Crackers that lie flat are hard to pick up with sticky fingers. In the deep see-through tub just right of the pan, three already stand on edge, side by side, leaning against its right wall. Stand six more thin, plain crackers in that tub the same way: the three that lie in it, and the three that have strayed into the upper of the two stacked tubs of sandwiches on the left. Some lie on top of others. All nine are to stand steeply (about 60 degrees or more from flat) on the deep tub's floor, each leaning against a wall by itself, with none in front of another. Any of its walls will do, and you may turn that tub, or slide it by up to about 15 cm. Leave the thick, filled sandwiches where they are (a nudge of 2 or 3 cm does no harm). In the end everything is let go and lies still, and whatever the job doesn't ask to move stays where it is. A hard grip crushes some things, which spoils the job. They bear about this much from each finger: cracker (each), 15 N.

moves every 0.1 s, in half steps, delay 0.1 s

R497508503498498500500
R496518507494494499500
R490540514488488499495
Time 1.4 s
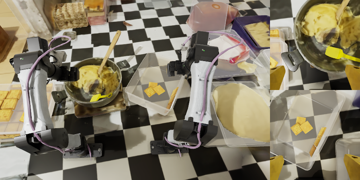C558 R557638365499589545600499505095 L417643356503589546600499495094

R486562523482480497495
R479590534474470497495
R475604543472462497495
R470618552468456496495
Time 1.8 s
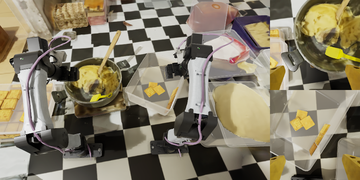C558 R555648368495594534599500514088 L417643356503589546600499495094

R468626554468452496495
R465630555468450496495
R468632554466450497495
R469624550468452498500
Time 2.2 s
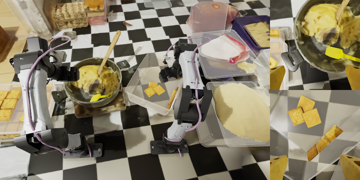C558 R549672378491599509592505539080 L417643356503589546600499495094

R472618546468452496500
R477590542476458496500
R480570536482462497500
R488546524486472498500
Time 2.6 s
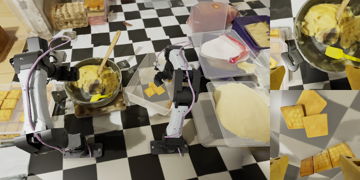C558 R545690384491599492584512554079 L417643356503589546600499495094

R490532514488478499500
R495516503492486500500
R495506495494490500500
R496502491494494500500
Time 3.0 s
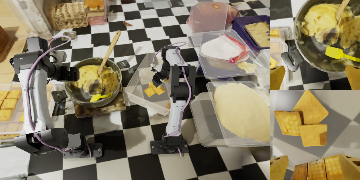C558 R543695388493599488578513561079 L417643356503589546600499495094

R498502491494496499500
R498502491494496499500
R496502491494496500500
R496500491494496500500
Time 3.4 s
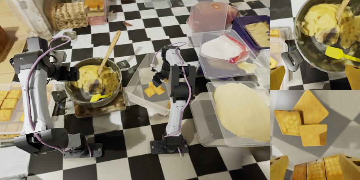C558 R543695388493599488578513561079 L417643356503589546600499495094

R498502493494498500500
R498502493
R499502496
hold
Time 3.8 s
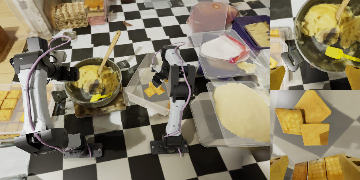C558 R543695387493599485577514562079 L417643356503589546600499495094

hold
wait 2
R500508502499500498500
R498516501495500497500
R496534501488498491500
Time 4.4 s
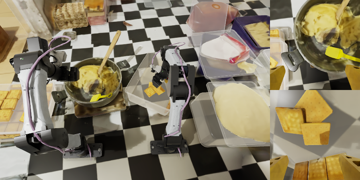C558 R543696387493599484577515562079 L417643356503589546600499495094

R496546501483498485500
R498538500486500488500
R500534498486502488500
R504524499490504489500
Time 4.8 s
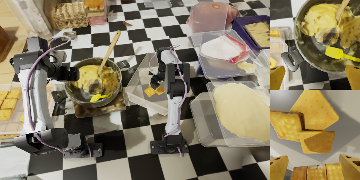C558 R541704387498597476575517563079 L417643356503589546600499495094

R502522500492504490500
R503524497494504492500
R503520495496504493500
R505516497497504495500
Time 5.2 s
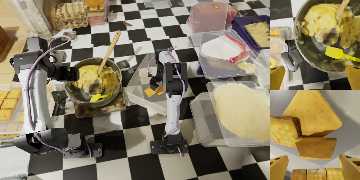C558 R541707387501596473576517563079 L417643356503589546600499495094

R504518499
R502522499
R502522499
R502520499
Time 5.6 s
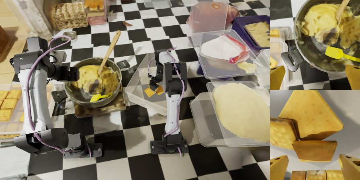C558 R541709387502596472576517562079 L417643356503589546600499495094

R503520495
R501518494
R502514492
R503512495
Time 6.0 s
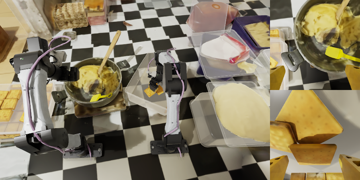C558 R541709388502596473576516563079 L417643356503589546600499495094

R503512495
R504512493
R503510495
R503506497
hold
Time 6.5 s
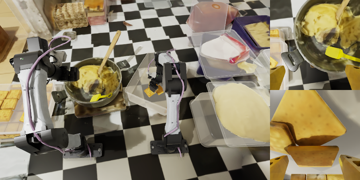C558 R541711387502596472577516562079 L417643356503589546600499495094

hold
hold
R500502500500500500495
R500502500500500500495
R500500498500500500495
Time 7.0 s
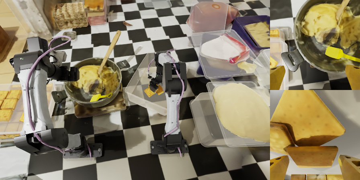C558 R541711387503596472577516561076 L417643356503589546600499495094

R500500498500500500495
R499500498500500500495
R499500496498500500495
R497498495498500501495
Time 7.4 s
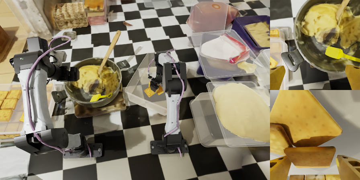C558 R542711387504596473577514562069 L417643356503589546600499495094

R497498495498500501495
R497498495498500501495
R497498497500500502495
R497498497500500502495
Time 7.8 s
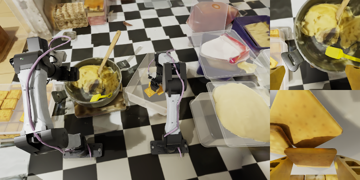C558 R542711387504596472577514562062 L417643356503589546600499495094

R497498497500500502495
R498498500
R498498500
hold
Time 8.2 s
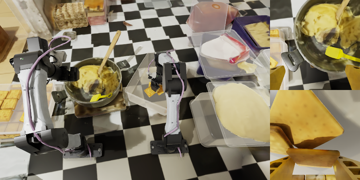C558 R542711387504596472577515562058 L417643356503589546600499495094

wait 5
R500494500
R500490500
R500474502506500500500
R503458505511500499500
R504440516518504494500
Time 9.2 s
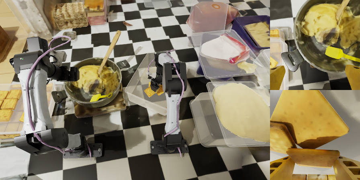C558 R541711386502596471577517561058 L417643356503589546600499495094

R504420524527508492500
R505410536536514487500
R507410547544518482500
R509422560551526478500
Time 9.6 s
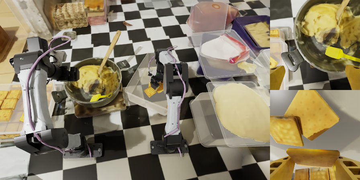C558 R540701388503598480581510558058 L417643356503589546600499495094

R513436571557532478500
R515450578562536477500
R518456583566540478500
R516458589569542481500
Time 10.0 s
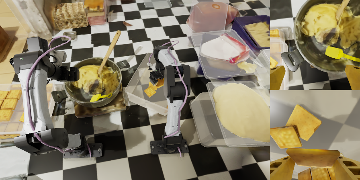C558 R540696393508600497587494548058 L417643356503589546600499495094

R517454593572544483500
R516452597576544486500
R517450601579546489500
R515448603580546494500
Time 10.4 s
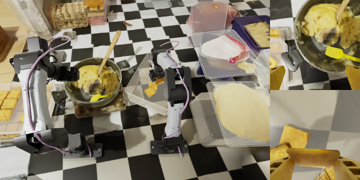C558 R541696399516597516594480529058 L417643356503589546600499495094

R514448605582546496500
R514446605585546499500
R514444605586548501500
R514440605587548506500
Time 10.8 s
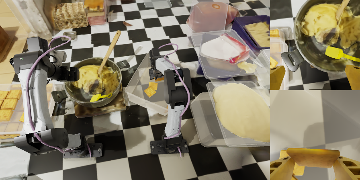C558 R541698406522591536596474505058 L417643356503589546600499495094

R516436607589548508500
R515436603588546510500
R514438599586544512500
R512442590578540512500
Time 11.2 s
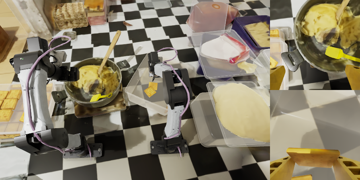C558 R542698414527579555596480481058 L417643356503589546600499495094

R514448582571536512500
R514456568558530509500
R515460553548524506500
R513456545539518502500
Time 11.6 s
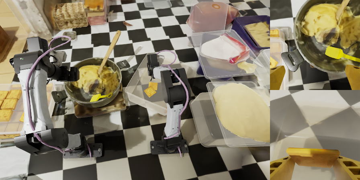C558 R542698420531568567594491466058 L417643356503589546600499495094

R511456536533516500500
R510458532527514499500
R511462528523512498500
R512466526521512497500
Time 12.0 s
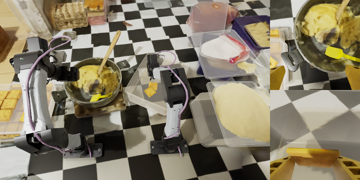C558 R543697422532564570593495463058 L417643356503589546600499495094

R511466523521510497500
R507470520517506498500
R502474517515504500500
R499484510508502500500
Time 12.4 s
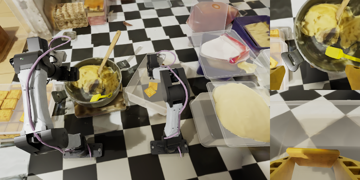C558 R544694424536558573591496458058 L417643356503589546600499495094

R499490506
R499496504
hold
hold
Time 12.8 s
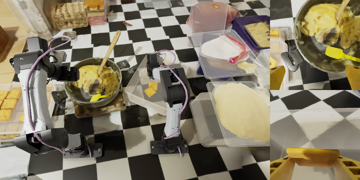C558 R544693425536556574591497458058 L417643356503589546600499495094

R500504506498496501500
R501512511498496501500
R507528520493492504500
R507540522490488506500
R509536523490488506500
R508532517491488504500
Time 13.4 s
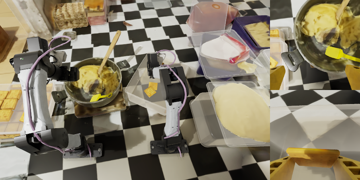C558 R545696428534559573591498459058 L417643356503589546600499495094

R502524517493488502500
R500522515495488503500
R501522513495490503500
R502516509497492503500
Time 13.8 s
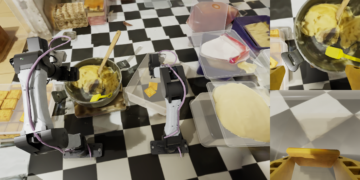C558 R546700430532561573592498462058 L417643356503589546600499495094

R502514509498494501500
R500514508500494502500
R500514506500494502500
R501514504
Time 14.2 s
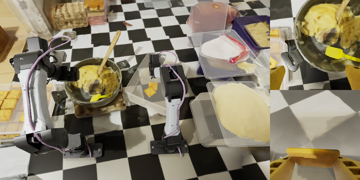C558 R546703431530562572593498463058 L417643356503589546600499495094

R503512505
R503510503
R502510500
R502508500
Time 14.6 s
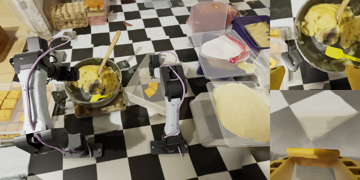C558 R546703431530562573593498463058 L417643356503589546600499495094

R502506500
R502508500
R502508499
R500506498
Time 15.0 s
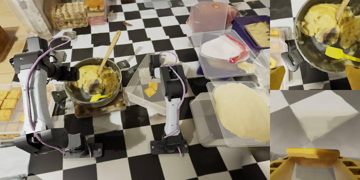C558 R546704431529562573593499464058 L417643356503589546600499495094

R499504498
hold
hold
hold
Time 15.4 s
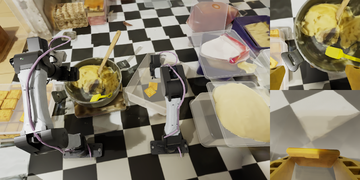C558 R546704431528562573594499465058 L417643356503589546600499495094

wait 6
R500502498498500500514
R500502498498500500514
R500500500498500500509
hold
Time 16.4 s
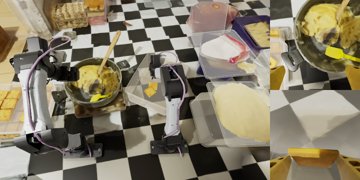C558 R546704431528562573594499465071 L417643356503589546600499495094

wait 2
R499500496
R497498495
R493490486
R491482477
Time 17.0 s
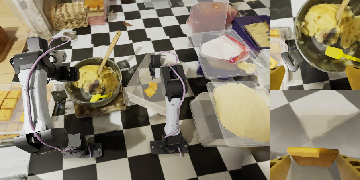C558 R546705431528563572594498465071 L417643356503589546600499495094

R486474459497502503500
R476456448496504509500
R468438438494506517508
R466432431490510524508
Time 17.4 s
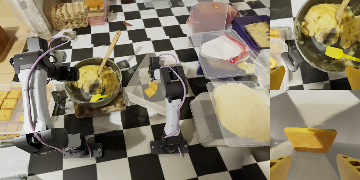C558 R543704424527568569594498465075 L417643356503589546600499495094

R466450417477512533500
R462474406465516541500
R460490397456518544500
R458492396453522548500
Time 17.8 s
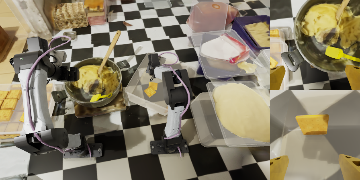C558 R540699415521577560591506460079 L417643356503589546600499495094

R455484400453526548500
R455476400453530546500
R455474400452532543500
R456476398448534540500
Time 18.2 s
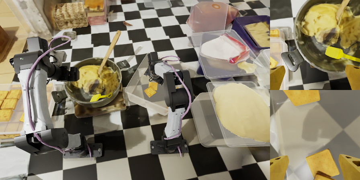C558 R535700401508593535582514445079 L417643356503589546600499495094

R460476399449536537500
R461476403450536533500
R467482411454532525500
R470484422460528521500
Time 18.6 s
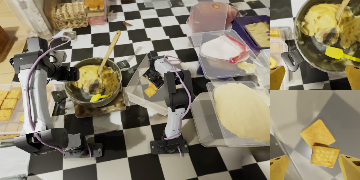C558 R531698391498599516571513431079 L417643356503589546600499495094

R477488438467522514500
R482490450474518512500
R486492465482512508500
R490494475486508505500
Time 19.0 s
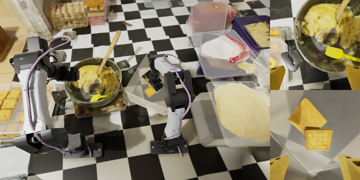C558 R528697384492600504563508422079 L417643356503589546600499495094

R492494482491504502500
R493494486491502502500
R495494488494502500500
R495494488494502500500
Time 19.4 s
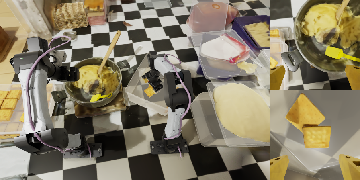C558 R528697384491600502561507421079 L417643356503589546600499495094

R497494489
R498496491
R499496496
hold
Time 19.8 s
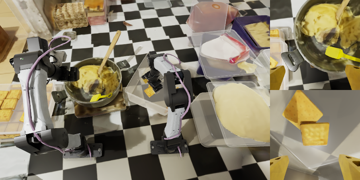C558 R527697382491600500561506421079 L417643356503589546600499495094

hold
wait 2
R501506502499500504500
R501514504496500507500
R502532507492498515500
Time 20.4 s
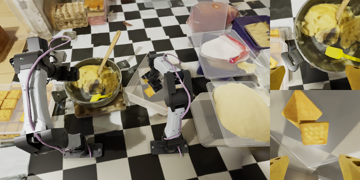C558 R527696382490600499561505421079 L417643356503589546600499495094

R504548509487498517500
R508544508490498516500
R506540510492498515500
R501532511497496514500
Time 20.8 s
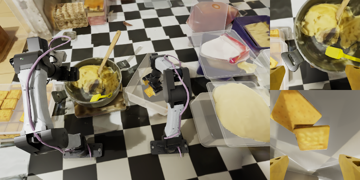C558 R528703382484598493560503420079 L417643356503589546600499495094

R499530510497496514500
R502530509498496510500
R502526507500496506500
R502522507503498505500
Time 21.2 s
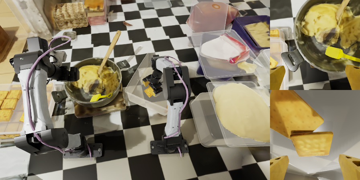C558 R528707383480597489560504420079 L417643356503589546600499495094

R503522505
R504528501
R507530496
R508532492
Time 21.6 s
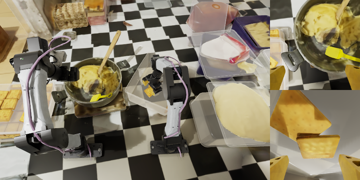C558 R527708385478597492560507420079 L417643356503589546600499495094

R509528490
R506524491
R506520491
R507520489
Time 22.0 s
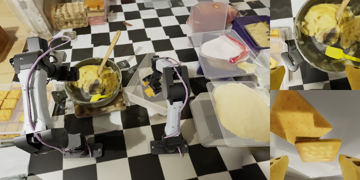C558 R527709385478597492560507420079 L417643356503589546600499495094

R509520490
R507520489
R506516491
R503508495
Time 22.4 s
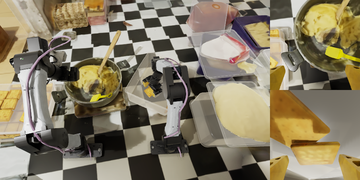C558 R528711384478597491560506420079 L417643356503589546600499495094

hold
hold
hold
hold
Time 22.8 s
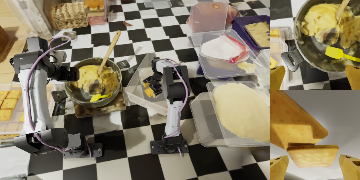C558 R528712383478597491561506421079 L417643356503589546600499495094

R500498500500500500477
R500498500500500500477
R500498500500500500487
hold
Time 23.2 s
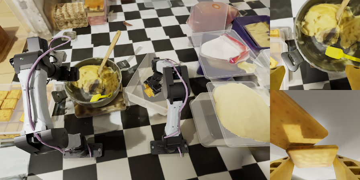C558 R528712383478597490561506421059 L417643356503589546600499495094

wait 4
R500494500
R500492500
R502476500506500501500
R501460502508498500500
R508442508517496498500
R513426516526492496500
R524420527534488490500
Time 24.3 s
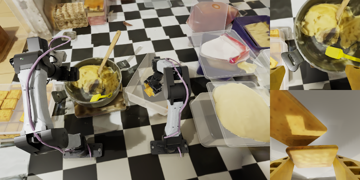C558 R528709384477597493561509421059 L417643356503589546600499495094

R535424532539484485500
R549442542543480476500
R557454550549478471500
R563462561554476466500
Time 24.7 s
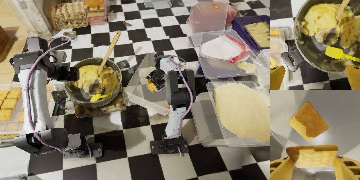C558 R533698387483598509569518430059 L417643356503589546600499495094

R567464571557476461500
R567462577560478458500
R569460584563478454500
R570458588562482452500
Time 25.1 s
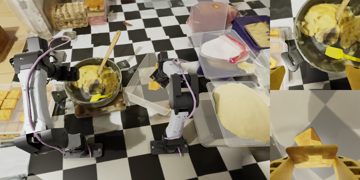C558 R540698392494596526578520441059 L417643356503589546600499495094

R573456593565484448500
R574454597563488446500
R575452596564490444500
R574448597564494444500
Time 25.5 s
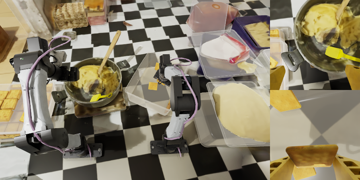C558 R549699400510588546587514453059 L417643356503589546600499495094

R573448595561498446500
R566452587556500450500
R558460579548502457500
R546464563539504467500
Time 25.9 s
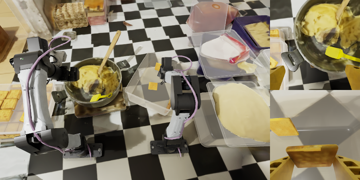C558 R558697409526572564591503459059 L417643356503589546600499495094

R535464550534506474500
R523462539527506482500
R517464529522506487500
R513470522518506492500
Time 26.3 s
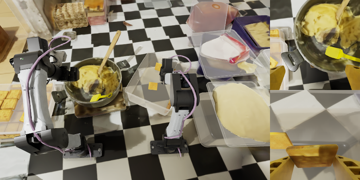C558 R561696414533563570592497460059 L417643356503589546600499495094

R510476517516506494500
R508478517514504495500
R509482515514504495500
R507484512511504497500
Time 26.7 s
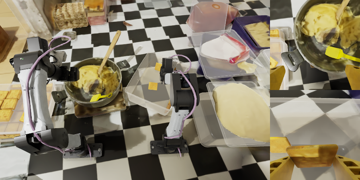C558 R562695415535560572591496459059 L417643356503589546600499495094

R504488509509504498500
R503492505
R500496502
hold
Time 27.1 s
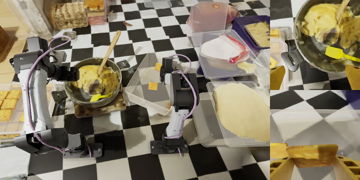C558 R563693416537556574590497457059 L417643356503589546600499495094

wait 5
R501510502
R502516507
R507530514
R507534520500502502500
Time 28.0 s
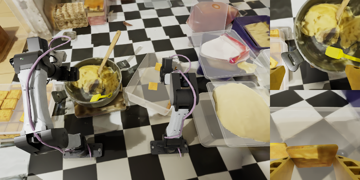C558 R563695417537557573590496457059 L417643356503589546600499495094

R509526523
R510514527
R509498531510502501500
R508490533512502501500
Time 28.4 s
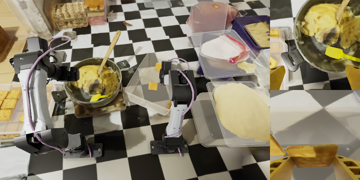C558 R564704417538561570590494457059 L417643356503589546600499495094

R507490531512500501500
R506486526510500502500
R506486524510500502500
R504492524508500502500
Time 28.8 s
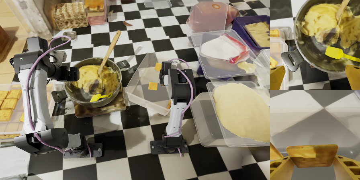C558 R565705418538559571590495456059 L417643356503589546600499495094

R502494523508500502500
R501496521506500501500
R500498515
R501498513
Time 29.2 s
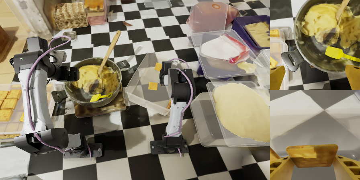C558 R565705420538558572590496456059 L417643356503589546600499495094

R501498511
R501498511
R501498511
R501498511
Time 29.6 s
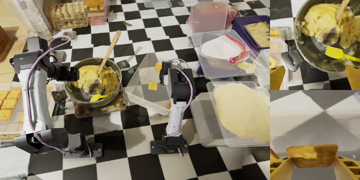C558 R565705420538557572589496456059 L417643356503589546600499495094

R500498508
R499498504
hold
hold
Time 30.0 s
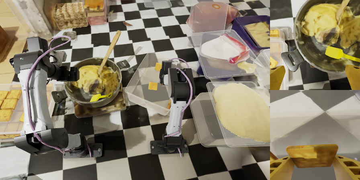C558 R565705421538557573589497455059 L417643356503589546600499495094

R500498502500498500513
R500500502500498500513
R500498502500498500509
R500498500
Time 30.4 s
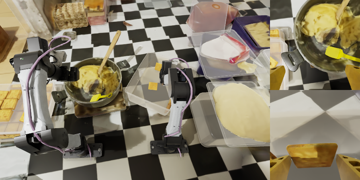C558 R565705421538557573590497456071 L417643356503589546600499495094

R498498500
hold
L492502498500496500500
L485506494498492500500
R499498498 L469512490496484499485
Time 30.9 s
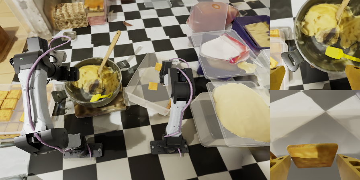C558 R565705421538557573590497456071 L417643356503589546600499495094

R497496495 L453520484497476497485
R493490486 L430528474493466496491
R489484479 L417532470493458496500
R475476461498498501500 L403532467495450497500
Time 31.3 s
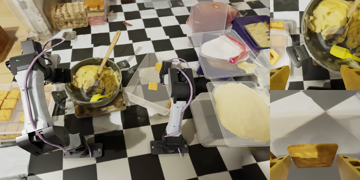C558 R565706421538558572590497456071 L408647352498591542599497511079

R464464447498496501500 L393538464495446497500
R442456436495490503507 L385540464493442496500
R430460428491486504507 L383542466493440496500
R416474417484482506500 L382546470491440496500
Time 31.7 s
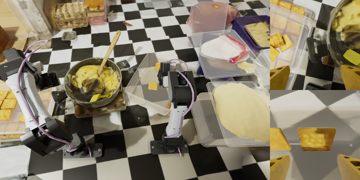C558 R559702414534560572592496460076 L394652345489592537593496537079

R405490410477478509500 L380550467489440495500
R400502406473474510500 L387546467491444496500
R402510407468474510500 L392542468492446498500
R418514417471478509500 L410530473494454499500
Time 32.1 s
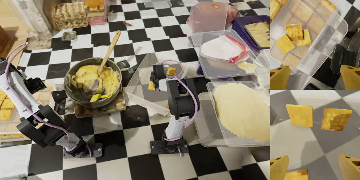C558 R544697403523567571596496473078 L378659339483595526577496563079

R433516425473482508500 L423522478496460501500
R454516439480488507500 L442510485498470501500
R470514449484492504500 L455504491499476504500
R485510463489496503500 L470498494501484504500
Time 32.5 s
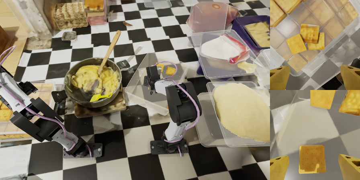C558 R534698395513575565599496484078 L368664336481596520565497576079

R492504473493500502500 L480496497501490504500
R497500481 L484496498500492502500
R496498484 L486496498500494502500
R495496486 L488496499
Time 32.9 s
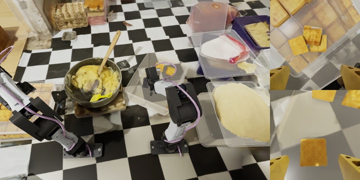C558 R533700393512577562599496485078 L367664336479596519562498578079

R497494489 L490498498
R499496489 L493500496
R500500492 L495500497
R500504494
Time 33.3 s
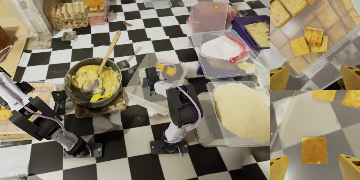C558 R532699392512577563599497485078 L365664335478596519561498580079

R500504498
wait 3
R503510505
R501518511
R502534515500498500500
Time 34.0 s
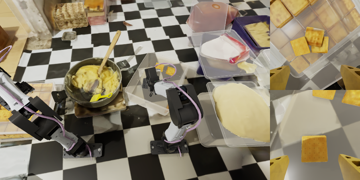C558 R532699391512577562599497485078 L365664335478596518560498580079

R503546521
R501548521
R502532517
R502522517
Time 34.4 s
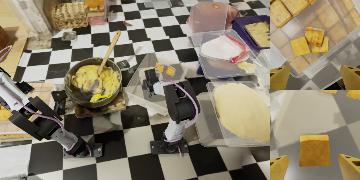C558 R532706392512578561599497485078 L365664335478596518560498580079

R502520517
R503526513
R502530509
R502528507
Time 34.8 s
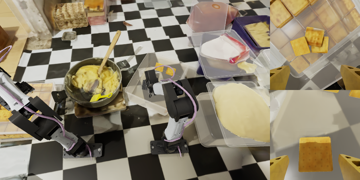C558 R532707393511578562599498485078 L365664335478596518560498580079

R502526509
R502522509
R502520509
R502516507
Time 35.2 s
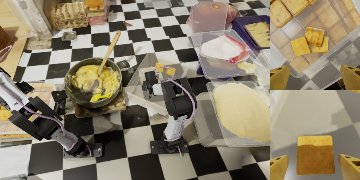C558 R532709393511577562599498485078 L365664335478596518560498580079

R502514507
R503514505
R503514505
R503514505
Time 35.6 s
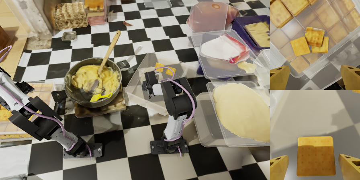C558 R532710394511577563599498485078 L365664335478596518560498580079

R503512503
R501506502
R500506498
R501506496
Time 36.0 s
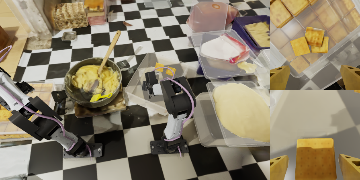C558 R532711395511577563599498486078 L365664335478596518560498580079

R501506496
R501506496
R501506494
R501506494
R501506494
R501506494
R501504494
R501504494
R501506494
R501504496
R501504494
R501504496498500500478
R501504496498500500478
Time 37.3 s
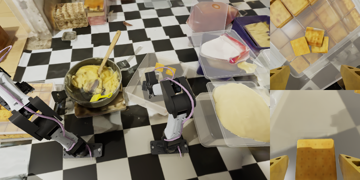C558 R532711395510576564599499486069 L365664335478596518560498580079

R503504497499500498487
R503504495
R503504495
R503504495
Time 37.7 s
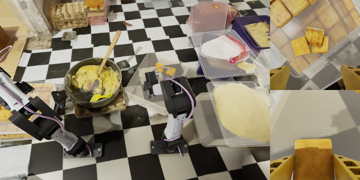C558 R532711395510576564599499486059 L365664335478596518560498580079

R503504495
R503504495
R503500495 L498502500500504500500
R503494495500500498500 L498504500500506500500
R501478494 L495508497499516498500
R502460492502500500500 L493512494497524495500
R500440484498500501500 L492520492496536493500
R497420481493500504500 L494524492496546493500
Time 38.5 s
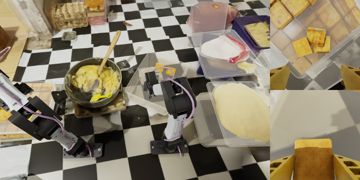C558 R532710393510578562599497487059 L363664334480596518565499576079

R491406479485502511500 L494528490496558491500
R484396481479502517500 L495530488499564489500
R480406472468506521500 L495532488501570490500
R481426452455508524500 L497532489502572490500
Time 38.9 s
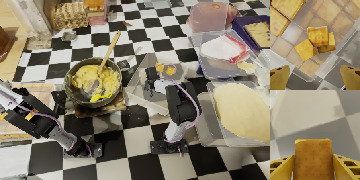C558 R532702388509586550599497487059 L359668331487597520580498560079

R480444435447510523500 L500530492506576491500
R482456427442512524500 L500528492508576492500
R480468425438516523500 L500530492512576493500
R480474425436518523500 L502530492516574494500
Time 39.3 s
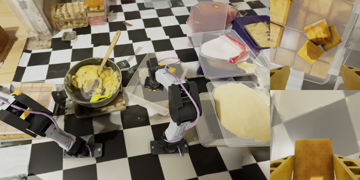C558 R531696380503597525599501483059 L355673328498597524595495531079

R480474425436522523500 L504530493519574497500
R480472427439524521500 L503528495523574498500
R479474431441526520500 L505528497523570500500
R478476432444526519500 L506526500525566500500
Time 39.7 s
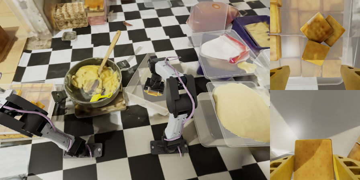C558 R530696369495599487596501472059 L351679325507595530600494496079

R478476443452524517500 L508522502523556500500
R481476452459522514500 L510516502523548500500
R483474469472518511500 L513512505519538497500
R484476481481516510500 L515506508517528496500
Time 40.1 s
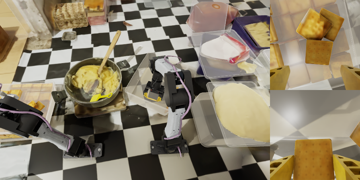C558 R529697361488593466593498464059 L348682324511593534597498475079

R487476495492512506500 L515502512514520495500
R488476505499508506500 L518500511510512492500
R489476510503506505500 L518500511508508492500
R491478512503506503500 L518502509507504489500
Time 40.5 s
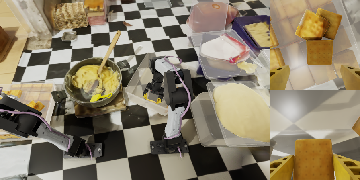C558 R528696358485590459592498461059 L348682324512592537594501466079

R493480513503506503500 L518502509507502489500
R493484511504504501500 L517502506504502491500
R497490505 L511500505504500493500
R498494500 L508500502
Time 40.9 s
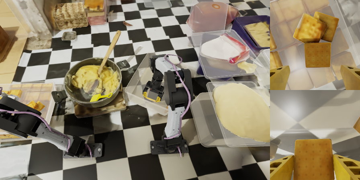C558 R527694360483590460591499459059 L349683325516591539594499465079

R498496500 L504502501
hold
hold
hold
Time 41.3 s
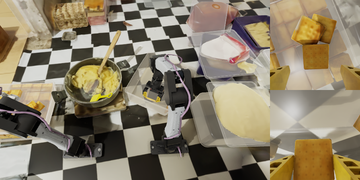C558 R527694359483590460591498458059 L350683326517590540594498465079

hold
hold
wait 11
R500508500498500501500 L502512500
R497514495495500503500 L501522502
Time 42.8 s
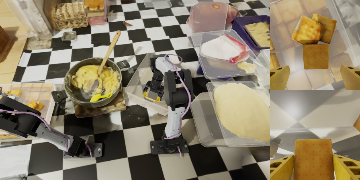C558 R527694359483590461591499458059 L350683326517590540594498465079

R495528488488500507500 L505538505
R492538483483498508500 L502542507
R491546479481498510500 L500540508
R492552475479498509500 L496530509
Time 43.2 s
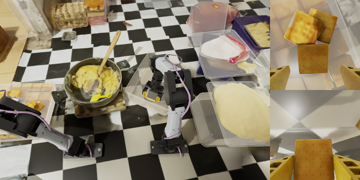C558 R526695359481590460591500458059 L351689325519590539594496465079

R493550478480498507500 L493522511
R495544480482500506500 L496518509
R496540483484500506500 L498514508
R497538481486500505500 L500516508
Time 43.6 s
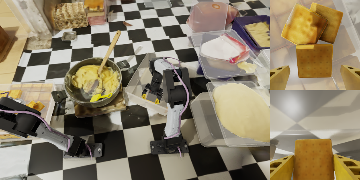C558 R525699358480587455591500459059 L351693326517590540594498465079

R498536483489500503500 L500518506
R498536483489500503500 L502518507
R500534485489500503500 L502516507
R500532485489500501500 L502514507
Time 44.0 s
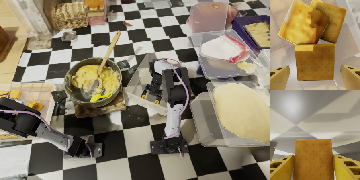C558 R525701357479586454591501459059 L350695326516590540594498466079

R500528484489498501500 L502510507
R500524484489498501500 L502508507
R500522484487500501500 L502506507
R501522482487500501500 L504504507
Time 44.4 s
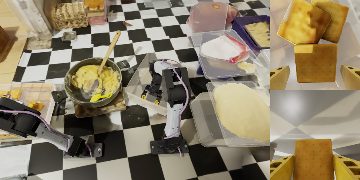C558 R525702358478586455591501459059 L350696326516590540594499466079

R501522482487500501500 L505504505
R500520484489500501500 L505504505
R500510492493500502500 L505504505
L503502503
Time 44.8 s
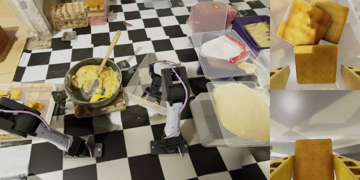C558 R525705355478584450591499459059 L350696326516590540594498465079

L501502502
hold
hold
hold
R500500500500500498513 L500500498500500502478
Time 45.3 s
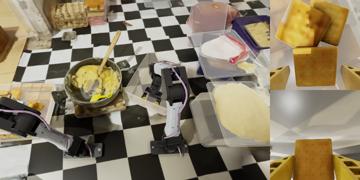C558 R525705355477584450591500459059 L351696327517590540594498465079

R500500500500500498513 L500500498500500502478
R500500500500500498509 L500498498500500502488
hold
hold
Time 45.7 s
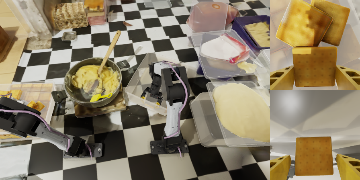C558 R525705355477584450591500459071 L350697327516590540594498465059

hold
hold
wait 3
R503498503 L502494499500500500495
R505496505 L502488499501500502495
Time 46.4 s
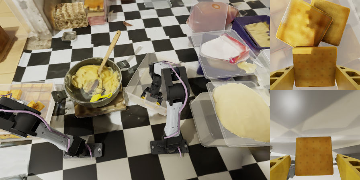C558 R525705355477584450591500458071 L350697327516590540594499465058

R509490515507498498500 L500466498503500505495
R511484523514498495500 L500444500504500507508
R512472534522498495500 L501408502506500510500
R514460543532498498500 L502376507509498513500
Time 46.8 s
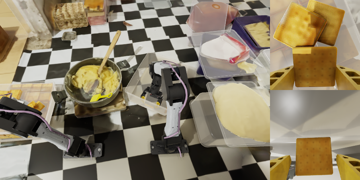C558 R525705356479584451591499459071 L352694326516590540594498465058

R510446548544498507508 L523356516512498509500
R508438550552496513508 L550354521514496502500
R499434543556492525500 L594372536518494488500
R492440533556488533500 L624388548522492477500
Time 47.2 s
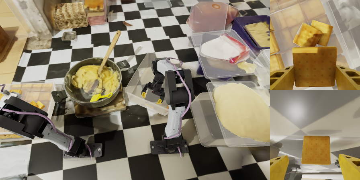C558 R527697362476592470591511460079 L356673328510590543594505466058

R483444527554484539500 L651408557527492468500
R477444527557480544500 L666422561529490460500
R472440530561476544500 L674436563526492453500
R469436531565474544500 L673438565526492449500
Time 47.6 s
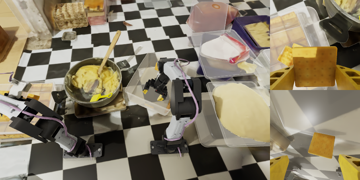C558 R527690363464592487590531468079 L378663335520585550594498467058

R469434533568472542500 L671440566523492444500
R469432533570472541500 L671442566519494441500
R469430533571470539500 L669444566512496437500
R469428533574470535500 L666446567509498434500
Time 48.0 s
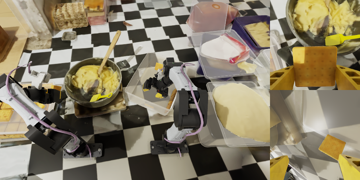C558 R524682365446584508583554490079 L411657345543573554590474464058

R469426533576468534500 L664448571501500432500
R471424534576468532500 L661450572495502431500
R471422534579468531500 L660452576489504431500
R471420532580468527500 L658454578484506432500
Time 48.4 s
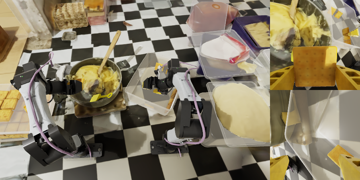C558 R522676367435573522576564513079 L437654351564562546577450460058

R472420530582466525500 L659456580480510435500
R474416528585466524500 L659456582475514438500
R476414529586466520500 L658464584468520440500
R477414525586466518500 L656468583465524444500
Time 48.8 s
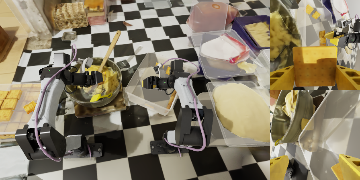C558 R519669369425557533566563540079 L465653359583548530556425465058

R476410523589466517500 L651464578463528449500
R476412521589466515500 L647454573468530455500
R477410517590466513500 L626448563476530459500
R480408515590466511500 L609452551480528464500
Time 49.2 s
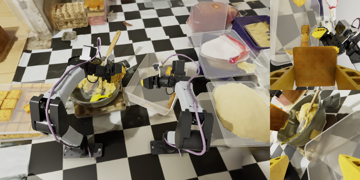C558 R516661371417541538555551566079 L490655367593535507536408482058

R481410512589468508500 L577458536487522472500
R481412510587468506500 L555460527491518477500
R484420506581472506500 L530462518501512482500
R485426502573474504500 L517462515506508485500
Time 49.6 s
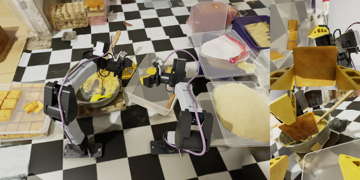C558 R514651374411523539544525587079 L502653371597525494525403492058

R488442499559478503500 L511468513509506488500
R490452498547482502500 L509470513509506488500
R492466498535486501500 L509472513511506488500
R495472497527490501500 L509472513511506488500
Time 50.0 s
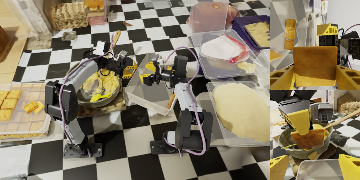C558 R513647374408516536538510592079 L502652371597524493523403493058

R497476497523492500500 L508478510510504492500
R497478497520492501500 L504486507507502496500
R497480495518492501500 L503494503
R497480497518492501500
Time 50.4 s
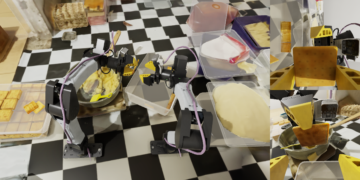C558 R513646374408514536537507593079 L503649373598520492519403488058

R497484497516494500500
R499486498512496501500
R500492500506498500500
hold
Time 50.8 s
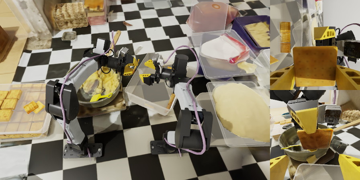C558 R512644374406511534534501594079 L504648373598520492519403488058

hold
hold
hold
R493500504
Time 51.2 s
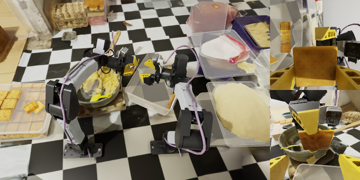C558 R512644374406511533533499594079 L504648373598520492519403488058

R487500509500502502500
R478500515
R472502520501504502500
R472506522500506502500
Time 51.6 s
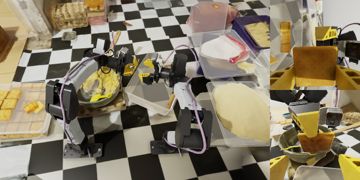C558 R510643374406510532532499595079 L504648373598520492519403488058

R480508520499508504500
R483504518500508502500
R486502515500508502500
R484500514500506502500
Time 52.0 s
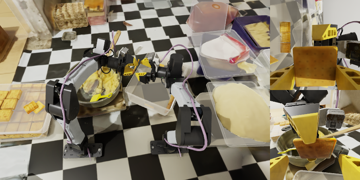C558 R507644376406509533533499595079 L504648373598520492519403488058

R486500513498506501500
R488502514498506501500
R489502512498506500500
R493500511
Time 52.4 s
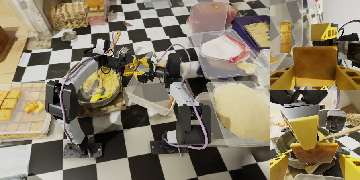C558 R505644377406509533533499594079 L504649373598520492519403488058

R495500511
R498498510
R498498510
R498498508
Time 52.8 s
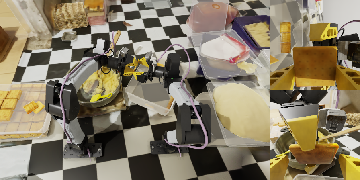C558 R504644377406509533533499594079 L504649373598520492519403488058

R498496508
R498496508
R499496506
R499496504
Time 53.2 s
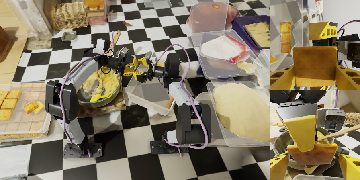C558 R504644378407510535535500594079 L504649373598520492519403488058

R500494502
R500494500
R500496500
hold
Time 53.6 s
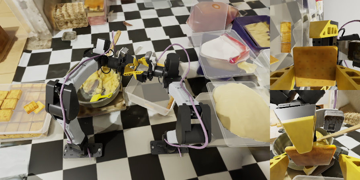C558 R504644378407509535535500594079 L504649373598520492519403488058

hold
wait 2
R500500498500500500478
R500500498500500500478
R500500498500500500487
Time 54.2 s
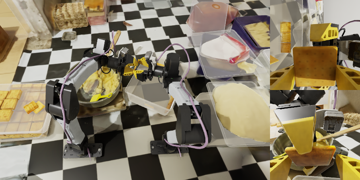C558 R504644378407509534534499594059 L504649373598520493519403488058

hold
hold
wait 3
L500500500500500500514
L500500500500500500514
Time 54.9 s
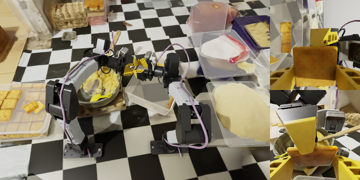C558 R504644378407509535535499594059 L504649373598520493519403488061

L500500500500500500508
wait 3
L496498501
L491498504
R503502497 L473492508
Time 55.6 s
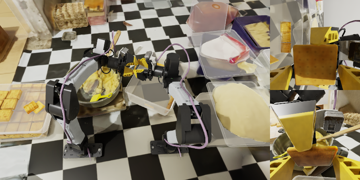C558 R504644378407509535536499593059 L504649373598521492520403489072

R505502495 L458484510504498501500
R516512494 L425480510507490506507
R527522490 L400484503510484511507
R540540498497498497500 L369498487512474519500
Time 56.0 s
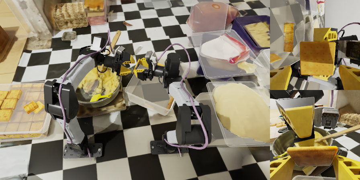C558 R505643378407509536536499593059 L497648375597523496523403490076

R543552503496496493500 L351498470517466529500
R543566519493496486500 L335506452521460538500
R541582535488498482500 L329522442519456546500
R536586555487498478500 L327540441513454553500
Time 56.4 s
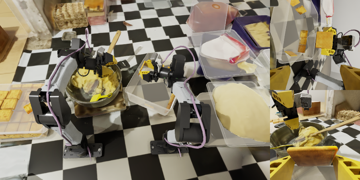C558 R513649381409513538539498592059 L473648373592535517537408490078

R529590563486498476500 L324552445508454558500
R527592573485500471500 L322556444501456560500
R526598575483504469500 L323556442497458559500
R531600574481506468500 L321556440491462560500
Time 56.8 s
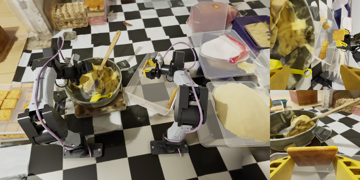C558 R517660393411526538539498592059 L445654366572555542561421500078

R531600574481506468500 L324554436487464559500
R532600576481506468500 L325552434481466559500
R533600574479506468500 L325550434477468558500
R530600568481504470500 L325546434473470555500
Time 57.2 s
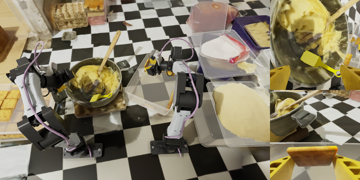C558 R521672407418541539542497591059 L416662358543574552577440522078

R526600558480504472500 L319544439470470554500
R521596540481502477500 L315544442464470551500
R515590529482502481500 L310542443461472548500
R511578513486500488500 L315540447459472545500
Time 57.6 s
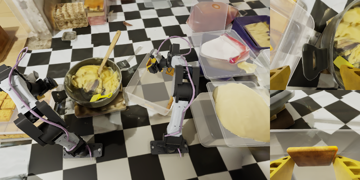C558 R525685419427555540545495589059 L385670348513590542582466547078

R505566505489500493500 L324538447460474541500
R500552498490498498500 L355540453464478534500
R499542498492498498500 L377542458470482529500
R497536495494496500500 L413538469478488523500
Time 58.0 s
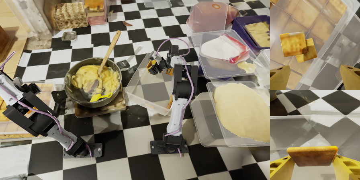C558 R527690420429558539545496589059 L365676342496596528579486560078

R495534495494496500500 L437532480485494519500
R495532495493496502500 L460522488492496515500
R495532495493496502500 L474520487496498509500
R495532495493496502500 L483520487495498505500
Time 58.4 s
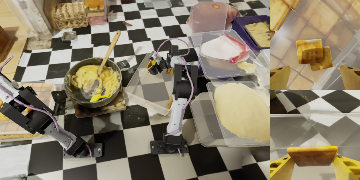C558 R527690420429559539545496589059 L357680341489597522577495563078

R495530495493496502500 L486514488
R495524495493498502500 L486508488
R495512495 L488510489
R495500497 L491510487
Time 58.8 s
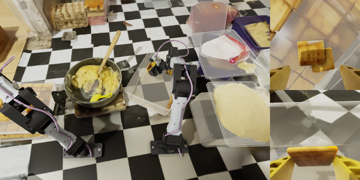C558 R527694420429560537545498589059 L357681340488597521577496563078

R495498497 L491510487
R495498497 L492510490
R495496497 L496506493
R497496497 L497504497
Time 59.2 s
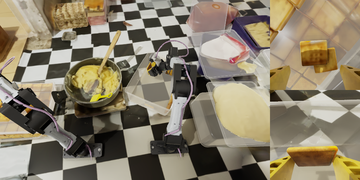C558 R527694420429560537545498589059 L356682339487597520577497564078

R497498497
R497498497
hold
hold
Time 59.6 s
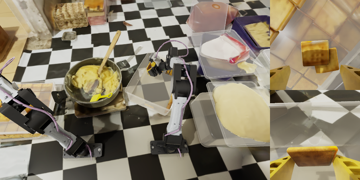C558 R526694419428559537544498590059 L355682339487597519577498564078

hold
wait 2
R498504501 L500510500
R493510502 L500520502500498500500
R484522506 L497538503500496500500
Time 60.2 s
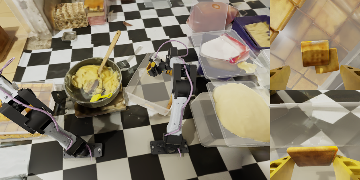C558 R526694419428559536544499590059 L356683339487597519577498564078

R479530511 L493542504502494500500
R481538512499500498500 L490540506501492502500
R487544511 L490530508503492503500
R493542511 L488520507503492505500
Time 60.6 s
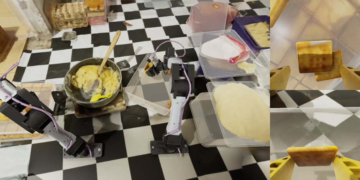C558 R522696420427559535543499590059 L356690338488598518576497564078

R497536514 L490514508503494503500
R499530512 L492510506503494503500
R501530511 L495512505
R504532509 L497514503
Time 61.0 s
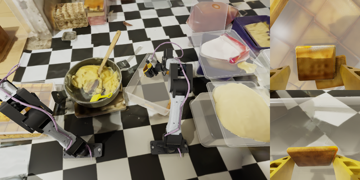C558 R520699421426558535542499591059 L355693339487597519576498565078

R504534507499504496500 L497512503
R505534505497504495500 L497510503
R505532503497504495500 L497510503
R505528503499504496500 L497506503
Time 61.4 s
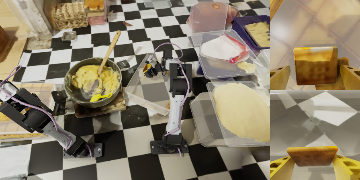C558 R520701421426558535542500591059 L355695339487597519576498566078

R505524503499504496500 L499506504
R505524503499504496500 L499504504
R505522503499504496500 L499504504
R505522503499504496500 L499506504
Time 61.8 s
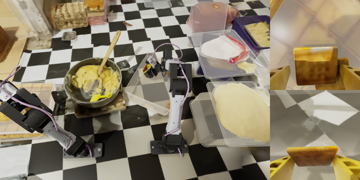C558 R520701421426558535542499591059 L355695339487597519576498566078

R505520503499504496500 L499504504
R505514503 L497504503
R503506503 L497504503
L497504503
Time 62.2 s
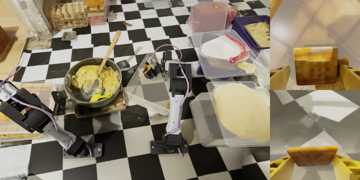C558 R520704422428560536544499590059 L355695339487597519575498566078

L499504504
L499504504
L497504503
R500498500500498500513 L497504503502498500480
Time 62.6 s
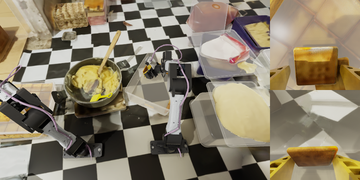C558 R521704422428560536544499590059 L355695339487597519575498566078

R500498500500498500513 L497504503502498500480
R500498500500498500509 L496504501500496502489
L497504497
L497504497
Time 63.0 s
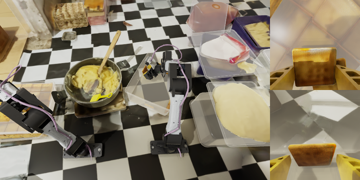C558 R521704422428560536544499590071 L355695340487597521575496566059

L497504497
L497504497
R500496502 L497504497
R499496504 L497504497
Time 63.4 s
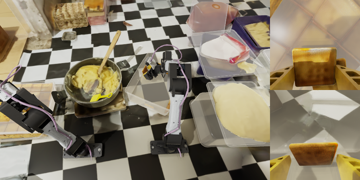C558 R521705421428560535544500590071 L355695340487597521575496566059

R500496502 L497504497
L497504497
L497504497
L497504497
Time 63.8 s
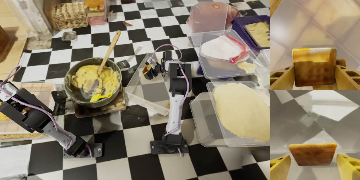C558 R521704422428560535543499590071 L355695340487597521575496566059

L497504497
L497504497
L497504497
L497504497
L497504497
L497504497
L497504497
L497504497
L497504497
L497504497
L497504497
L497504497
L497504497
L497504497
L497504497497500503505
L497504497497500503505
L497504497
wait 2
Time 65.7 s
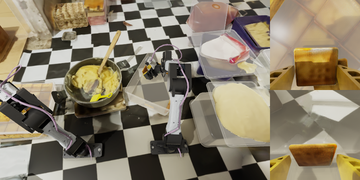C558 R520704422428560535543499590071 L355695339487597520574497567063

hold
L500504500498500501493
L500504500498500501493
L498504500
L497504497
L497504497
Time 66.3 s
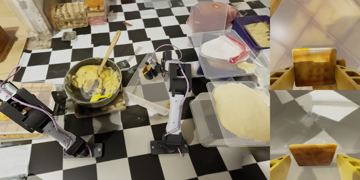C558 R520704422428560535543499590071 L355695340487597520575496566059

L497504497
L497504497
L497504497
L497504497
L497504497
L497504497
L497504497
L497504497
L497504497
R502498499 L497500497497498503495
R505498497 L497494497499498504495
R514490493 L497472497500498506495
R519484488 L497452497502500509508
R525468475500500502500 L500414498503500511500
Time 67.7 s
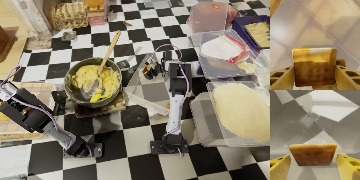C558 R521704422428560535543499590071 L355695340487597521575496566058

R530450464501500504500 L504378499507500512500
R524424448504498509507 L529346507515504508500
R514402438507494512507 L555336512522510504500
R497388425510492519500 L601354518527516492500
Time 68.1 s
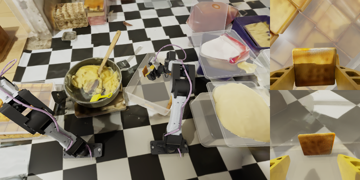C558 R526697416427557536544500590078 L354679340481595524574499567058

R483386415511492523500 L634378524529522483500
R470388408510490527500 L670400537536530472500
R466388409511490530500 L685412543541534467500
R467384413510492532500 L695420544543536461500
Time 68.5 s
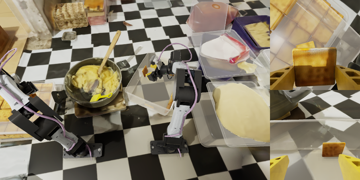C558 R523683404420548536541499591078 L370666344488592536580487558058

R467384413510492532500 L702430541540538457500
R467382413510494534500 L703438539537538452500
R465384412510494534500 L703442539534540449500
R466388415510492532500 L702444535530540446500
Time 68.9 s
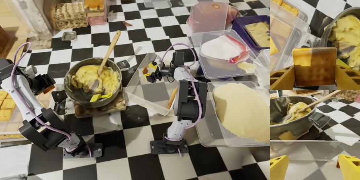C558 R519666391413533536538499592078 L397659352512585552585465539058

R468392422510492532500 L702442535529540443500
R469408434508492527500 L700444533523542442500
R474424442505494522500 L696444532521542441500
R481444460502496517500 L692446533517544440500
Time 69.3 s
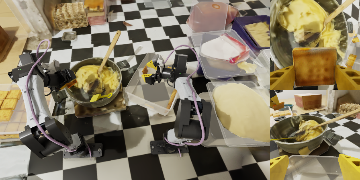C558 R515650378408518536536499593078 L426655359543573553580442516058

R487460472501498513500 L688448532513544439500
R491476485500500508500 L686448533509546440500
R493488494 L683452536505548439500
R497492497 L680460538498550442500
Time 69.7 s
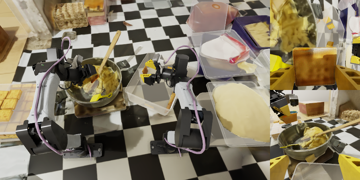C558 R513644374407512534534500594078 L459652365574556538562421496058

R499496498 L677462533496552443500
R499498498 L670460529495554447500
R499498498 L662454527495554447500
L638444525500548452500
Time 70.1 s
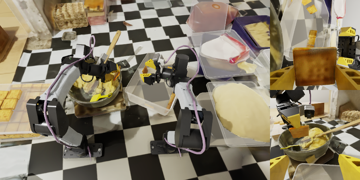C558 R513644374407511534534501594078 L483656370589542516544410493058

L618440516501544457500
L583440505503534466500
L560442499503528472500
R501504502 L535446491505520479500
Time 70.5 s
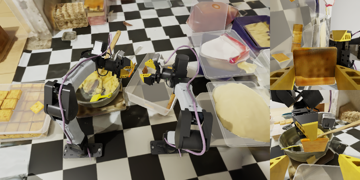C558 R513644374407511534534500594078 L499655374596529498529405491058

R500502502 L519450488506514483500
R501502502 L512456486506512485500
L512458486505510487500
L510460486505510487500
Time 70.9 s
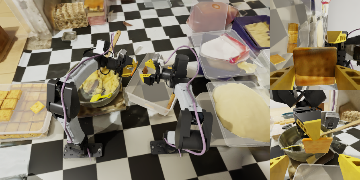C558 R513644374407511534535500594078 L502654375597526495525404491058

L510462486505510489500
L510464486507510489500
L507472489506506493500
L502484492503504497500
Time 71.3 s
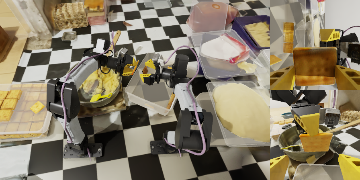C558 R513644374407511535535500594078 L503650374597522492521403489058

L499492496
L499494498
hold
hold
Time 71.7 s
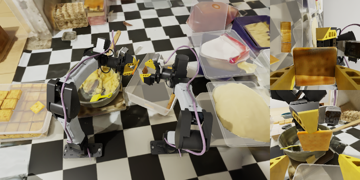C558 R513644374407511535535500594078 L503649374598520491519403488058

hold
hold
hold
hold
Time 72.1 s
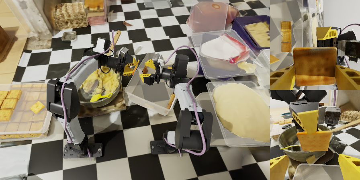C558 R513644374407511535535500594078 L503649373597520491519403488058

R491502504
R484504506
R474504512502498499500
R471508517
R472510520
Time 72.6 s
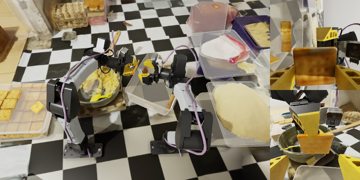C558 R510644374407511534534499594078 L503649373597520491519403488058

R478510521
R482506520
R483504518
R483504518
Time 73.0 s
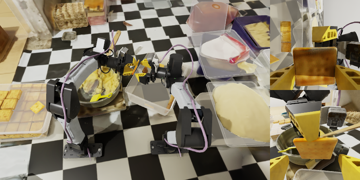C558 R507644375406512533533498594078 L503649373597520491519403488058

R483502516
R486500515
R488498515
R492498515
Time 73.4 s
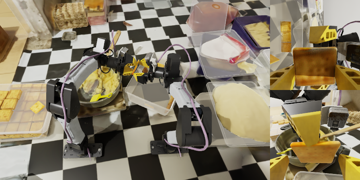C558 R505645376407512533534499594078 L503649373597521491519403488058

R495498513
R497498512
R495498511
R496496509
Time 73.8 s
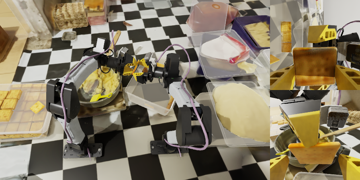C558 R504645377407512534534500594078 L503649373597521491520403488058

R498494508
R499492504
R500494502
hold
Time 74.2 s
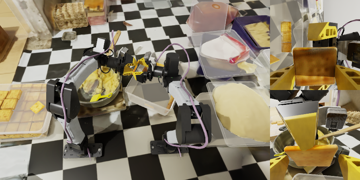C558 R504645378407512534534499594078 L503649373597521491520403488058

hold
hold
R500500500500498500479
R500500500500498500479
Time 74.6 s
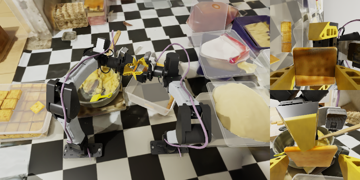C558 R504644378407512534534499594069 L503649373597521491520403488058

R500502498500498500487
hold
hold
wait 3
L500500500500500500514
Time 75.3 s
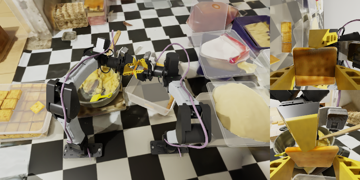C558 R503644378406511533533499594059 L503649373597521492520403487058

L500500500500500500514
L500500500500500500509
hold
hold
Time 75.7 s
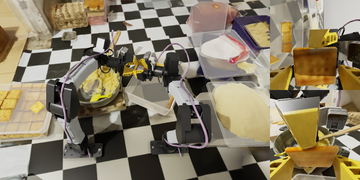C558 R503644378406511533533498594059 L503649373597521492520403487072

hold
L496500501
L491498502
R502502499 L476490504
R505502497 L461484507500498500500
R516510494 L426484506500492506507
R527518490 L401490499499486510507
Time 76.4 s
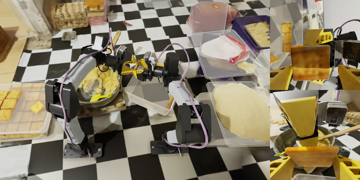C558 R504644378406511533533498594059 L500646374597522493521403485073

R534538488497502495500 L371498481499478520500
R533556486494500490500 L352504466499470529500
R526578486490500483500 L338512448499462537500
R521594489487502478500 L332520440499458543500
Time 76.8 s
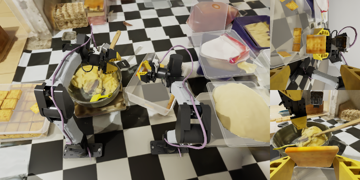C558 R509649378407514535535498594059 L479643375595530508531406487078

R509612498483504471500 L329540434494456548500
R502622507483506463500 L329556435487456550500
R497628514482508458500 L328568437480456553500
R494624517483510454500 L328570437476456552500
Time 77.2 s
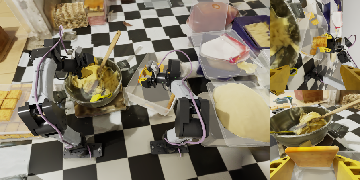C558 R510664378411529534536501593059 L451643367580548535553415495078

R493612519488510458500 L331572436472456553500
R499604520490510460500 L331574434470456552500
R501590519494508467500 L335578433466456551500
R502582515494508474500 L335580433464456551500
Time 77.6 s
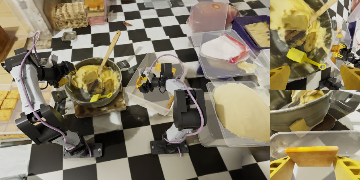C558 R508682380419549532539503592059 L422650360553569550571432518078

R503560513499506481500 L337584436461456548500
R502548509503504488500 L334584439461456548500
R503536503502502492500 L335588443457454547500
R502528499 L334592445453454546500
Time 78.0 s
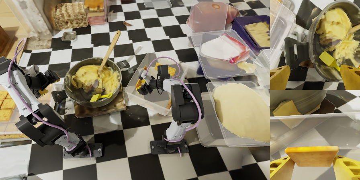C558 R508691382424557533541502591059 L398658350522585548577455545078

R500518500 L343600452451454539500
R499512498 L349606453452452535500
R499512496 L375604458458458528500
R499512496 L394598461463464524500
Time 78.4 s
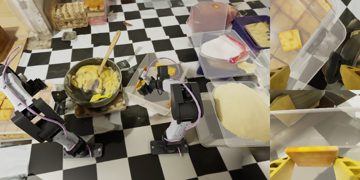C558 R508692382425557534541501591059 L377669344496595532573481566078

R500512494 L425584470473472518500
R497510495 L446574478481480512500
R499506498 L467560483486486507500
L477550486489488503500
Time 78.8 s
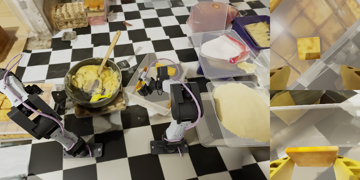C558 R508693381425558533541500591059 L367679341484596521566495575078

L485540488490490499500
L489536487490492498500
L491534485490492498500
L493534486491492496500
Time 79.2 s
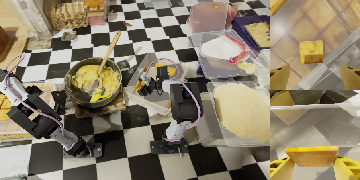C558 R508693382426558533541500591059 L366680341482596521566496575078

L496534484489492495500
L496532484489492495500
L498530485491494496500
L499520489495496497500
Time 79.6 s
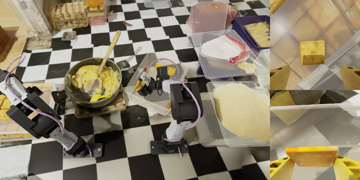C558 R508693382426558533541500591059 L366682340482597519564497576078

L497506495
hold
hold
hold
L500496502
L500496502
L500496502
L500496502
hold
L500496502
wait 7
R496506501 L500510502
R491510502 L497520503
R483522508498502501500 L495538505
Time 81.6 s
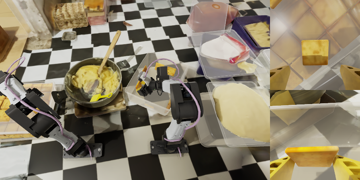C558 R508694381426558533541501591059 L365684339483597517563498578078

R478524513 L495552503
R478522515 L498560501499498498500
R481518516501504502500 L500552500
R485512519503506503500 L498540501
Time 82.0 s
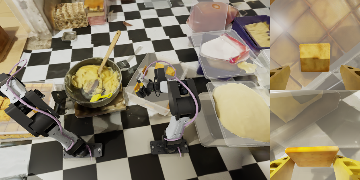C558 R505699382425559531541503591059 L364689340483597517563498578078

R485510517503506503500 L500534502
R488506515 L500530500
R490504514 L503532497
R495504513 L505534495
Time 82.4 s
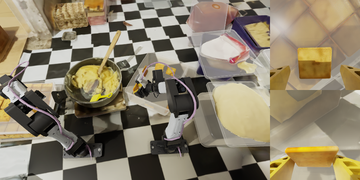C558 R503702383425559532542504591059 L363692341481597518563498578078

R495506511 L505534495
R494506509 L505534495
R494504507 L505530495
R496500507 L507526496
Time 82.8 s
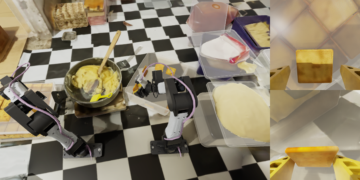C558 R503704383426558533543504590059 L363694341481597518563498578078

R496496507 L508522494
R496496507 L508520494
R496496507 L508520494
R497496505 L508520494
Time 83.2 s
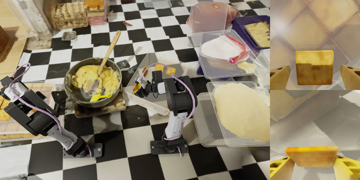C558 R503704383426558533543503590059 L363695341481597518563498578078

R497496505 L508518494
R497498503 L505510497
L502506499
L502506499
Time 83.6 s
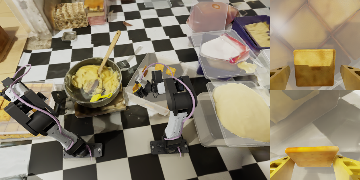C558 R503703384426558534543503590059 L364696340482597517563498578078

L502506499
L502506499
L502506499
R500500500500498500514 L502506499498500500478
R500500500500498500514 L502506499498500500478
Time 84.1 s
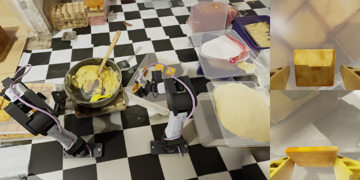C558 R503703384426558534543503590061 L364696341482597517563498578074

R500498500500498500508 L503506497498500500488
L505506497
L505506497
L505506497
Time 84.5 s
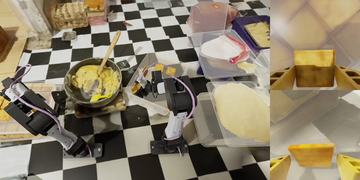C558 R503704384426558534543503590072 L364696341482597518563498578058

L505506497
R500496502 L505506497
R500496502 L503506497
R500496502 L505506497
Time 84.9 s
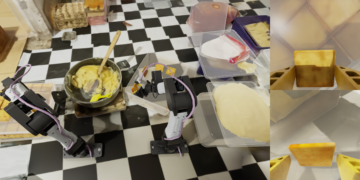C558 R503704384426558533543503590072 L364696341482597518563498578058

R500496502 L505506497
L505506497
L505506497
L505506497
L505506497
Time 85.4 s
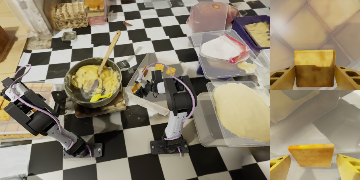C558 R502703384425558533542503591072 L364696341482597518563498578058

L505506497
R502498499 L503500497498500500495
R505498497 L503496497500500500495
R514490493 L503472497501500502495
R524482488 L503450497503500505508
R533458484503500503500 L509410498506500508500
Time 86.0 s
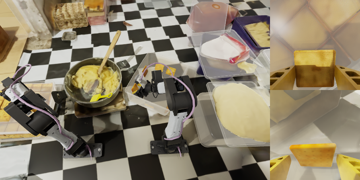C558 R503704383425558532542504591072 L364696341482597518563498578058

R537436478507500506500 L514372502510502509500
R532408471509496513507 L534340513520508509500
R528396464508494518507 L560336517524512502500
R517384459508492525505 L606360523530522489500
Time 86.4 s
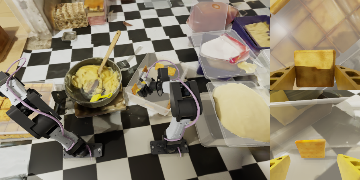C558 R509693382424553536543501590076 L364682341478595522563497578058

R507370463509490531500 L641384530533530477500
R500358467511488536500 L672406536537538468500
R499350471513488538500 L687412542542540463500
R497354470513490538500 L695416546543544460500
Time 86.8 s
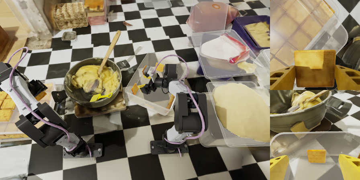C558 R512674379416539537540499592079 L382667346490592538572480566058

R498356468511490538500 L697424544542544455500
R498374475508490535500 L700436541538546450500
R501386482509492529500 L701442539532548446500
R501412488509494523500 L699444539528548445500
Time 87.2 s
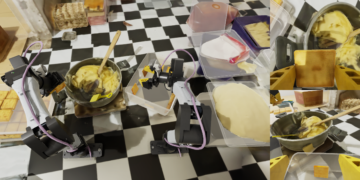C558 R512654375409521535536500593079 L411658355519582553579455542058

R501432490506496516500 L697444538527550443500
R501454494506498510500 L692446539523550442500
R501470496505500505500 L688444540523550442500
R502476499505502503500 L683446543519552443500
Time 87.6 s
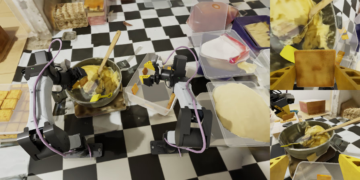C558 R512647374406513532533502594079 L441654360553569549572433518058

R504480501506504501500 L678452546513552441500
R504482501506504501500 L676458545509554442500
R504486499504504501500 L675460543506556444500
R502490499 L670458537506558446500
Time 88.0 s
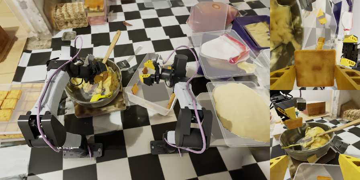C558 R512645374406512533533501594079 L469653367580552531554416501058

L662454537505558448500
R501504502 L640444532508552453500
R501508502 L620440524509546455500
R501510502 L586442512509536463500
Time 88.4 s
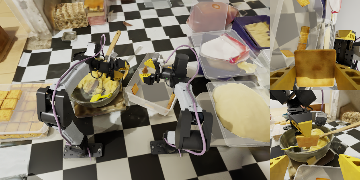C558 R512643374406511533533499594079 L493656373593535506535406496058

R501510502 L563444506510530469500
R501508502 L535446499510520478500
R501506502 L522450495510514484500
R501504502 L512456493512510486500
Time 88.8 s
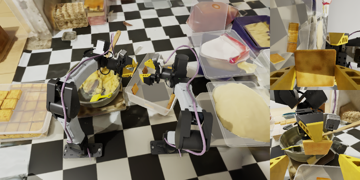C558 R512643374406511534534500594079 L502654375597525495525403494058

R500504502 L510458492511510488500
L510460492511508488500
L510462492511508490500
L508468494508508492500
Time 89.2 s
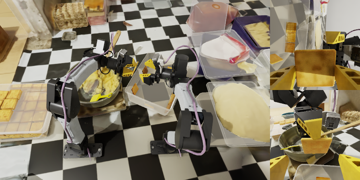C558 R512644374407511534534500594079 L502652375597523494523403493058

L505474495508506494500
L501486496505504497500
hold
L499504498
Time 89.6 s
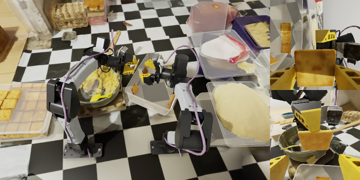C558 R512644374407511534534500594079 L503648375598520492519402489058

hold
hold
hold
hold
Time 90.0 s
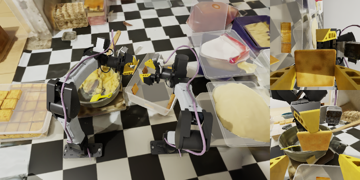C558 R512644374407511534534500594079 L503649374598520492519403488058

hold
hold
R493502502
R486502507
R477502511
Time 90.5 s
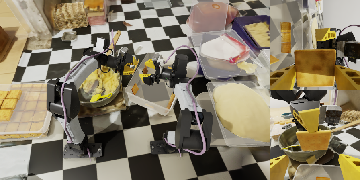C558 R512644374407511534535501594079 L503649374598520492519403488058

R470500513
R472498513504502501500
R478496513
R482492512506502501500
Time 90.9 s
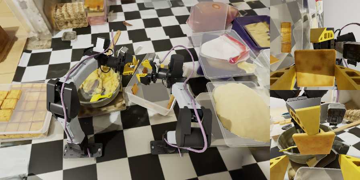C558 R508646375407512534534502594079 L503649374598520492519403488058

R482488512
R482488512
R485488509
R487486509
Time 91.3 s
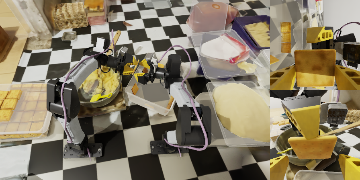C558 R505646377407512534534502594079 L503649374598520492519403488058

R488484507
R490484506
R494484507
R497484505
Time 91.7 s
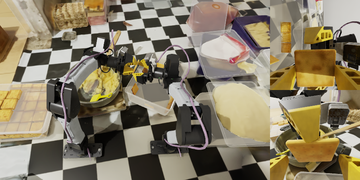C558 R504646377407512534534502594079 L503649374598520492519403488058

R497484505
R497482503506500501500
R497482503
R497484503
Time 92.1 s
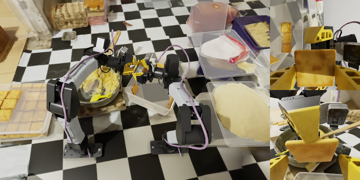C558 R504646377407512534535502594079 L503649374598520492519403488058

R497486503
R499488504
R500490502
R500496502
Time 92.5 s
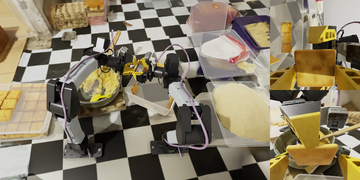C558 R504644378407510534535500594079 L503649374598521492520403488058

hold
hold
hold
R500500500500500500478
R500500500500500500478
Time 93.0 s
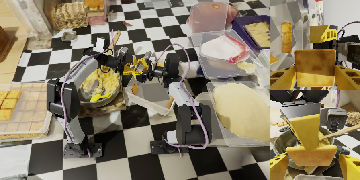C558 R504644378407510534535500594070 L503649374598521492520403488058

R500500500500500500487
hold
hold
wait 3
L500500500500500500514
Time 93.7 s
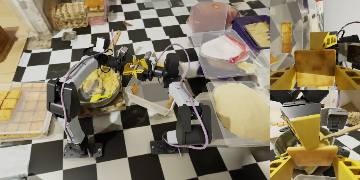C558 R504644378407510534534500594059 L503649374598521492520403488058

L500500500500500500514
L500500500500500500509
hold
hold
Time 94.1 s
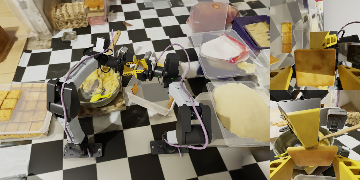C558 R504644378407510535535500594059 L503649374598521492520403488072

hold
L498498501
L493498502
R505502497 L480492505
R507504496 L469486507500498502500
R520514493 L445482505504494507522
R530522489499500498500 L426482500508492510522
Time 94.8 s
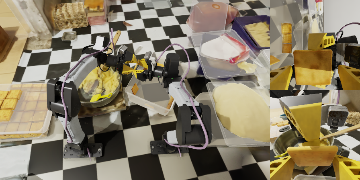C558 R504644378407510535535500594058 L500646376597522494521403487082

R543544492496500493500 L408486489513486522512
R545566495493500488500 L398490478517482531500
R539592508488500481500 L390496463522476543500
R534608521484500475500 L383488447529474549500
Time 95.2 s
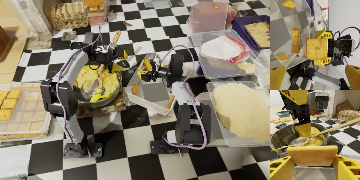C558 R510648379408514538538498592058 L488646378595531503531406485093

R525612537483500469500 L381486441533474556500
R521614547485504463500 L379498440530474561500
R520616553484506459500 L378516444522474566500
R518620552484506457500 L375526447516472568500
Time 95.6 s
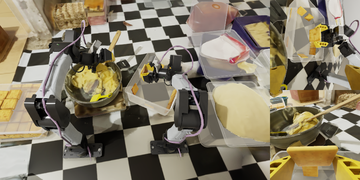C558 R514664388412530538539500592058 L469641373583551524556421475093

R516616550484506459500 L371528446513474569500
R513614545483506461500 L370524444511474571500
R514602535486504467500 L368522442506476572500
R512594526489504472500 L366520441502476575500
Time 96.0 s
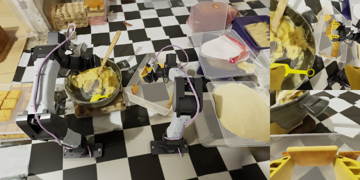C558 R516682399422551538543499590058 L448642367555572543583449479093

R510574511490502481500 L368518442498478574500
R506560501493500486500 L372512444496480571500
R502538499498498493500 L387504448496482563500
R500526498 L403498452498486557500
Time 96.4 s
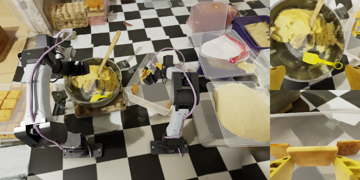C558 R517692401428558537545499589058 L428645361524585546597478490093

R499518496 L428496459497490545500
R498516493 L445496465497492534500
R498514491 L464498472496494522500
R497514489 L477496478498496514500
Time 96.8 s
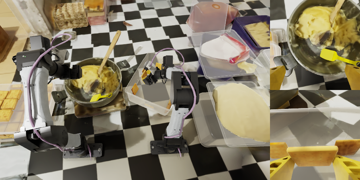C558 R517692402428558538545497589058 L420644358509588546600493494093

R497514489 L485496480499498510500
R497514489 L490496481500498506500
R497514489 L492496482
R497512489 L492494482
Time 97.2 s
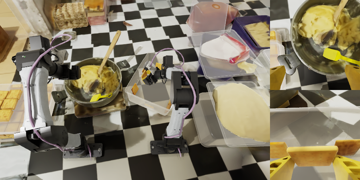C558 R517693402428558537544497590058 L419644358506589546600496495093

R499508489 L494496482
R499506489 L497502489
R498504491 L500506494
R500502494 L500508500
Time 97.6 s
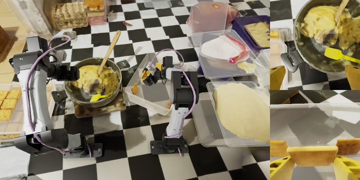C558 R517694401428559537544497590058 L418643356504588547600498495093

R499500496 L500508500
L500504502
hold
hold
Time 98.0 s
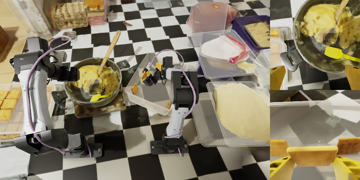C558 R517694400428559536544498590058 L418643356504589546600498495093

hold
R494504500
R491508504
R482520508
R478528515
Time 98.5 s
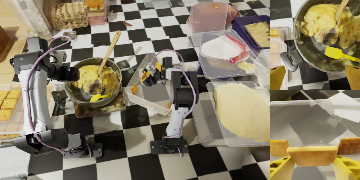C558 R516695400428559535543499590058 L418643356504589546600498495093

R480526515
R485522517
R491516518504506501500
R493514519504506499500
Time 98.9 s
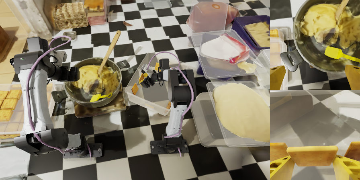C558 R512700400426559533541500591058 L418644356504589546600498495093

R496514517504506499500
R498516516502506499500
R500518515503506497500
R502516515503506497500
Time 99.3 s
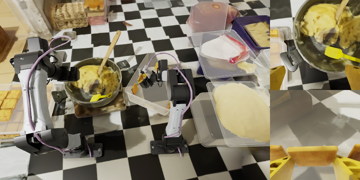C558 R511701401426558534542500591058 L418644356504589546600498495093

R503512513503506497500
R505510514503506497500
R505508514503506497500
R505508512503506497500
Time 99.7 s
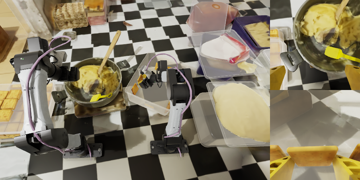C558 R511703401426558534542500591058 L418644356504589546600498495093

R505506512503506497500
R505506512503506497500
R505504512503506497500
R505504512501504496500
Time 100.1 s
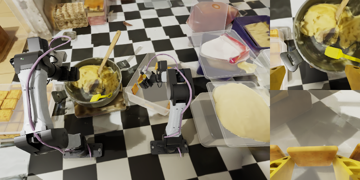C558 R511703401426558534542500591058 L418644356504589546600498495093

R504504509
R502502507
R502498507
R500494506
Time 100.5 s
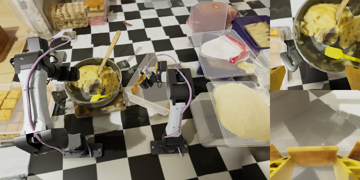C558 R512704402427559535544500590058 L418644356504589546600498495093

R499494506
R499494506
R499494506
R499496504
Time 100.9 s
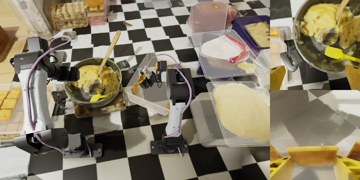C558 R512704402428559536544499590058 L418644356504589546600498495093

hold
hold
hold
R500500498500500500514
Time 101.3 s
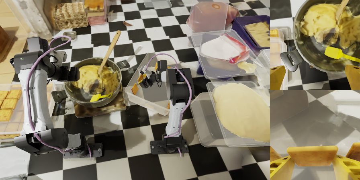C558 R512704403428559536544499590058 L418644356504589546600498495093

R500500498500500500514
R500500498500500500508
hold
hold
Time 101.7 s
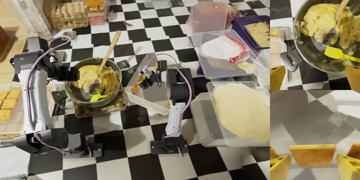C558 R512704403428559536544499590072 L418644356504589546600498495093

hold
R503498497
R505498495
R517488490
R529480485
R543456470497506497523
R557430461495512497523
R568398445489524493513
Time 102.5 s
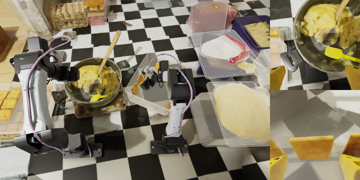C558 R516701400429561536547501588093 L418644356504589546600498495093

R577386435483534487500
R581386419471546484500
R585392410461556482500
R586396404457566483500
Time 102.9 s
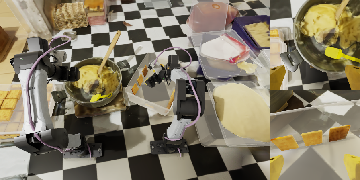C558 R526682394439565545560500580094 L418644356504589546600498495093

R590392405457572481500
R593388404459576481500
R595388403459578481500
R596394401461578482500
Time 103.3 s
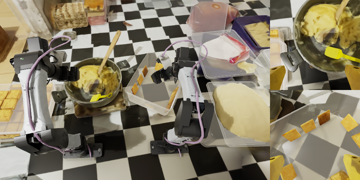C558 R539659383464577552585504553094 L418644356504589546600498495093

R593402396463578484500
R581418401467570485500
R571430407470562486500
R555454423476548490500
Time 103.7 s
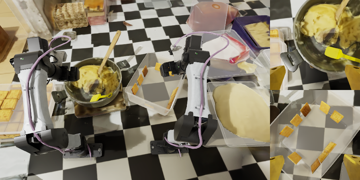C558 R550644374485584552597502525094 L418644356504589546600498495093

R543472439481536493500
R527494457485524496500
R518502471488516497500
R513502483493510496500
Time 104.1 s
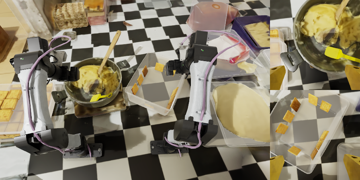C558 R555638367496588547600500509094 L418644356504589546600498495093

R511498488497506497500
R510494492
R510492494
R508494494
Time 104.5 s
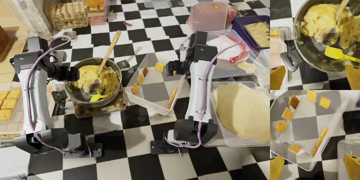C558 R555639366496589545600500507094 L418644356504589546600498495093

R505496495
R503498497
hold
hold
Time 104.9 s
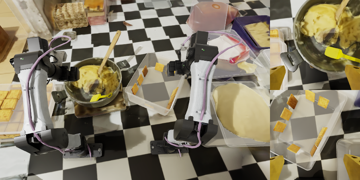C558 R556638366498590544600499506094 L418644356504589546600498495093

hold
hold
hold
hold
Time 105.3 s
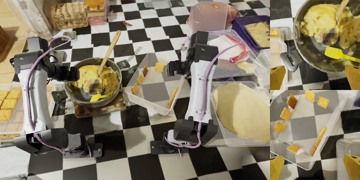C558 R556638366498590544600499506094 L418644356504589546600498495093

hold
hold
hold
hold
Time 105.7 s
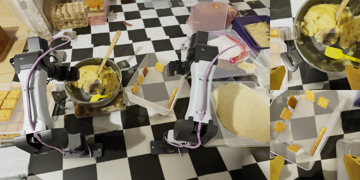C558 R556638365498589545600499506094 L418644356504589546600498495093

hold
hold
hold
hold
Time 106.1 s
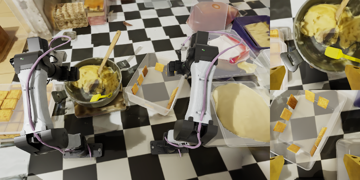C558 R556638365498589545600499506094 L418644356504589546600498495093

done
